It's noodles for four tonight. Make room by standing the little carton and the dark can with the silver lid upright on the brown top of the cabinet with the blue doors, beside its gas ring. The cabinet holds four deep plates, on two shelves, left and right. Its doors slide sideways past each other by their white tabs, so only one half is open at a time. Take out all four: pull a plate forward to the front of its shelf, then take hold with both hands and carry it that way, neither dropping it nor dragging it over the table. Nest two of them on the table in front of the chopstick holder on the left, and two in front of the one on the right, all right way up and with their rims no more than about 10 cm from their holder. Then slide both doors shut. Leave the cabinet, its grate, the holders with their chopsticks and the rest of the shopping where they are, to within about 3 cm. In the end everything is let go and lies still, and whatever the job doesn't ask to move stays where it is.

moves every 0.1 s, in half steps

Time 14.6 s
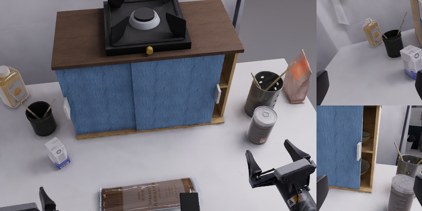C549 R571670369474502596596494526100 L418676339461516591588536532100

R517488519499512494500 L499496516496502497500
R533476541498524487500 L498492532493506495500
R561468568495536481500 L499494559490510488500
R577462588495542475500 L500490575489514484500
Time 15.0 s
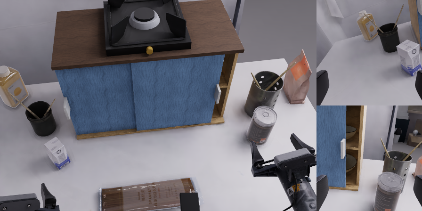C549 R577669376488509599599490513100 L417679344464525590590535526100

R585472599493538472500 L502494590491516480494
R587482604493532474500 L502498598494516479494
R564514603486512485500 L503508604497516475494
R540542601480496498500 L505514607499518473500
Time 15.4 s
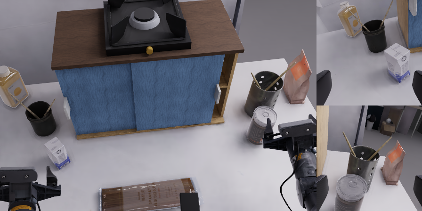C549 R591670392507519598598478497100 L417682359476537589596525516093

R507574581470478519500 L513528604498520467500
R488592563466470530500 L524542602497526463500
R481586535469474533500 L528544578494522464500
R479570514474478528500 L528536556496518467500
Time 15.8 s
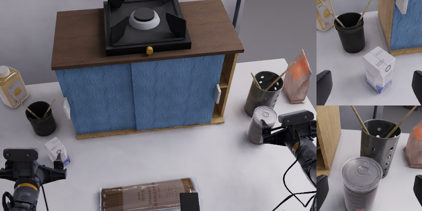C549 R591686402491539592599494512100 L421692373495547588600507503092

R487538506485486517500 L518520532498512479500
R491512504494492509500 L509500518502506490500
R495500505 L502492513505502497500
R499498504 L498492510
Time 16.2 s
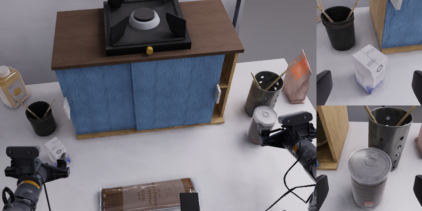C549 R589689402485543589599500516100 L423694375500548588600501499092

R499498504 L498492510
R499498504 L499492508
R499498504 L499492508
L497494506
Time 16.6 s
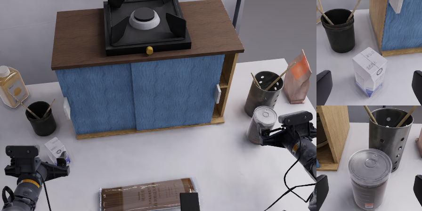C549 R589689402485542589599500517100 L422693376501547588600500499092

L499496504
hold
hold
hold
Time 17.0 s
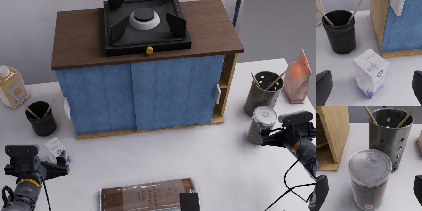C549 R589689402485542589599500517100 L422693377501546589600500500092

R495518515 L501518514
R490534531500496500500 L502534531
R488548544 L503548547
R488550553502496498500 L502554555
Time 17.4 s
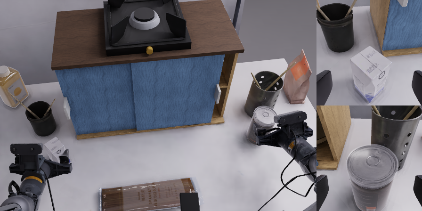C549 R588696407482543588598501519100 L422700382501548588600499500092

R489552557503496496500 L501558559
R491552557503496496500 L501558559
R493546550 L500552553502498500500
R496540544502498498500 L497544546
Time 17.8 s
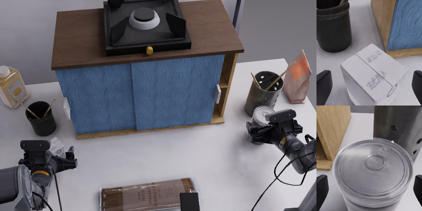C549 R586705416480544588598501522100 L422710391500548588600500500092

R499524528502498498460 L499526528502498500460
R499508514502500500460 L501510514502500500460
R499500504502500500460 L505500505502502500460
R498498502502500500460 L504498501502502500460
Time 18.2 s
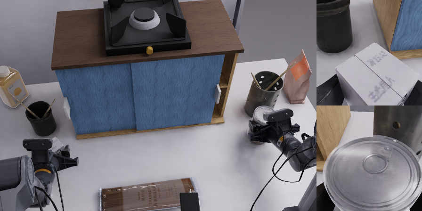C549 R586707418479543588597500523072 L421713394499548588600500501058

R498498502502500500460 L504498501500502500460
R498498502502500500460 L504498501500502500460
L504498501500502500460
R503474486500502498490 L504466501
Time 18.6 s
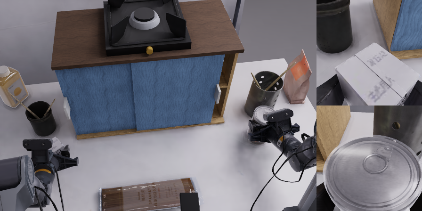C549 R586707418480543588597500522072 L421713394499548588600500501058

R505452471499502496490 L504434499
R507418465502504490490 L509396498503500505490
R504384470511504486490 L512366500507500507490
R505346483525510476490 L520344493508498510490
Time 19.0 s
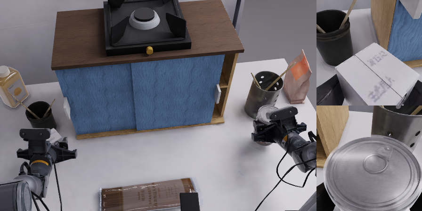C549 R587697412485546587598493520072 L423698393498548588600503500058

R504324489534514470490 L527334487509498508490
R496318479535514474490 L533330476509500506490
R493314470534514482490 L534330468509500504490
R485316459532512494490 L534330472508498499490
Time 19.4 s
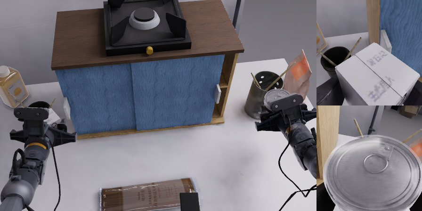C549 R587673407498535593597476511072 L428671391497545589600507500058

R479320449529508499490 L533328478
R477318457523508508490 L529332495501500496490
R478314465520506514490 L526338511495500493490
R471320495509504518490 L531340522494502491490
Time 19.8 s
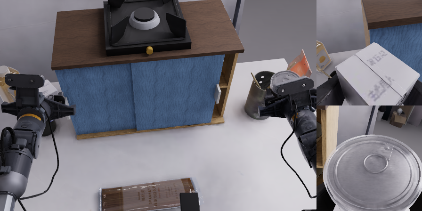C549 R583648402502529596598479504072 L433644392497545589600506500058

R463328515498502520490 L535344529494504489490
R445336533490494521490 L538362546494508491490
R433346541486488520490 L542374561493510493490
R414360547485478517490 L539410587495510493490
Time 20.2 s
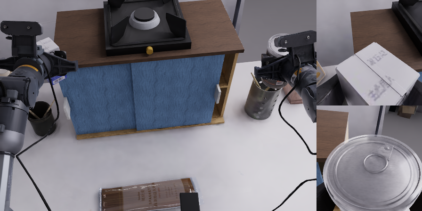C549 R574625409496539592599491508072 L439621403502548588600502497058

R403370551487472518490 L536440604499508496490
R404394559492470513490 L527480615501506496490
R408414566496472509490 L522506620
R418442578501478506490 L516518603
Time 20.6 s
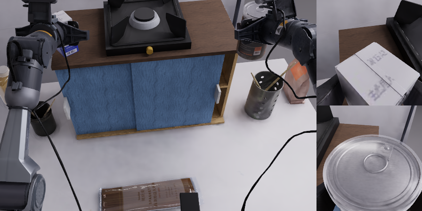C549 R558613422479548585597499524072 L443620424505549587600501493058

R427458586505484505490 L511518585
R436472594511490504490 L506502546
R441476597515494505490 L504486513506500499490
R452478583515496505490 L501474494506500499490
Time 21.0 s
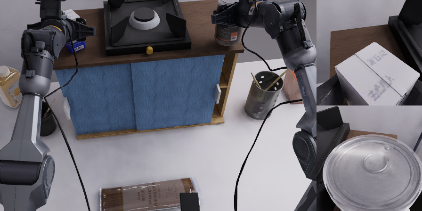C549 R546618440474551582595500531072 L444626434506551586600500493058

R463472568517498505490 L502468488509500498490
R481456535519498506490 L500468488508498499490
R494442509519500508490 L500472488506498499490
R503438492519500508490 L502472490506500499490
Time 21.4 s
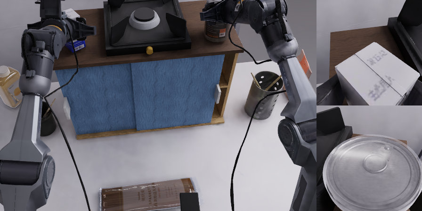C549 R541621448472551581595500532072 L444625434506550586600500493058

R506438489519502506490 L500474490506500499490
R506438489517502505490 L499480492
R506438489517502505490 L499490494
R504444489515500505490
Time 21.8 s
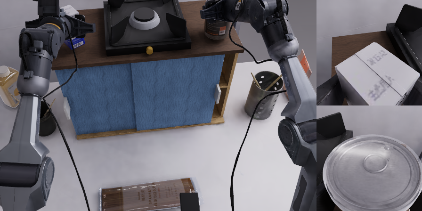C549 R541618448472548583595500532072 L444622432506548587600500493058

R504456491513500505490
R503474494508500503490 L500504502
R502492498 L500504502
L500504502
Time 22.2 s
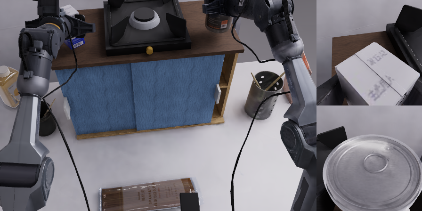C549 R541613447471543585595500532072 L444622432506548587600500493058

R502506502 L500504502
R502506502
R502506502
R502506502
R500506502
R500504500
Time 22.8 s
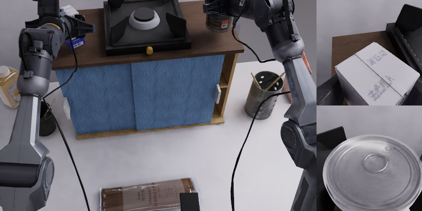C549 R542613447471543585595500532072 L444622432506548587600500493058

R498504500
R498504500
R500504500
R501518496 L502506498502500500490
R501532492 L503512496504500499490
R501538494 L501518496
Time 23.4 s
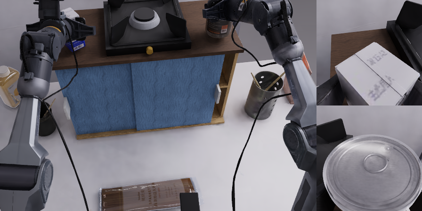C549 R542618446471546584595500532072 L444624432506548587600499493058

R500528498 L500516498
R498516502508500501490 L500518502502500500490
R497510506508500501490 L500522502498500502490
R497508506 L500514502
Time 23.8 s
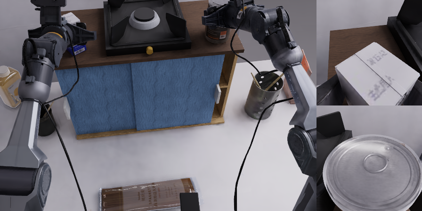C549 R542622447471544585595501532072 L444627433507547588600499493058

R498508502 L500508500
R498508500 L500508500
R498508500 L500508500
R498508500498500498522 L500510500498500502519
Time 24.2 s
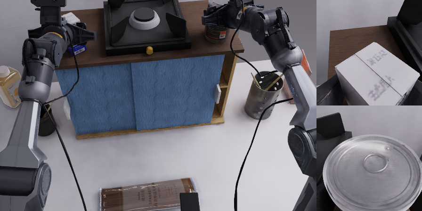C549 R542622447471543586595501532074 L444627433507547588600499493059

R498508500498500498522 L500510500498500502519
R498508500498500498518 L500508500498500502515
R498520500494500497500 L500512500
R498528502492500497500 L500514500
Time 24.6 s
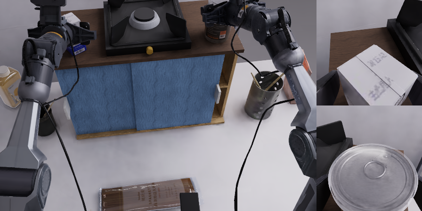C549 R542619447471540587595501532093 L444626432506546589600500493075

R500526502492500497500 L500514500
R500524502492500497500 L500512500
R514512470492500497500 L494500466494498499500
R527504440491502496500 L488490435494498499500
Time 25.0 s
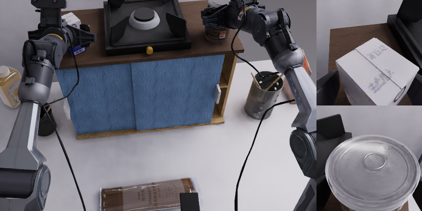C549 R543622444471543586595500532093 L444628430506548587600500493075

R529498408490504508495 L500482402505504497500
R524490391492508521495 L515476387516512493500
R513524409483514538487 L524494395529516487489
R503556431476520551489 L530514406540516481489
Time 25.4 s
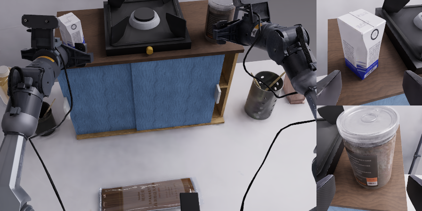C549 R548624428472547584596513526082 L447627411514541590599496487068

R493582448471524556485 L513548421542504479485
R492590454469528559489 L495572430542492479490
R493592452469530559484 L480606454532484483489
R493594452469532557489 L474630475523480488493
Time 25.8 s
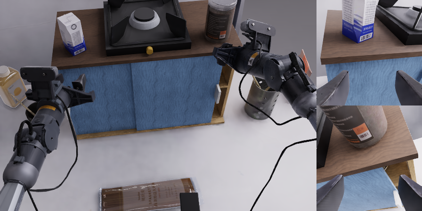C549 R547641419470554579590544504061 L447643399514523596599490488051

R493604450467532555485 L471640495511478494490
R495614450464532552489 L467638504505476497493
R497622449463534548485 L457638504499470508491
R500626447461536546490 L449640499493466515494
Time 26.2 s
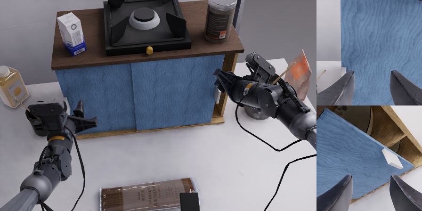C549 R547662410470563571574563476042 L442667398501522598599490501039

R502626445462538542486 L449610491494468519494
R505624442462538540490 L452580487496472520500
R503600450467534533490 L467542490499482514500
R503578460475528526494 L482518497501490508500
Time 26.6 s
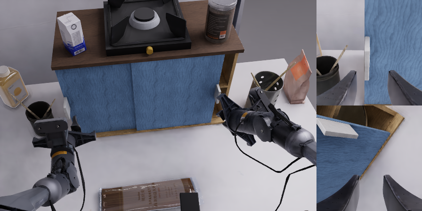C549 R548683400471573562554566448027 L436679396487523597599499513035

R500538480487518518500 L492508501
R499514494496510509500 L494508501
R498500502499504506500 L493510503
L493510503
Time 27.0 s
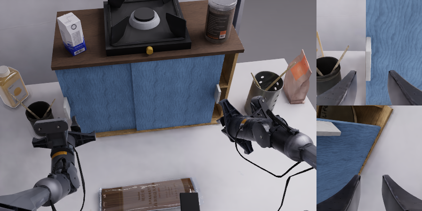C549 R548687398471574561547567442025 L436679396486522597599500514035

L494508501
L496504499
hold
hold
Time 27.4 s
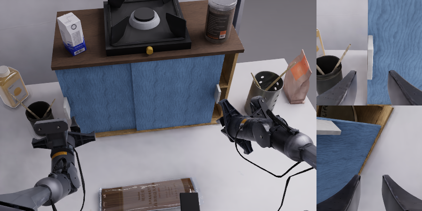C549 R548686398470574561547567442025 L435680396485523596599500515035

hold
hold
hold
L493506535
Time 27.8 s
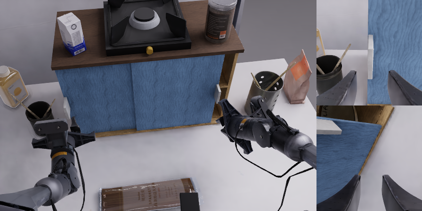C549 R548686398470573561547567443025 L435680396485523596599500515035

L487510571498500498500
L505502584502500498484
L528494580507502497484
L569494558505502497488
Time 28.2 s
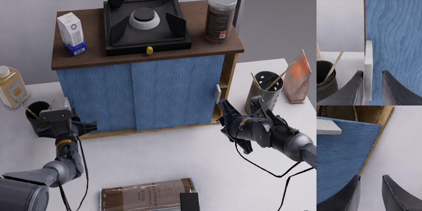C549 R548686398470573561547567443025 L436683408484523596599500516019

L603490537502502498494
L637488529
L654488527
L660488526502502498500
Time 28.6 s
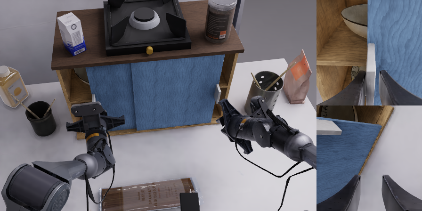C549 R548686398470573561547567443025 L457683413484523596599500516015

L662488524
L658488523
L656488523
L629488520
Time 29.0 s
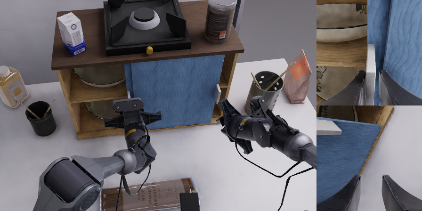C549 R548686398470573561547567443025 L482684417484523596599501517015

L601490515
L573494510
L560500505498504500500
L542498502
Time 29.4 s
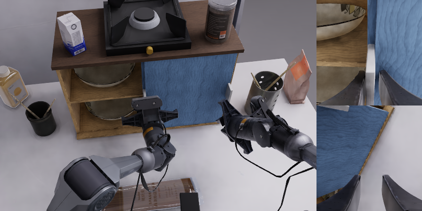C549 R548686398470573561547567443025 L492684418482523596598501518015

L530498502498506498500
L524498500498506498500
L524498500500508498500
L522496500500508498500
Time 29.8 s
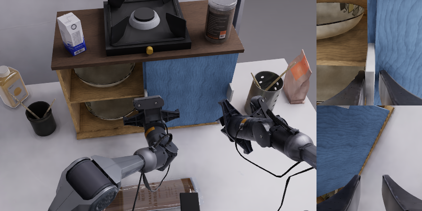C549 R548686398470573561547567443025 L492684419481523596598501519015

L522496500500508498500
L522496500500508498500
L520496500500506498500
L516496499
L510496500
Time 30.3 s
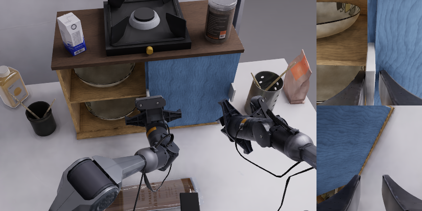C549 R548686398470573561547567443025 L494684419483523596598501517015

L506496499
L504498501
L502496500
L502496500
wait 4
R467506502497494504500 L500492465500502500514
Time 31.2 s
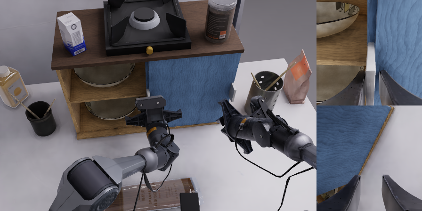C549 R548687398470573561547567442025 L495684418484523596599501516018

R436510506493486507500 L498486433500502498514
R407518505490478510500 L484500422504508478508
R394524503488476512500 L462514430508510457500
R389528498488476512500 L446526453507510440500
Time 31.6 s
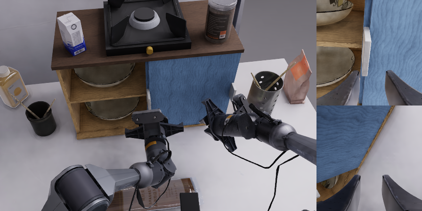C549 R534690400460575552549566443025 L497685406497523597599488506029

R389528496488476510500 L432532473503506431500
R389528496490478510500 L425532496497500428505
R389530494490480510500 L423530510495496426505
R390532492492480511500 L423538520491492427505
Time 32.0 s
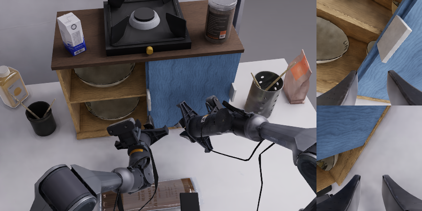C549 R515696400450576542552565445025 L490690405511524597587450503034

R392532490492482511500 L423548522486488430500
R392532490494484509500 L421548522482486432500
R392532490494484509500 L419550520480484431500
R407530487494486509500 L418554515478480433500
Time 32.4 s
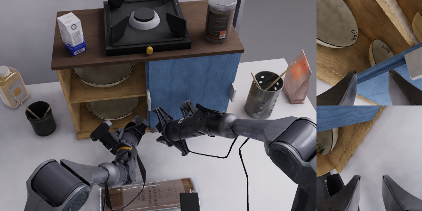C549 R497702398443575534554565447025 L482696408517528595560421512036

R424528482495488507500 L419558511476478432500
R456518486497494504500 L417562509471476436506
R477506490 L414564504469474435506
R493498495 L416562503469470439505
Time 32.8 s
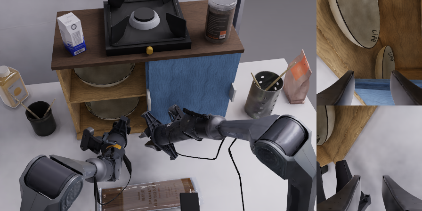C549 R490705397440574531554566447025 L473704410519535591526408530041

R495496495 L418560501469468439500
R497498495 L431548501475470451500
R497498495 L439536499481474460500
R497498495 L454524497490482476500
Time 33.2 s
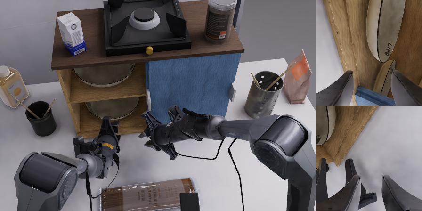C549 R490705397440574531554566447025 L466710410519542589497410543043

R497498495 L464516497494486487500
R499498496 L468514496497490495500
L468512496498490498500
L468512496498490500500
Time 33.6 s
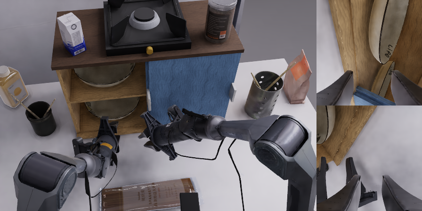C549 R490705396440574530554566447025 L466710410519543588494411544043

L468512496498490500500
L474508499500492500500
L482502501
L491498502
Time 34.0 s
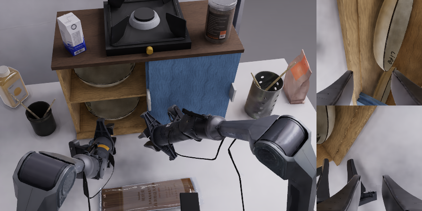C549 R490705396440574530554566447025 L463712410517544588493411545043

L496496501
hold
hold
hold
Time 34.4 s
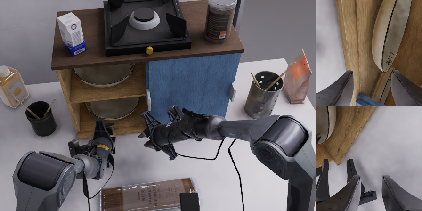C549 R490705397440574530554566448025 L462712410516543589493411545043

hold
L505494529503498496500
R500502500 L506490556507498495500
L506494566507496495500
L503500562503496494500
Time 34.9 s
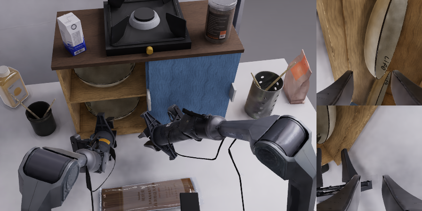C549 R490705397440574531554566448025 L462712417515540590491410542043

L503502539
L503502519
L503500507
L505498505
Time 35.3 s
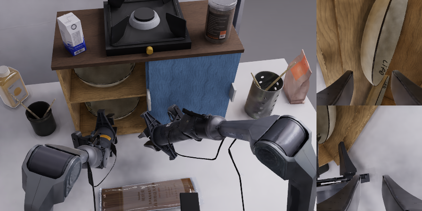C549 R490705397440574531554566448025 L462712420514540591489410541043

L505498505
L505498505
L511510518489502496495
L517520532476504496495
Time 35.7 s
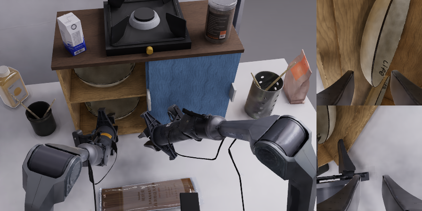C549 R490705396440574530554566448025 L463713422515543589488411544040

L513528537466502496490
L508530534462500499493
L501528529459498501490
L498524524459496503492
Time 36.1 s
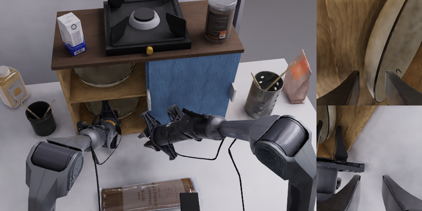C549 R490705396440574530554566448025 L465717428516560579486423562027

L495518515465496504492
L492514509469498502495
L494510501479498502500
L496506499489500502500
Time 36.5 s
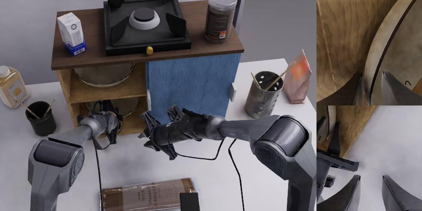C549 R490705396440574530554566448025 L464719430514571569485433572021

L500502498496500501479
L500500500500502502479
L500498500500502500491
L500498500500502500491
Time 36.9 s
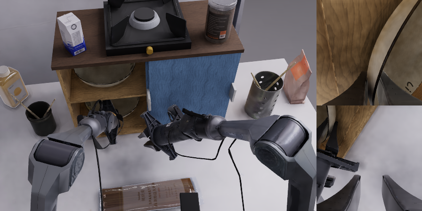C549 R490705396440574530554566448025 L464720430513572568486433573010

L500498500500502502491
R498504502 L498494487502506502491
R493508503 L494490477506510501491
R491510504 L491492460504518503491
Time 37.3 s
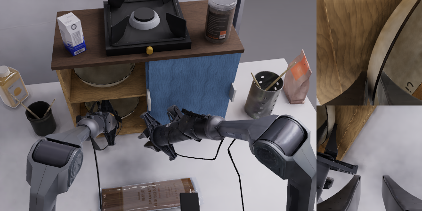C549 R490706397440574530555565448025 L463720428516572568489433574010

R487510506 L487494449504522503491
R484510507 L489496437502528502491
R484512507 L491498427500532502491
R484512507 L489498415500540502491
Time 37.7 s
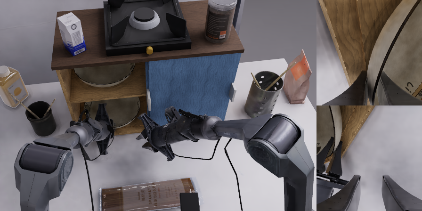C549 R488708397440575529555565448025 L461720418526572564500433575010

R486510508 L487500404500548500491
R488508510 L487498404502552500491
R490506510 L489500404502552500491
R490506508 L494502424500544500491
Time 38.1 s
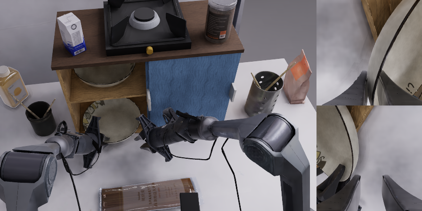C549 R486711398440574529555565448025 L457720404541572555520434572010

R492506509 L498502443500536498491
R495502507 L503500464500522498491
R495498505 L507498475498514498491
R497496506 L510498481498508498491
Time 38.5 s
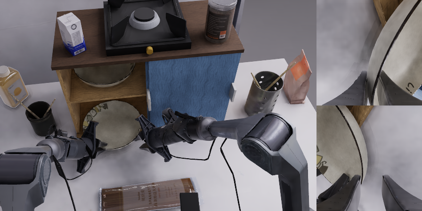C549 R486711398440574529555565448025 L456720400547572551527433569010

R497496506 L509498485
R497496506 L511498486
R497498504 L511498486
L508498487
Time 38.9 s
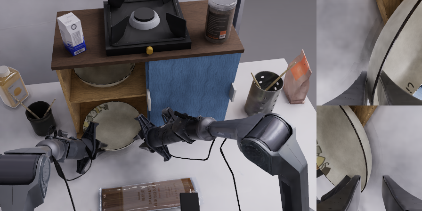C549 R485711399440574530555566448025 L456720399548572550528433569010

L508498491
L505498497
hold
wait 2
R489510506
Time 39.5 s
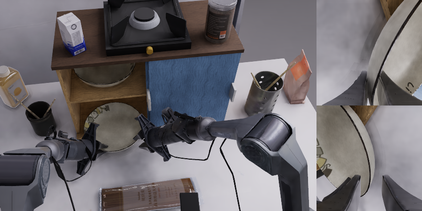C549 R485711399440574530554566448025 L457720398548572549528434569010

R475520512505500497500
R468530517
R470534517
R475532514
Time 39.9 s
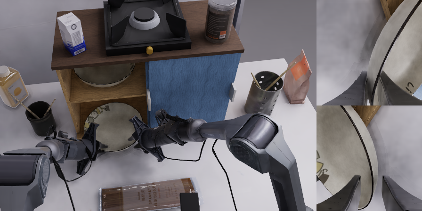C549 R480716401441574532555566449025 L457720398549572549528434569010

R477528512
R486516510
R493506505
R498500502500498500475
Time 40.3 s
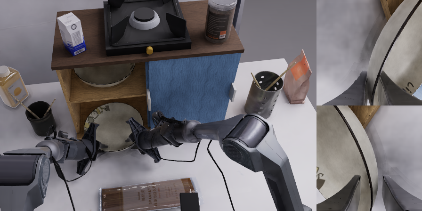C549 R478719403441574532555566449018 L457720398549572549528434569010

R500498502500498500475
R500498500500498500489
R500498502500500502489
R500498502500500502489
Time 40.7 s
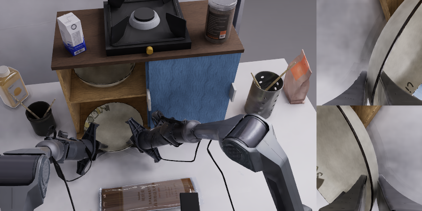C549 R478720403441574532556566450011 L457720398549572549529433569010

R503480484498498502490 L504486489
R506462467495498503490 L509472475
R513456441498498502490 L512468445500494502491
R515456428502496502490 L510466427501490504491
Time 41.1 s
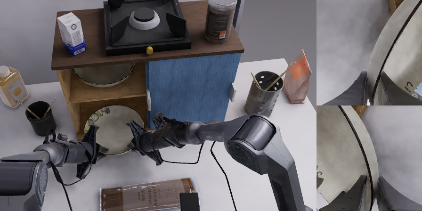C549 R480716396441575529557565450011 L458717392549573549528435570010

R513458409502492502490 L507470406503488505491
R510460400504490503490 L505470395503486505491
R481458407503490505490 L483474397502484502491
R452454418505488507490 L459476403502482502491
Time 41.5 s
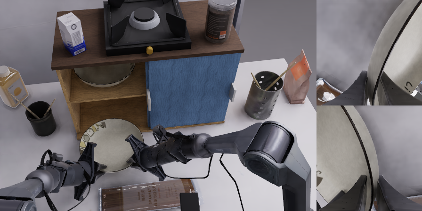C549 R479712379438575523561564454011 L458712373544573551524435572010

R422474439501488504490 L426484429502482502491
R402490457498488502490 L405490452502484502491
R386494477498490502490 L385496473500484502491
R379496482498490500490 L377498481500486502491
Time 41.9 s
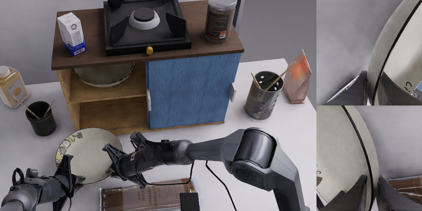C549 R463711371436575517565564459011 L442711364539574555517436575010

R377498483500490500490 L373498481500486502491
R377500483500490500490 L372500478502486500491
R379500484500490500490 L371500480502486500491
R379500486500490500490 L373498481502486500491
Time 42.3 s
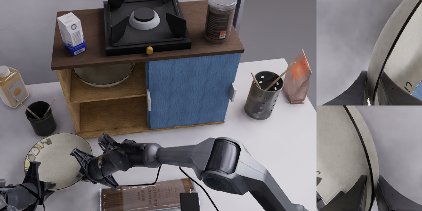C549 R441712368436576512568564465011 L422712359534575557511436576010

R388506487500492500490 L381504482502488500491
R397514487500494500490 L389512483502488500491
R430526493500498502490 L427526488502492498491
R457532500499500504490 L459534492
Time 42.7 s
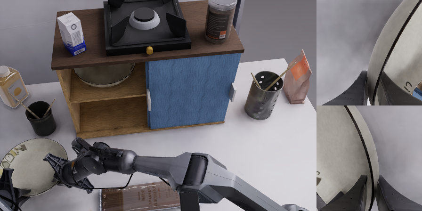C549 R425715366435575509570564468011 L406715356531575559508437577010

R481524505 L482524499
R492510511 L491510504
R496502509 L497502506
R498500510 L499500506
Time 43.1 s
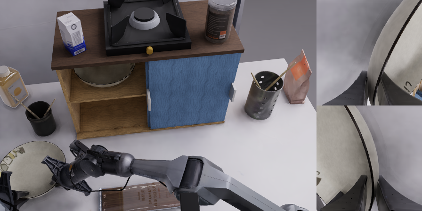C549 R424717365435575509570564468011 L405717355530575559508436577010

R498500510 L499500504
R498500510 L499502504
R498500510 L499500504
R499498508
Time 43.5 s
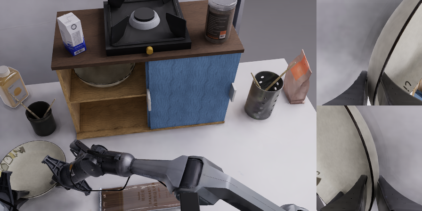C549 R424717366434575509570565468011 L405717356531574560508436576010

R499498506
R499498506
R499500504
R499498504
R499500504
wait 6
R502520502500502498490 L500518500
R504540501 L500536500502500498491
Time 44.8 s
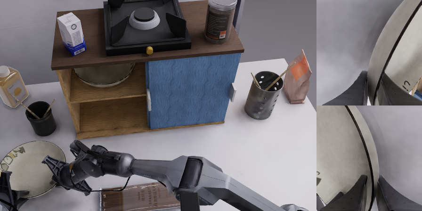C549 R424719366434575509569565468011 L404718356531574560507435576010

R502540500 L500540500
R498534500 L500538498
R498520500 L501524496
R501514496 L501518494
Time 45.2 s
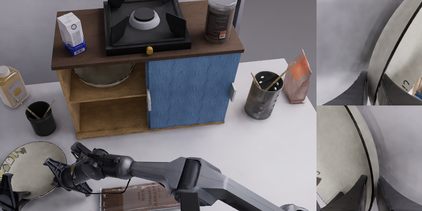C549 R423722367434574511569566470011 L404721358531572562507433574010

R503512492 L504516491
R504514491 L504516489
R503512492 L504516489494500501491
R503512492 L504516489494500501491
R503512492496500497514 L504514491494500501514
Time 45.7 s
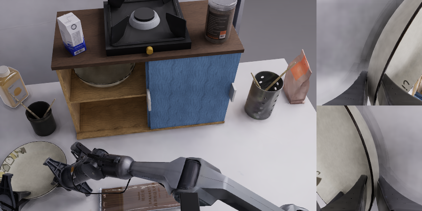C549 R423722368433574511568566470012 L404722357531571563506433574011

R503512492496500497511 L502512490495500503512
R503510492498500498507 L499510492495500503508
R502500488505492497500 L490502500499502508500
R502502488505492497500 L489500502501504508500
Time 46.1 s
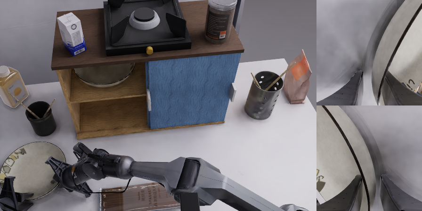C549 R423723368434574511567565464021 L406723356532572561503434575021

R503500486505492497500 L489500502501502506500
R518470489504494499500 L480470488502502509500
R534440492504496501500 L470442474505502507500
R557410502502502500500 L479420470496502520500
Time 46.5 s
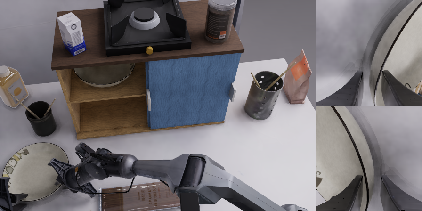C549 R428721366436576510570563467021 L402719353528574561507435575021

R570386517503506505500 L501410474488504530500
R588378543504512501500 L533412496490500545505
R600380561504516499500 L556418515494494554505
R609384571505520497500 L557412553513486551507
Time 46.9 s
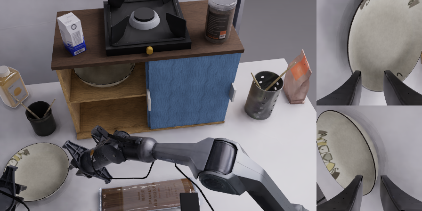C549 R443703372437577515569563464021 L407705354508581557525442578026

R615390572505520497500 L545402584531478542505
R617394569507522497500 L546410614541478520506
R620394565509522498500 L550418633546482504500
R623396561510524500500 L564422640549486489500
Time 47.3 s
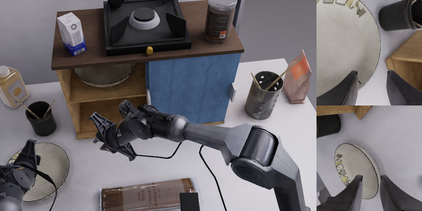C549 R462686383441577524565563457021 L416692372492569572525431568032

R625396560510524500500 L576426640549490479500
R626400558512526502500 L591432633546494470506
R626402556512528502500 L601432626547496466506
R601424547510524502500 L613432617548500460505
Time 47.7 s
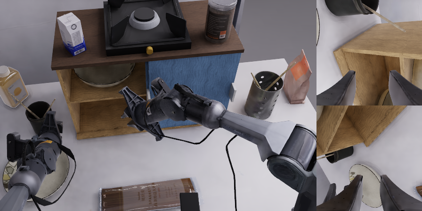C549 R482670392444574537558567452021 L431683394499551586511414550038

R578442539510520502500 L618434609545500453500
R545468523506512501500 L628434597542504449500
R522484512504506501500 L636434588542510449500
R509490506 L616450564533510455505
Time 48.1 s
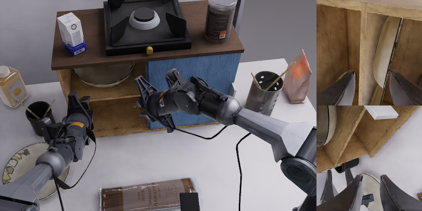C549 R489666396446573542554568451021 L452676410511529595486406531041

R507490505 L593464546523510462505
R505488505 L554478524515506476500
R505488505 L528484511508504489500
R506490503 L513486505507502497500
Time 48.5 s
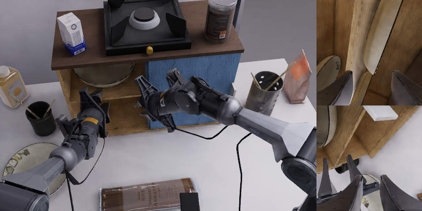C549 R489665396447573543554568451021 L460674414516521596475406525044

R504492503 L508486503
R502494502 L508486503
L506488503
L506490503
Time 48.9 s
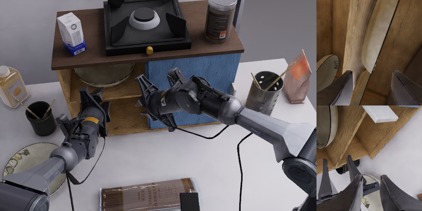C549 R490665396447573543554568451021 L460673414516520597475406524044

L504494501
L504496501
hold
hold
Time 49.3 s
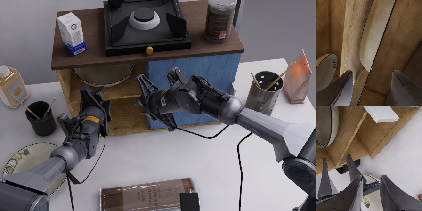C549 R489664396446573543554569451021 L461672414517519597475406523044

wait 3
L498506520496498501500
L495510540494496501500
L497510550494498501500
L501510549494498501500
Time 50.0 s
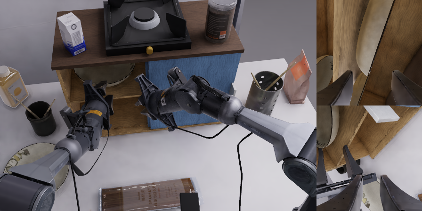C549 R489664396446573543554569451021 L462672421517519597476406523044

L496508532
L494508513
L491508502
L490508500
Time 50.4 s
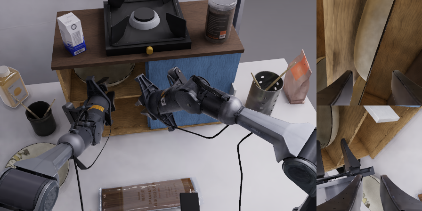C549 R489664396446573543554569451021 L463672423517520597476406523044

L490508500
L490508500
L503512515484502501495
L517516532471506501495
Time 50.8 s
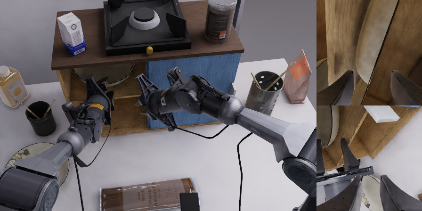C549 R489664396446573543554569451021 L463673425517525595476407528041

L524518535463508501492
L522520533457508502494
L516520523454508506492
L512518514454508508494
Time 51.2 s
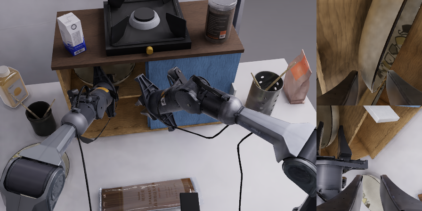C549 R489664396446573543554569451021 L467675431521546587480415549031

L497516504453502510492
L486514497455498512494
L473512493461492513493
L467510490465490514500
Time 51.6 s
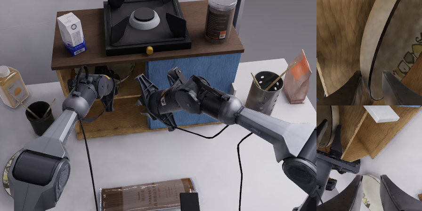C549 R489664396446573543554569451021 L466677432517565574484428568022

L476508489478492508500
L485506491489494504500
L492504497496496501480
L496502499498498502480
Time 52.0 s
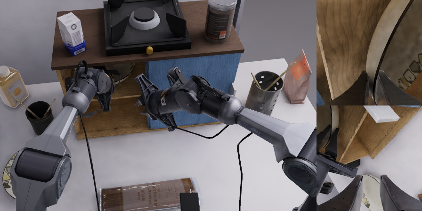C549 R489664396446573543554569451021 L463677431514571569484433572008

L496500499500498502493
L500498498500500502493
L500500498500500502493
R491504506 L500496476502508502493
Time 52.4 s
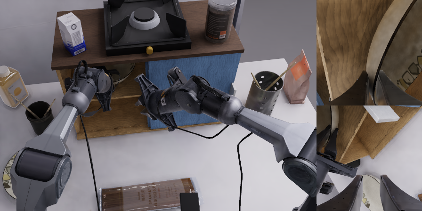C549 R489664396446572543554569451021 L463677431514571569483433572008

R481508513502500502500 L501492453506516503493
R481514515 L496496422504528503493
R481518515 L494496401502538500493
R481518513 L489500392500546500493
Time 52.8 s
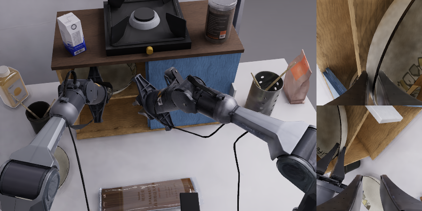C549 R487666398447573543554569451021 L461678418523571566496433574008

R484518511500500500500 L488502390500550500493
R486516510 L488502400500550500493
R489514506 L489502406500548500493
R491510504 L493502429500542498493
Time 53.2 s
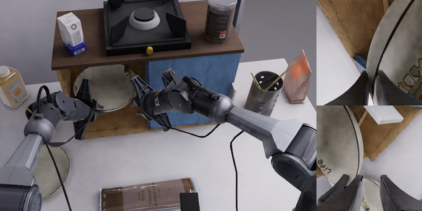C549 R486668399447573543554568451021 L458678403539572558516433572008

R493506503 L495502450498534498493
R494504501 L501498472499520496493
R494504501 L506498481499510496493
R494506501 L508496487499502494493
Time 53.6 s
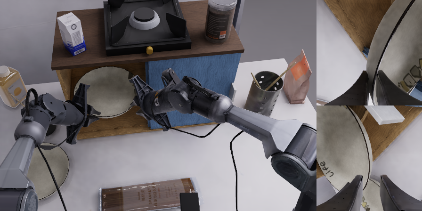C549 R486668399447573543554568451021 L457678400545572553525433570008

R494506501 L508496487
R496506499 L508496489
R498504498 L508496489
R498504498 L507496493
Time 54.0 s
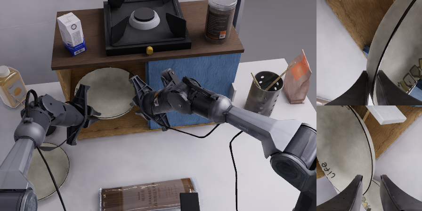C549 R485669399447573543554569451021 L457678399546572553524433570008

L505496497
L502496498
L502496500
L502496500
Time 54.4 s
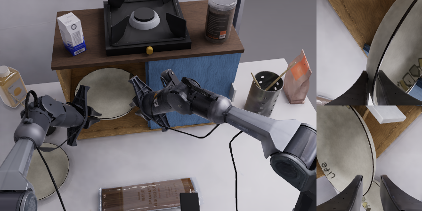C549 R485669399447573543554569451021 L458678398547571552523433570008

hold
hold
hold
hold
R492524511500502498500
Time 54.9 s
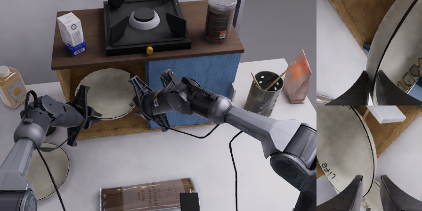C549 R485669399447573543554569451021 L458678398547571552523433570008

R484550521503502496500
R472552529504500499500
R466542530
R476518522
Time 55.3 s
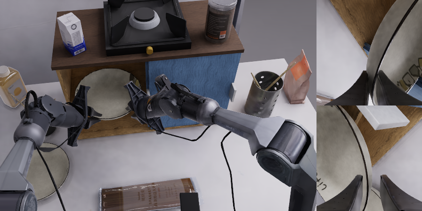C549 R481678403448573544554568451021 L458678398547571552523433571008

R486500512
R495492505504500503479
R497490504504500503479
R502498500500500500491
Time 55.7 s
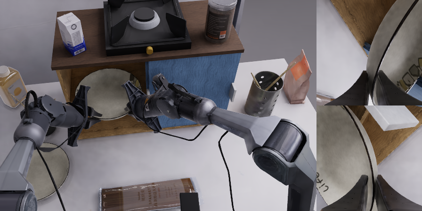C549 R480678405447572545554570453009 L458678398547571552523433571008

R500498500500500502491
R500498500500500502492
R508484481498500500492 L503486486
R515470462496500499492 L507474471
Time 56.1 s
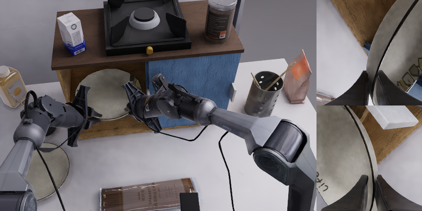C549 R480678403447572545555569453009 L458678397547571551523434571008

R518472434496496501492 L511476441502494502493
R516474415499492504492 L511480419506488503493
R513484399501488504492 L509492398506484501493
R508490392501486504492 L506498389506482501493
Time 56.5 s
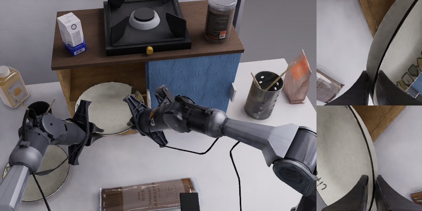C549 R483677388446574540559567455008 L461676380545573552519435574008

R477512402501484504492 L477512394506478501493
R449530415500482502492 L447526403504476503493
R412536449499484504492 L415538433504478503493
R387538475501484506492 L394546460504480503493
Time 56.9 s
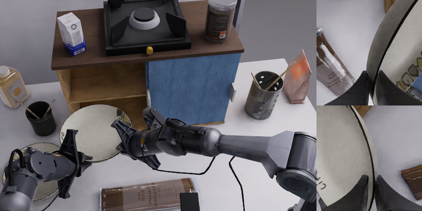C549 R474682373442574532564567462008 L453682363539574556511436576008

R379544492499486504492 L382552478504480503493
R383548495498486502492 L381556482502482500493
R383548495498486502492 L381556482500482500493
R383550495498486502492 L381556482502482500493
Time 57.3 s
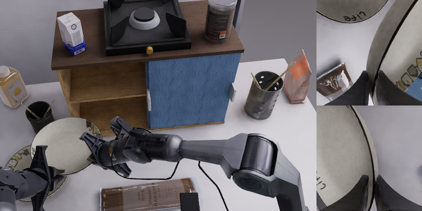C549 R453692371438574526567567469008 L433692359532574560503436577008

R383552495498486500492 L384558480502482500493
R385554493498486500492 L386558479502484498493
R396556493498488500492 L391562482502484500493
R403560494498490500493 L395564483502484500493
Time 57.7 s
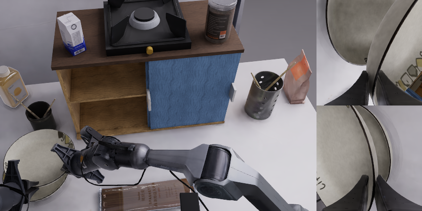C549 R433702369436574520570567476008 L414702355526574563496436577008

R435556500498494502493 L430556491504490501493
R460548505497498504493 L462548497504494499493
R484530507 L486528501
R494512509 L491512502
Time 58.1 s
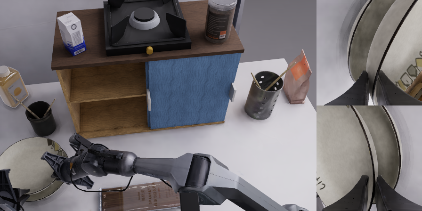C549 R426710368435573519570568478008 L408709354523574564494436576008

R499502508 L495502503
R501500508 L497500504
R501500508
R501500508
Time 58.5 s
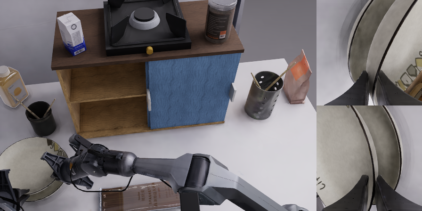C549 R426710368434573519570568478008 L408709354523573564495435576008

R502500509
R503500507
R503500507
R503500507
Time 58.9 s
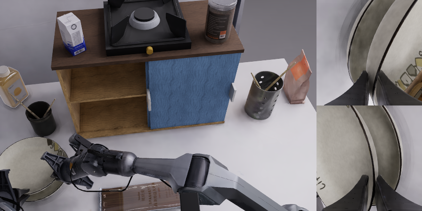C549 R426710368434573519570568478008 L408709354523573564495435576008

R501498506
R501498504
R501500504
R503500505
R503498505
R501500504
R503500505
R501500504
R501500504
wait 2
R508516503503502496493 L504514503502500498493
R513534505503502494493 L508528503505500497493
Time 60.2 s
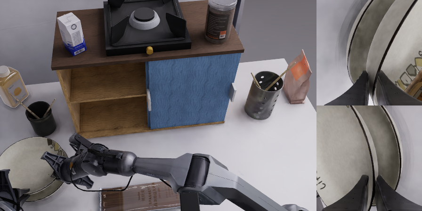C549 R426711368435574519570568478008 L408710355524572565494434575008

R513538505505502495493 L508534503
R509536504 L506532503504498499493
R504526503 L502526500
R500522502502500500493 L500522500
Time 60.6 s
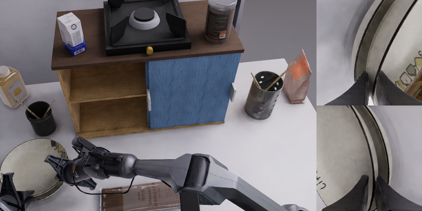C549 R427715369436574520571567479008 L409715355526570567493432573008

R498516502 L498516498
R498512500 L499510496
R500510498 L499508496
R500510498 L501508496
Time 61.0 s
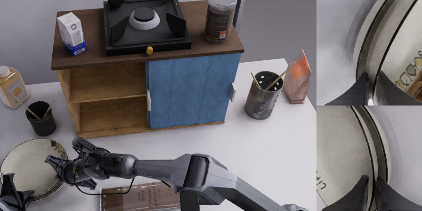C549 R427715370436574521571568480008 L409715356525569567493432573008

R500510498 L501508494
R500508498 L501508494
R500504498500500500514 L496504499497500504514
R498500498498500498506 L493500503499500504507
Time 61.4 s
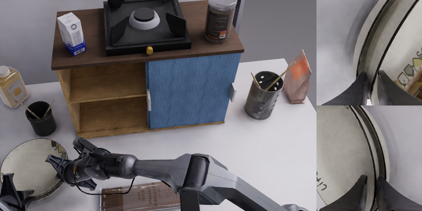C549 R427715370435573521569568475013 L408715356524569569490431572014

R501484496502498500500 L494490497
R507478485511488498500 L498482487501508506500
R515464474514484499500 L499470471501510506500
R524452468514484499500 L499462459499514506500
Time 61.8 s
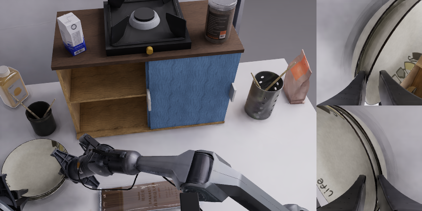C549 R431714372437574521568567468014 L405712354520568571487430570015

R548434482520480500500 L522452471487526514500
R567420498527476499500 L543446486478536522500
R593424525539472499500 L566446516473538536500
R608432544547470499500 L576448539473538546500
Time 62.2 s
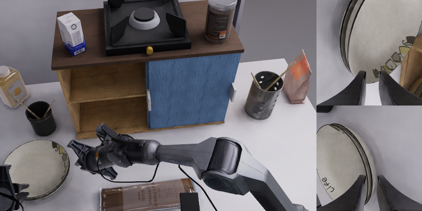C549 R446705377437574525569568475014 L412702355522575562505436576015

R616442552556472496505 L584446560485532548505
R618446554558472494505 L582440574497524546505
R617448550560474493505 L594442585507516538506
R619446551563474491500 L605446593513512529500
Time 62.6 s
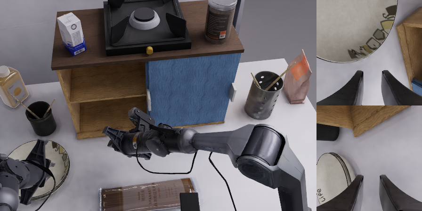C549 R471699389438568538571570491019 L429693367515581557526442577021

R619446547563478491500 L617452595521508518500
R620446545565480488500 L625458594525508509500
R623448541568482482505 L610474575522506504500
R623450539569486478505 L591484556518506501500
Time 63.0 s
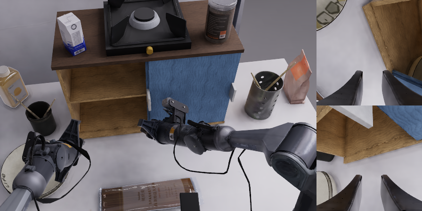C549 R495693400440558555574567510023 L448688380514576564526435571022

R625450538568492476505 L555492535511508504500
R627450538566496472500 L527494521509508508500
R630450534565500465500 L512494512506510511500
R630452532566502461500 L508494510506510511500
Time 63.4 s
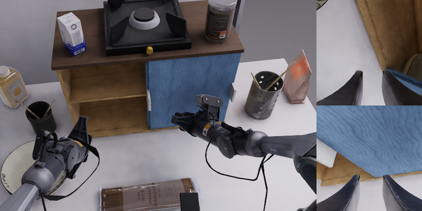C549 R521687408451547574582553521027 L452687382514574565524433571022

R633454531563508455500 L508496510506512511500
R633454529562512449500 L508496510506512511500
R632458524556516441506 L506496509504510509500
R632466523551520436506 L503496505503506507500
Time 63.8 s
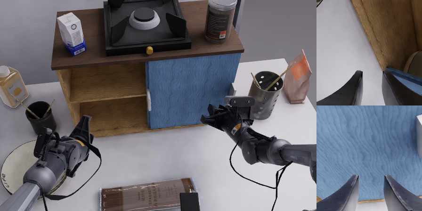C549 R547683413472533590594529519031 L452687383514574566529433569022

R603470515540514440500
R575472510532510447500
R530476504521500461500
R502480500515494472500
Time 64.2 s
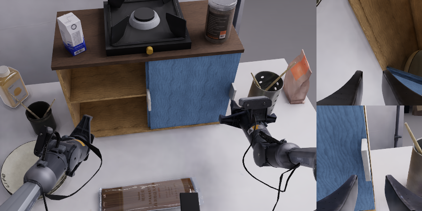C549 R562681416488526596599510510032 L452687383513574566531433568022

R484484499510490477500
R480484498510488479500
R478486498510488481500
R478486498508488481500
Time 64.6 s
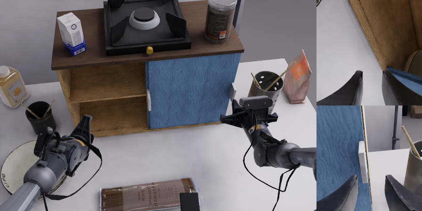C549 R563681416488525596599508510032 L452687383513574566531433568022

R478488496507490483500
R482492497505492487500
R490496498504494491500
R496498499
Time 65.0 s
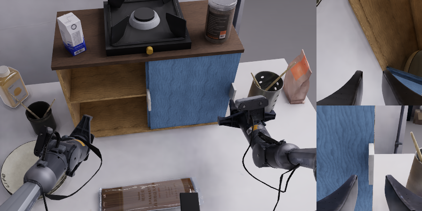C549 R561680415486523596599501515032 L452687383513574566531433568022

R498498500
hold
hold
hold
R493510535
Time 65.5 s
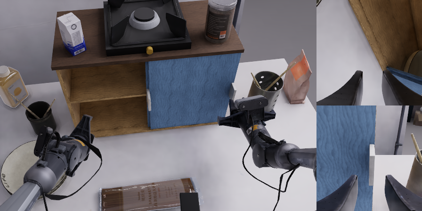C549 R560679416485523596599500515032 L452687383513574566531433568022

R488516573
R469518580500500502486
R453514569500500502486
R425510533500500502488
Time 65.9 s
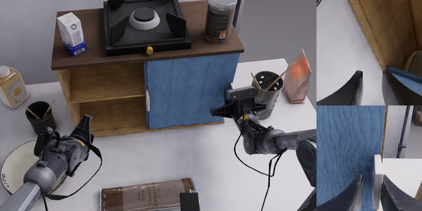C549 R556682427486523596599500515018 L452687383513574566531433568022

R399506506498500502494
R366504487
R347504480
R340504476
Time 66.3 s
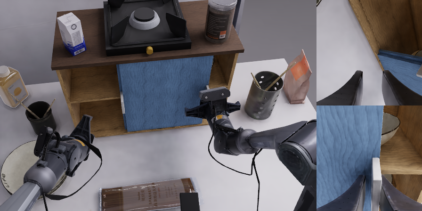C549 R535682425485523596599500515015 L452687383513574566531433568022

R336504476
R340506474
R342506473
R372506478
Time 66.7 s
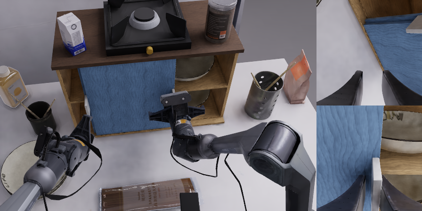C549 R509682421486522596599500514014 L452687383513574566531433568022

R400508481
R434504486498500502500
R453500489
R469500492
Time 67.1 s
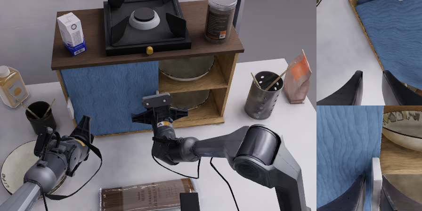C549 R499682420487523597599500513014 L452687383513574566531433568022

R479502494
R483502495
R485502495
R485502495
R485502495
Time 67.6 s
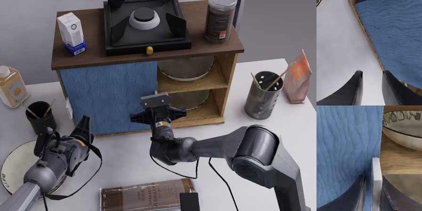C549 R498682420487523597599500513014 L452687383513574566531433568022

R487502495
R491502496
R492502497
R496502497
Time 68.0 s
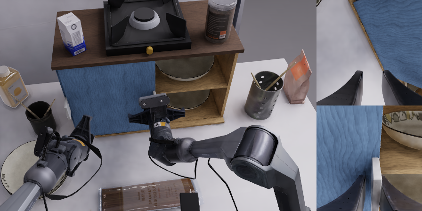C549 R497682419487523596599500514014 L452687383513574566531433568022

R496502497
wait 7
R510498469500498500514 L526508511498506498500
R522492439500498500514 L553514522499512496500
R543502435496500520508 L573520532497516495500
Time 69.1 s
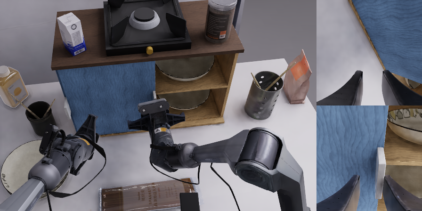C549 R497683412482524595598500518028 L457688385517574565533434567022

R562512449495502540500 L581524535497516493500
R573526479489506557500 L583524536497516493500
R577534504486508565500 L581524535499516494500
R570540527482512566500 L583526534499514494500
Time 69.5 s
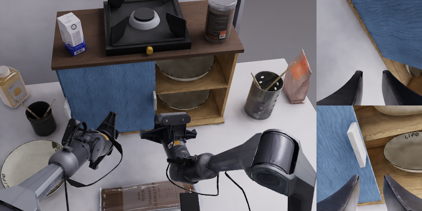C549 R505689406475527593594530517028 L471692390525575561537434565022

R566544541480514565500 L583526534499514496500
R562540548480518563500 L584526532499512494500
R560540550478518563500 L582526529499512494500
R560540548477520561500 L582528528499510492500
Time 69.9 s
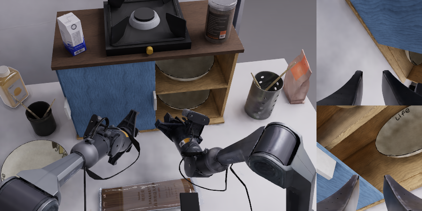C549 R512695412471530591577564503028 L485697395531575559541434563022

R561540546475520560500 L582528528499510492500
R561542542473522560505 L584528528501510492500
R562544540473522560505 L584528528501510494500
R562546536471524558500 L577528524501508494500
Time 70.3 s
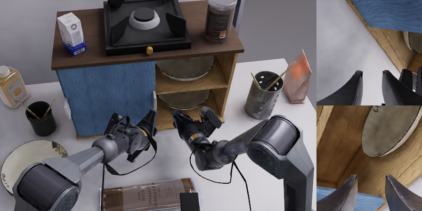C549 R519702418470535588550585483033 L499702399537574556543433560022

R563546534471524558500 L569526521501506492500
R561542534471524556500 L544516514501502494500
R559536533473526556500 L521508508
R548528525479522547500 L507502505
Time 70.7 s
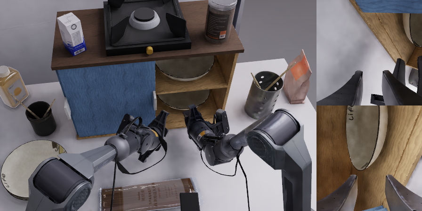C549 R526708422469541586519591464033 L506705401540573555542432560022

R539522519482518539500 L501500504
R528514511492512523500
R525508509496508511500
R523504506499506504500
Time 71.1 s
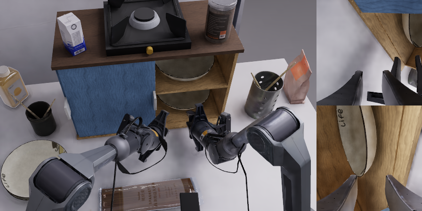C549 R527710423467542585505590457033 L506705401540573556542431559022

R523502508
R523502506
R523502506
R517500505
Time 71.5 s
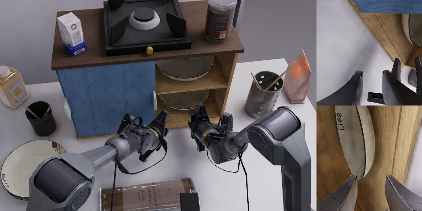C549 R529711424468543585504590456033 L506705401540573556542431559022

R509498504
R504496503
R502496502
hold
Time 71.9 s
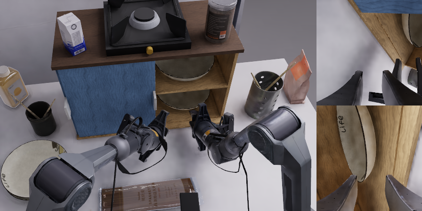C549 R530711424469542585504590457033 L506705401540573556542431559022

hold
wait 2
R491498525504502501500
R481498549506504503500 L502500500
R479502557506504503500
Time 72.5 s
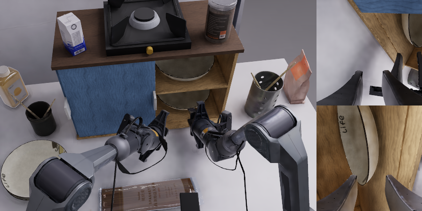C549 R528711428469540586503591459033 L506705402540573556542431559022

R486506554504506501500
R494510531
R499508516
R501504506
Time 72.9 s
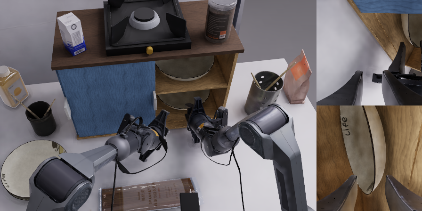C549 R527712433470538587502592460033 L506705402540572556542431559022

R501502504
hold
hold
R490510512487498502500
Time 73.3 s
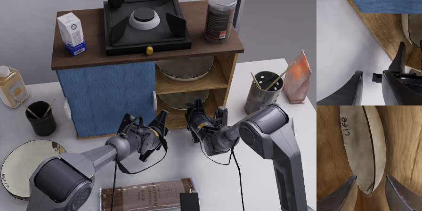C549 R527712434471539587502591459033 L506705402540572556542431559022

R482520519475496503500
R478528522464496506500
R476532520460494505500
R481530517459496501493
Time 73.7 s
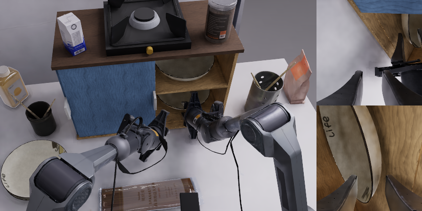C549 R524716438468554578500583444031 L506705402540572556542431559022

R487528514460498499493
R496522511460498497492
R502518509460500495495
R508512503464500495495
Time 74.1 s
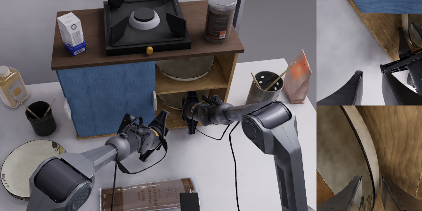C549 R523719441469570565502569427022 L506705402540572556542431559022

R508508499469500494500
R507506497478500496500
R505504495488500498500
R503504494496500499480
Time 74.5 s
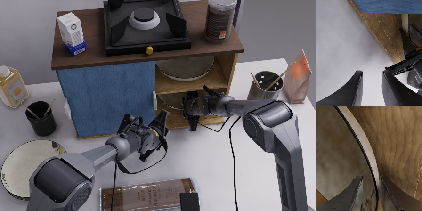C549 R524720441470577557503560420015 L506705402540572556542431559022

R501502496498500500480
R501502496498500500490
R501502496498500500490
R501502496498500500490
R499498486500496500490 L502502502
R495492473504492501490 L503504505
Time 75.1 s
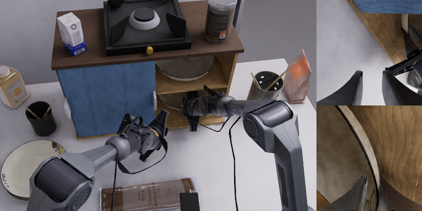C549 R524720440470577557504560420011 L506705402540572556542431559022

R499496459500486500490 L505508505
R503498452498484500490 L505510507
R508498449498478500490 L507510507
R506498456500482502490 L505506507
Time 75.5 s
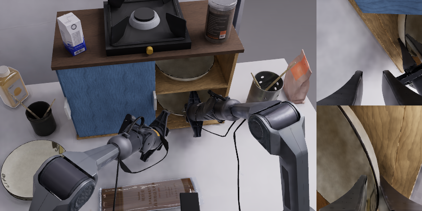C549 R525719434466577554511560421011 L507707403540573555542432560022

R509496451500476502490 L507504507
R521494441500466502490 L509506508
R532496427500454500490 L508508510
R538496428500448502490 L508508510
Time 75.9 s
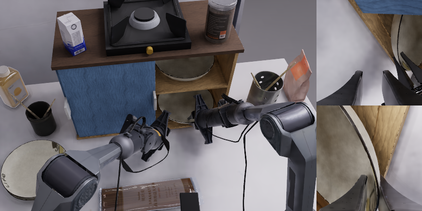C549 R530719425457578546526559424011 L507709404540573555542432560022

R537498432502446502490 L508506510
R534498439502446502490 L509504508
R533500443502446500490 L507504505
R524502456502454500490 L507504505
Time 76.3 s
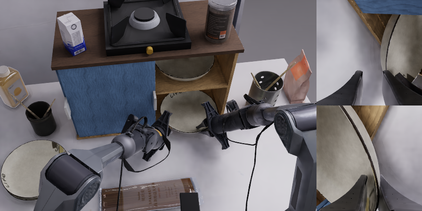C549 R537720417445577533544560433011 L508711405540573555542432560022

R516504466500460500490 L507504505
R506504479500474500490 L505500505
R499502486500484500490 L504498503
R496502489500490500490 L504496503
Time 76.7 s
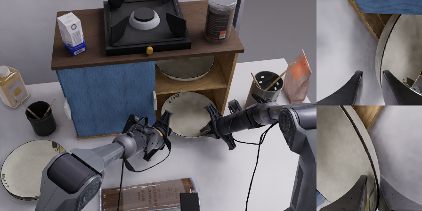C549 R539720415442577527551560439011 L509711405540573555542432560022

R494502491500492500490 L504496501
R494502491500492500490 L502496500
R494502491500492500490 L502498500
R494502491500494500490
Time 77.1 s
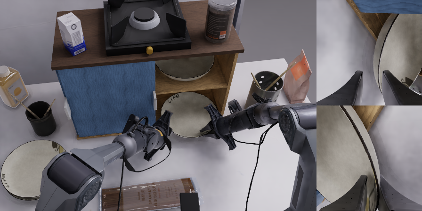C549 R539720414442577527552560439011 L509711406540573556541431560022

R496502491
R497502493
R499502496
R499500496
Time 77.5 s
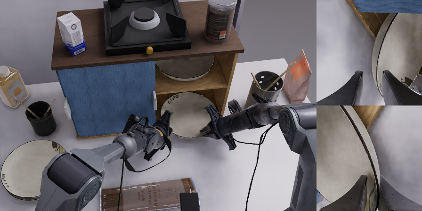C549 R539720414442577526553560440011 L509711406540573556541431560022

R499500496
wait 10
L512508512
R498502500 L526516523502502500500
L533526533
L532532534
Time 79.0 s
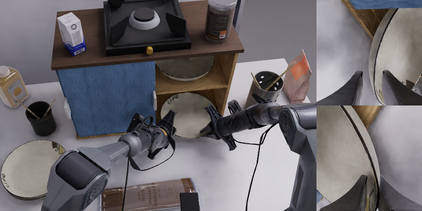C549 R539720414442577526553560440011 L513714409540573556543431559022

L526530533
L523526531
L514514521
L508504512
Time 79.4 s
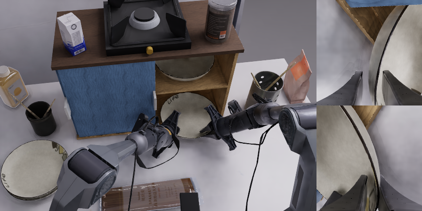C549 R539720414442577526553560440011 L515719413540573556543432559022

L505498507502498498478
L503496505502498498478
L504498503502498498491
L504498503502500498492
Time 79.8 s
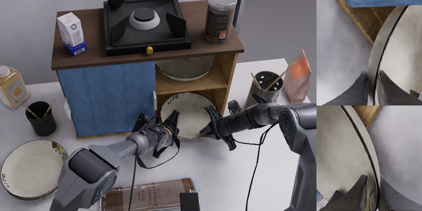C549 R539720414442577526553560440011 L515719413540572556541431559009

L504498503502502500492
R499482482 L501482486
R498464465 L500464467500504502492
R505460432500504500490 L504458436500508500492
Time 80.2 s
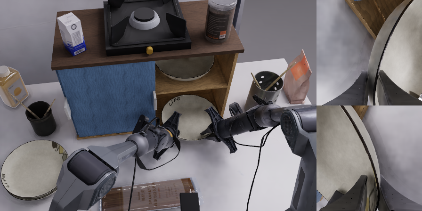C549 R540719409443578525551558437011 L516718409540574555542432560009

R510458414504506499490 L507454418502512498492
R513458399508508499490 L510452402507516497492
R514458391510510500490 L513452395507518497492
R537458397510514500490 L540450406507520497492
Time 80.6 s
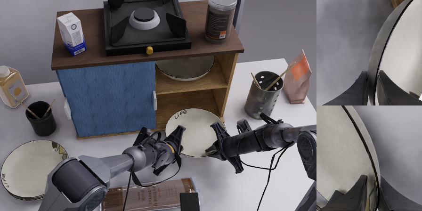C549 R542714389445579528546556432011 L519714391544575550547433558009

R560460407510516502490 L564450420507522497492
R591470446510518502490 L595466459506524499492
R611480474510518502490 L615484485504524501492
R624486499508516499490 L629486508504524501492
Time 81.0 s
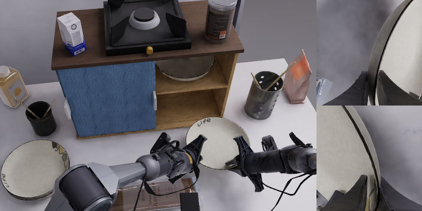C549 R558712378449578536536557426011 L535711384550574544555433550009

R628488510508516499490 L634486515502524498492
R631488508506514499490 L634488513502524500492
R631488506507514497490 L632488512502524500492
R625494505507512497490 L624494511500522500492
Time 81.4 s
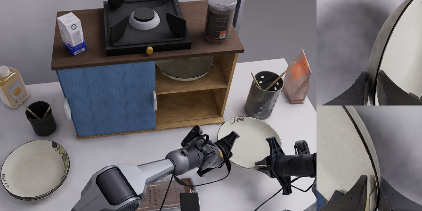C549 R580712378455579543526557422011 L558712387556574538560433542009

R617502503506512499490 L617500507500520500492
R581516503506504499490 L582514505502514498492
R550526503508500499490 L552524504503510496492
R524516504508496499490 L526514503503506496492
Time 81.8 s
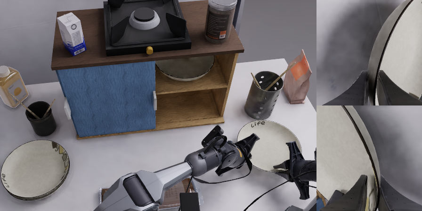C549 R593717378458579545521556420011 L571717388559574533563433539009

R511502508509494498490 L513498505505504497492
R504492509508494499490 L506488501
R503490507508494499490 L504486503
R503490507508494499490 L504486503
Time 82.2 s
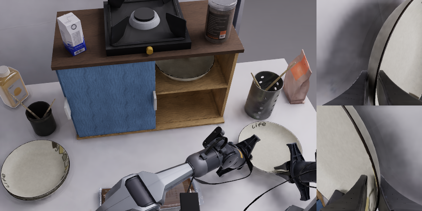C549 R594718378458579545521556420011 L572718388559574533563432538009

R503490507509494498490 L504486503
R503490507508494499490 L504488503
R501492506506494499490 L502488500
R499494504504496499490 L502490500
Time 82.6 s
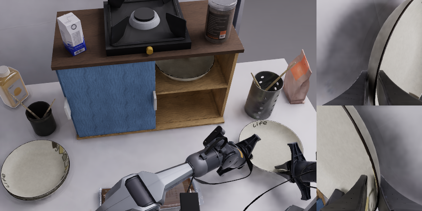C549 R594717378458578546522558422011 L572717388560573534562431537009

R499494504 L500494500
R498496502 L500494498
L500494498
L500496498
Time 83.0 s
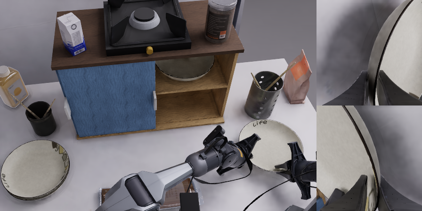C549 R594717378458578547522559422011 L572717389560572534562431537009

hold
hold
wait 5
R500518500 L499522496497502504492
R500536500 L497546495
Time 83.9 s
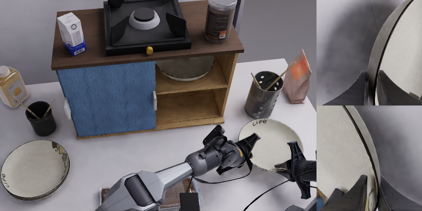C549 R594717379457577547523560423011 L572717389560573534563431537009

R500544498 L500546498
R505544497 L506542499500502500492
R507532495 L509530498
R507522495 L509522496
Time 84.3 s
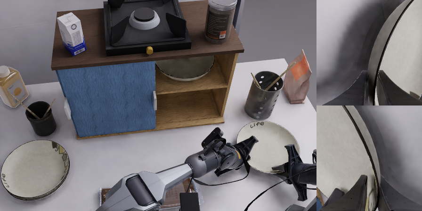C549 R593722380456576548523561424011 L571721389559573534563432536009

R505516493 L507516495
R506514491 L507514495
R506514491494502499490 L507514493
R506514491494502499490 L507514493
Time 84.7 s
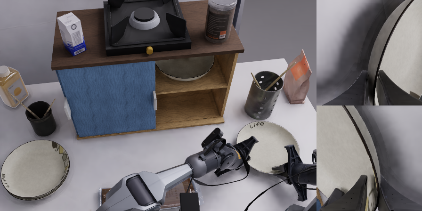C549 R593722380456576548523561424011 L571722389559573534563432537009

R505512493494502499514 L507512495500500500514
R505508495496502499511 L505506497502500500513
R503504494496504501507 L503504496500500500509
R507506497493510503500 L493510505
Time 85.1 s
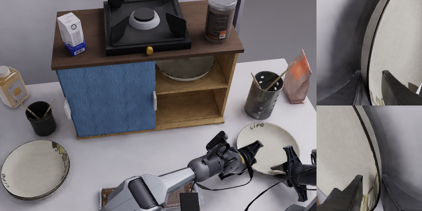C549 R593723379456577546527561425021 L575722386562572533564430533021

R507504497493510503500 L485510514496494501500
R506504499496508501500 L485510516496492501500
R520476491500506498500 L470480509498494500500
R534450484505502497500 L458452496
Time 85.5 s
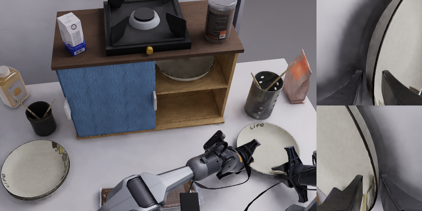C549 R594721378456577547524560424021 L572722387560573533564432536021

R529428475503498486500 L436420492500494498500
R520418471498492475500 L426394492503494496500
R498432479500494457500 L405388507500488500500
R482446488502496443500 L390394520497484504500
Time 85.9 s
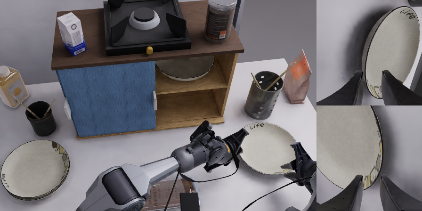C549 R595710374468583545537555425021 L559706388558572537562431538021

R474446507517502440505 L379400528497480506500
R478438522529508442505 L371406529495476505500
R474420562544512459507 L369408527497476504500
R468402596556516474505 L369408525499476504500
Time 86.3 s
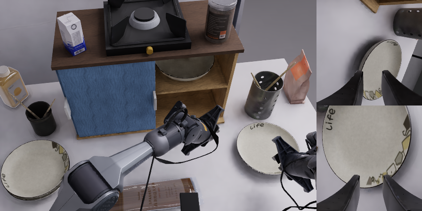C549 R588700378492581557553553433028 L539688394552573544556432546021

R452406617553516498505 L370410521502476502500
R437412631550514513500 L368410518502474502500
R421416632546510525505 L369412514502474502500
R408420625543508532500 L370414512502472500500
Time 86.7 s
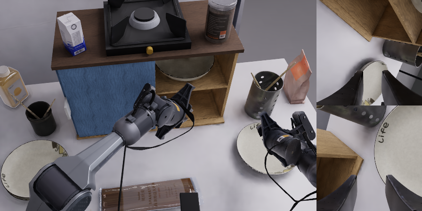C549 R577689396490566575545570445034 L519672399546571553549430552021

R395422617542506538500 L397436509502478500505
R388422609539506544500 L421458508500482500505
R379424595536504549505 L455484502498490502500
R370422588535500553505 L476498496497496504500
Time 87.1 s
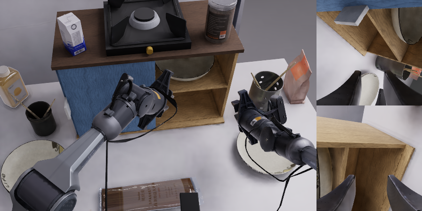C549 R557682412478550584525586456038 L507664402541570559543428555025

R363426570533494555505 L489502492
R359426559530490558500 L494502491
R383440539523488551500 L494502491
R408454526519488542500 L494502491
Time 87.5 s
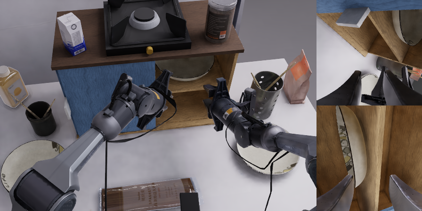C549 R536676420462533587502594466042 L507664401541570559544429555025

R446466514513492527500 L495502493
R474470509510496514500 L497502495
R490472508509500508500
R494472509509500506500
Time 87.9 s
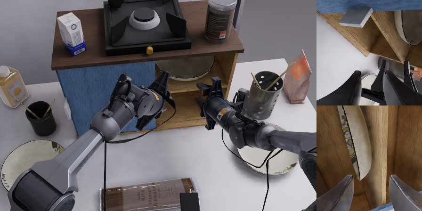C549 R532675421459529586496594466042 L506664401540571558544430556025

R495474507509500504500
R495474507509500504500
R495478505508500503500
R499486504
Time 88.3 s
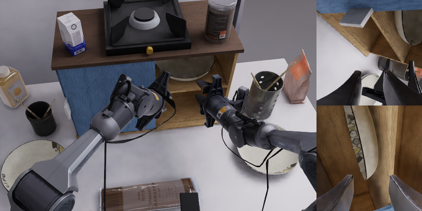C549 R531673422458525587494595469042 L506664401540571558544430556025

R500492502
R500496500
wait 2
R498502520498502498500
R497508538497502495500
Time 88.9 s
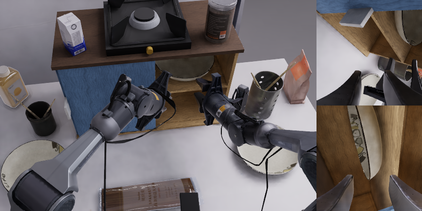C549 R531671424458524588494596471042 L506664401540571558544430556025

R490510545497500495500
R488516543497500493500
R493516525
R498514512
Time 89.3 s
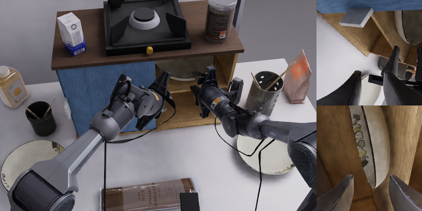C549 R528672430459524588495596472042 L506664401540571558544430556025

R504514503
R504512501
R504514501
R504514501
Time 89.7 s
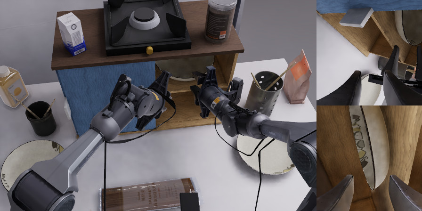C549 R529672430459525588495596471042 L506664401540571558544430556025

R489518514485496493500
R475522526473494491500
R472522531464496487492
R476526530458498486492
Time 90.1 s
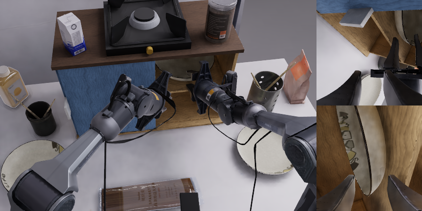C549 R525675434458539582503591459036 L506664401540571558544430556025

R483524523456498484490
R491524517456500484494
R501520508457502482492
R508516503457504480494
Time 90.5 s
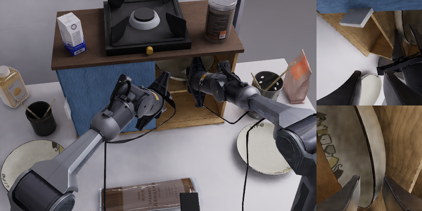C549 R523677438463560571511578439025 L506664401540571558544430556025

R516510499463508481493
R521508498467510482500
R517506497479508490500
R513504496489504494500
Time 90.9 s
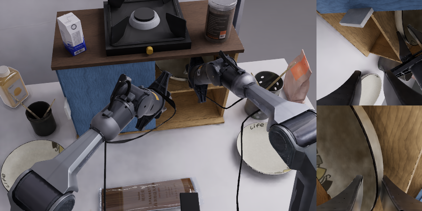C549 R525678438471574561516567427020 L506664401540571558544430556025

R507504497494502499480
R502504498498502500480
R500500500500502500491
R497502495500500500491
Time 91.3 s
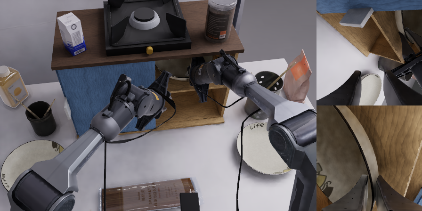C549 R526678438472575561514566426009 L506664401540571558544430556025

R498500498500498498492
hold
R506496481502494500492 L506504509500500498500
R511494463504490501492 L513508519503500496500
R522496437504482501492 L514512521
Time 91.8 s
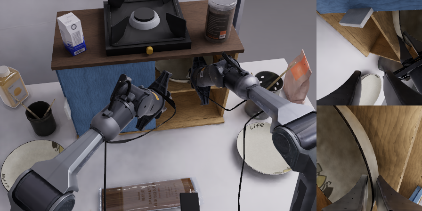C549 R527678435471574560517566427009 L506665401540571558544429556025

R529496422502478500492 L518516526
R535498411500470500492 L516520523
R538500405498466500492 L516522521500500498500
R539500412500462500492 L515516519
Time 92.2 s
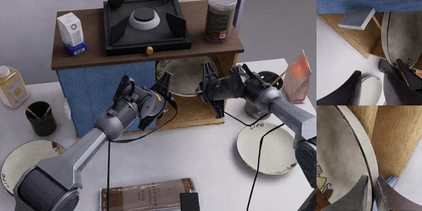C549 R533678421462575555529566431009 L508668403540571558544430556025

R535500419500460502492 L512514514
R525500440500466502492 L510508512
R516500458498472502492 L510502510
R506496477497484504492 L510504510
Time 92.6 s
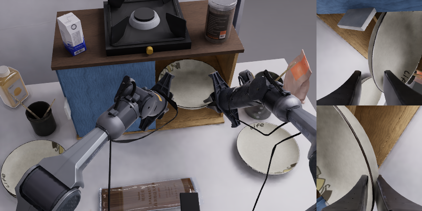C549 R538679412453575547543566438009 L508669404540571558544430556025

R501496486497492504492 L508504510
R498496489 L508504510
R496496491 L508504510
R496496491 L507502507
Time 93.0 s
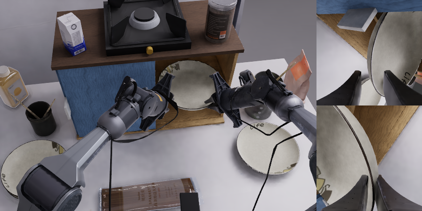C549 R539679412452575546544566439009 L508670404540571558544430556025

R496494491 L505498505
R497496493 L504496503
R497494495
R498496500
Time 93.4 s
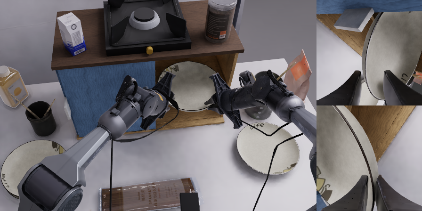C549 R538679410451575544544565438009 L509669405540570559543429555025

hold
hold
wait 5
L505526507502500502500
L509550516504500503500
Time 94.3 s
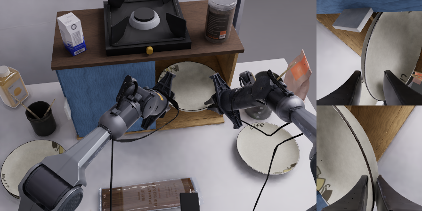C549 R538679410451575544544565438009 L509670406541569559543428555025

L515554527504498501496
L518550534
L512530525
L506510513
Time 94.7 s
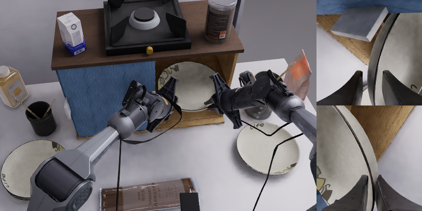C549 R538679410451575544544565438009 L512678410540570560542428556022

L501496504504502501478
L500494502504502501478
L498496500504502503493
L498496500502500500493
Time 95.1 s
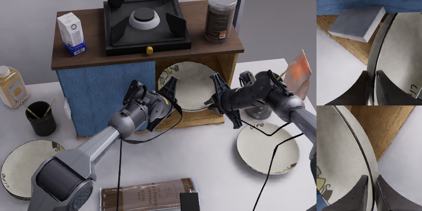C549 R538679410451575544543565438009 L512678410540569560543428555008

L498496500502500500493
R499486486 L499478484
R499472471 L498458467
R507474442502506502492 L505466438500504498493
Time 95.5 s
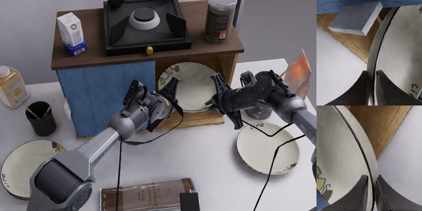C549 R539677408451575544543565437009 L513676408540570560545428553007

R515482419504510501492 L509480416498508498494
R523496398504514501492 L519494398498510498494
R528500391504516501492 L526500393499512496494
R551512402504518501492 L547518409498514498494
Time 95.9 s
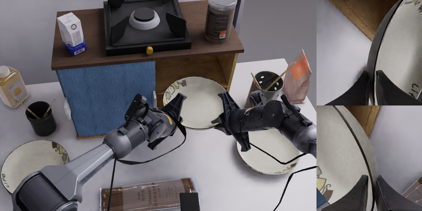C549 R542677389454576546538564433009 L516677391544571555550430551007

R573524412502520498492 L567534425498514498494
R594538444502518498492 L593538460498514498494
R607546471502518498492 L608540488499514496494
R613554493502518500492 L613546505498514498494
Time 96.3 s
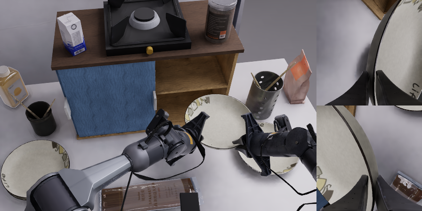C549 R558684378459577549531562428009 L532684383549572549555430546007

R612558500502516500492 L610548510498512500494
R611556502502516500492 L612548513498512500494
R611556502504514501492 L612548513498512498494
R610556500502514500492 L610552512496512499494
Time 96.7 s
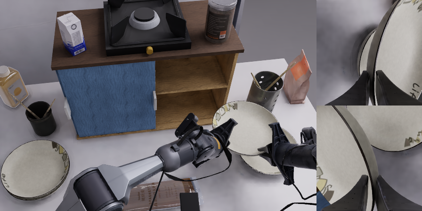C549 R577693378465576554524563427009 L552693385554571546559430540007

R608560498502514502492 L610554510496514501494
R602564497502514500492 L599556506496512501494
R594568495500514498492 L589560504496510501494
R562560497502508500492 L560552505498506500494
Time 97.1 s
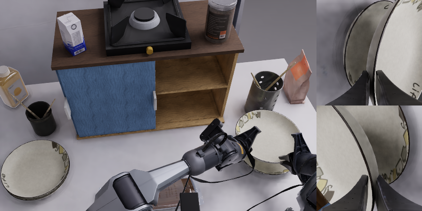C549 R594704378469577556519563424009 L569704386557571541561430536007

R531550500 L536544505498504498494
R510530500 L511524504
R502514500 L503506505
R498504500 L499498504
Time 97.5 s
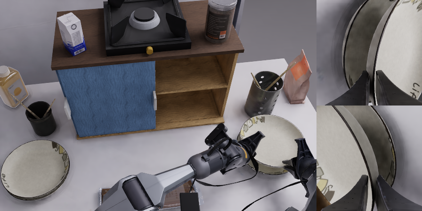C549 R597709378470577557518563424009 L572709387558571540561429535007

L498496502
L498496502
R496502499 L498496502
L498496502
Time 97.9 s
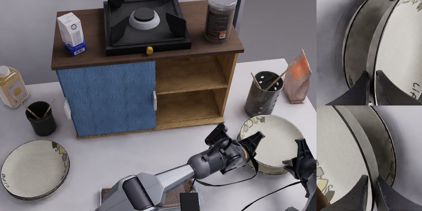C549 R597709378470577557518563425009 L572709387558571540562430535007

L498496502
L498496502
L498496502
L498494502
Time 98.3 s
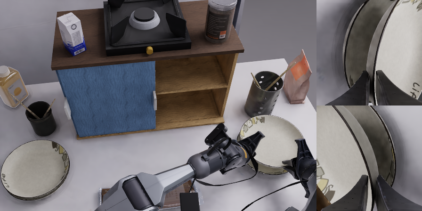C549 R597709378470576557517563425009 L572709387558571540562430535007

L500494502
L500496502
L500496502
hold
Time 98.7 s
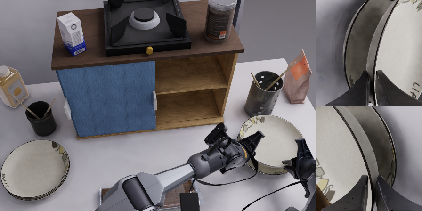C549 R597709378470576557517564425009 L572709387558571540562430535007

hold
R500516502504500501492 L500516502502498500494
R501530504 L498536502504498503494
R501536504 L500540502
R504534503504500499492 L504540503
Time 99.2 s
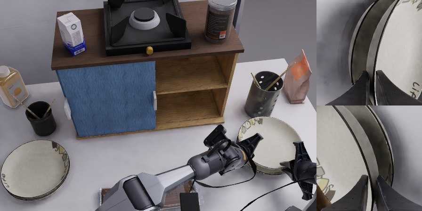C549 R596713379468574559516565426009 L572713387557572540563431535007

R506528501 L506530501502498498494
R504524499 L508520501503498496494
R502516498 L506512501
R502508498 L504506501
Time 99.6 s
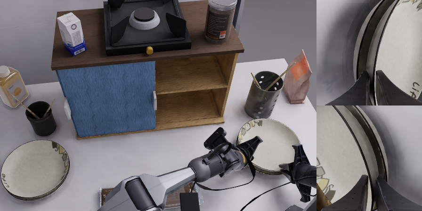C549 R597716379468574560516566427009 L572716388557571541563430534007

R500504498 L504504499
R500504498 L502502498
R500504498
R501504496 L502502498
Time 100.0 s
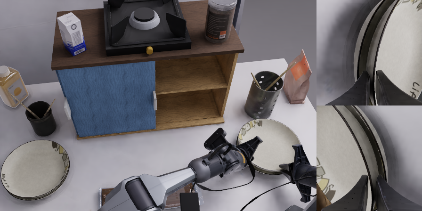C549 R597716379469574560517566427009 L572716387557571541563430534007

R504496503501500496514 L502496498500498498514
R507490507503500494506 L502492500500500500508
R506486503 L500480498502502498500
R505484495500498498500 L495474493506506501500
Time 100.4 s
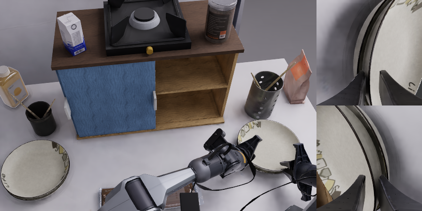C549 R598715380471573562515567428015 L572715388558570542559429538015

R507474483 L484466485506506501500
R509468471500494498500 L477462481506506503500
R503456462500490490500 L455454481505504505500
R498446457499486482500 L432448483505504507500
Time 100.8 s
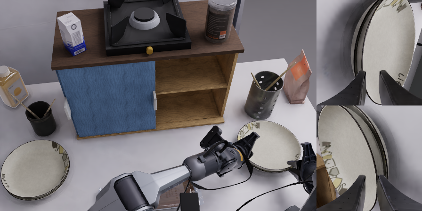C549 R601708376473572564517569429014 L568706385559569543557427538015

R479458472503480464500 L395460497502498513500
R464474487508476449500 L366472512501494518500
R455480500515474442500 L348484519498490520500
R457480504520474439500 L344488518498490520500
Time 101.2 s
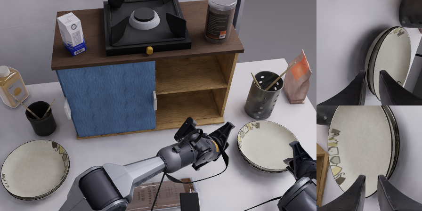C549 R595702375485573567544565438014 L546698387552572546557430544015

R460472509527474440500 L346488510499490518500
R459466511533474441500 L347488504499490516500
R458456521535470445505 L347490500499488514505
R456448530536466450505 L348492498500488512505
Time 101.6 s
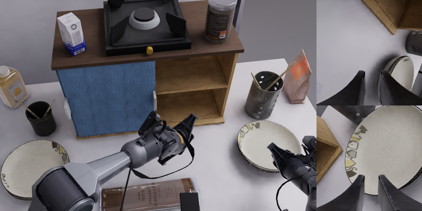C549 R586694378492562578572557462017 L520693389543574551554433551018

R448440551530464457505 L347494494500486512500
R442436571525462462500 L347494490500484510500
R426434592523466466500 L346494486500482510500
R414440602519468463500 L346496484500480510500
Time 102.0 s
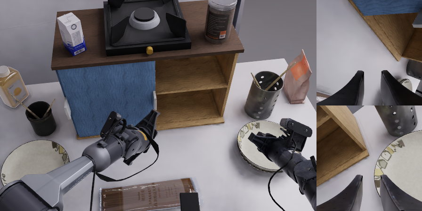C549 R573685389483553583588546488021 L494688389534574558547433558019

R396450601521474465505 L347498482501478508500
R385456595522478468505 L347498478502478509500
R373462582526484470500 L350500474502476509506
R363464572528486471500 L353502473502474509506
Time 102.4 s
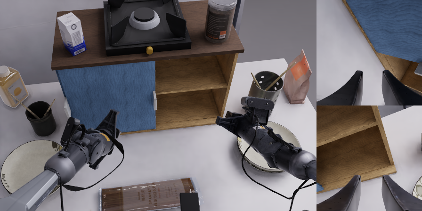C549 R552680404480549585595532504025 L468685386523572565535431564023

R356472555527488473500 L381512474501478508500
R352474544529492473500 L409520477496484509500
R349482525531494473506 L450522485494496509500
R348486510533496474506 L477518490495502507500
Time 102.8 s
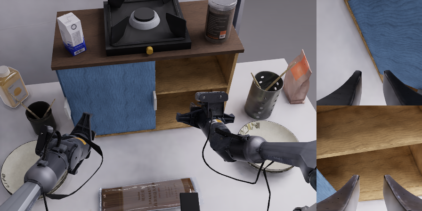C549 R527679410481540589598518513029 L453685384514572568527431567024

R349488492535498478505 L494518491495508507500
R351490480534500480500 L499518492495508507500
R385494475532502483500 L499518492494508509500
R415498474527504485500 L499516492497508508500
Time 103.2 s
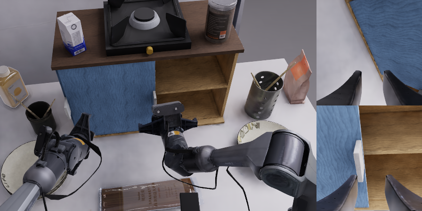C549 R503681407483529594599505516032 L453685384514572568528431567024

R456494484520504490500 L501514492497506508500
R483488495513502494500 L501510496497504506500
R494484499509500498500 L500504498
R496484499509500498500
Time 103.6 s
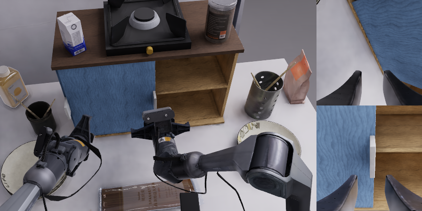C549 R500682406485527595599502515032 L452686383514573567530432567024

R496484499509500498500
R496484499509500498500
R494486499506498499500
R494490499
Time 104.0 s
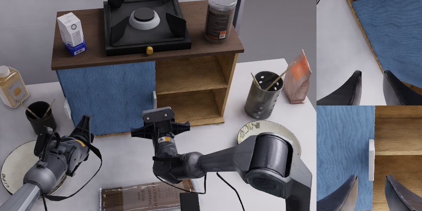C549 R500680406486524596599501514032 L453686383513573567531432567024

R494494499
R496496499
hold
hold
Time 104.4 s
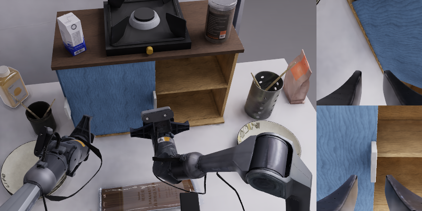C549 R499680405485523596599500515032 L453686383513573567530432567024

hold
R498508534
R494516566498498500500
R512524579496498499488
R527530572494498497488
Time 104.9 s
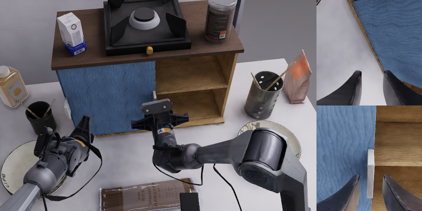C549 R500681415485523596599499515024 L453686383513573567530433567024

R558516547496498499487
R582502529497500504492
R624500523
R650500524
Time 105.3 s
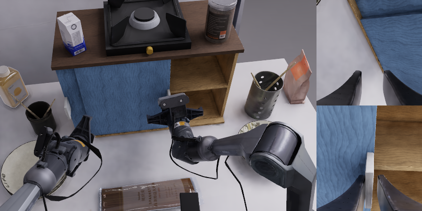C549 R513683420484524596599499517015 L453686383513573567530433567024

R662502526
R662500524
R659500521500504502500
R655502519
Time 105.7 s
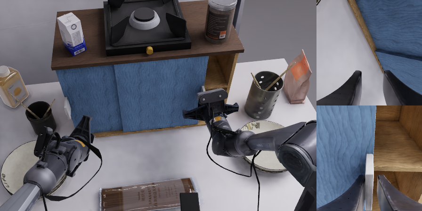C549 R539682424485524596599499516014 L453686383513573567530433567024

R631500516
R608500512
R577502510
R561502509500502502500
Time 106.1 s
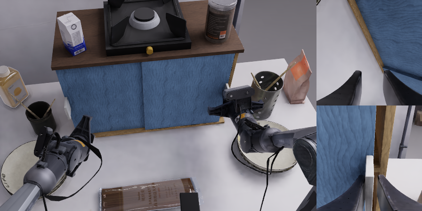C549 R556682427485523596599499516014 L453686383513573567530433567024

R550500507
R544498506500502502500
R532498502
R520500500
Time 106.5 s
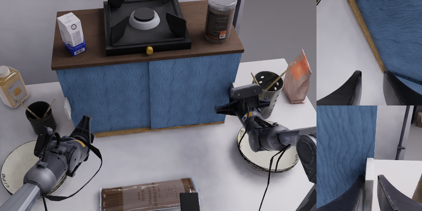C549 R560682429484523596598498517014 L453686383513573567530433567024

R518498471499504504514
R518494444499504504514
R522496417497506504507
R522496402495504503500
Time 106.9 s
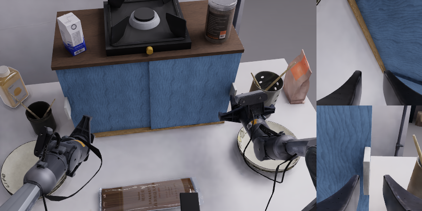C549 R562681419484523596599499517027 L453686383513573567530433567024

R520492416
R518490436500504502500
R513496464
R510502481
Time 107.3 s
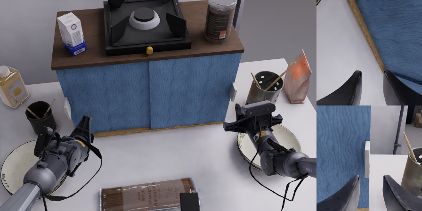C549 R564678410484521596599500516027 L453686383513573567530433567024

R508506491
R507506493
R507506493
R507506495
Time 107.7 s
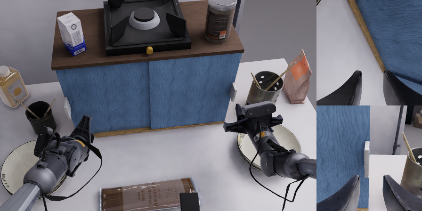C549 R564678410485521597599500516027 L453686383513573567530433567024

R507508495
R505506497
R502504498
hold
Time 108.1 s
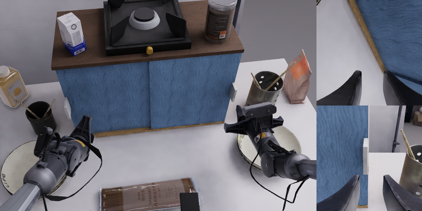C549 R564679409485522596599500515027 L453686383513573567530433567024

hold
hold
hold
hold
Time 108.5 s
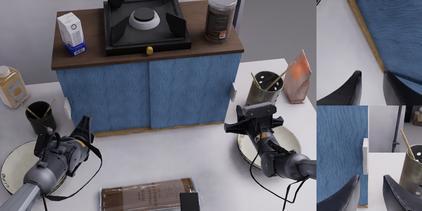C549 R564679409485522596599500515027 L453686383513573567530433567024

hold
hold
hold
hold
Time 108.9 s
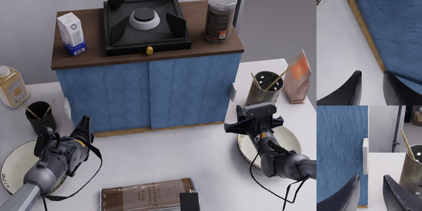C549 R564679409485522596599500515027 L453686383513573567530433567024

hold
hold
hold
hold
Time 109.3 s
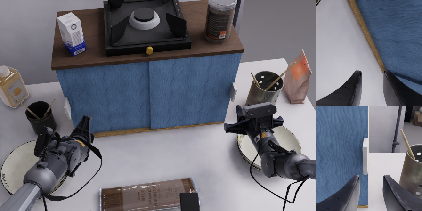C549 R564679409485522596599500515027 L453686383513573567530433567024

done
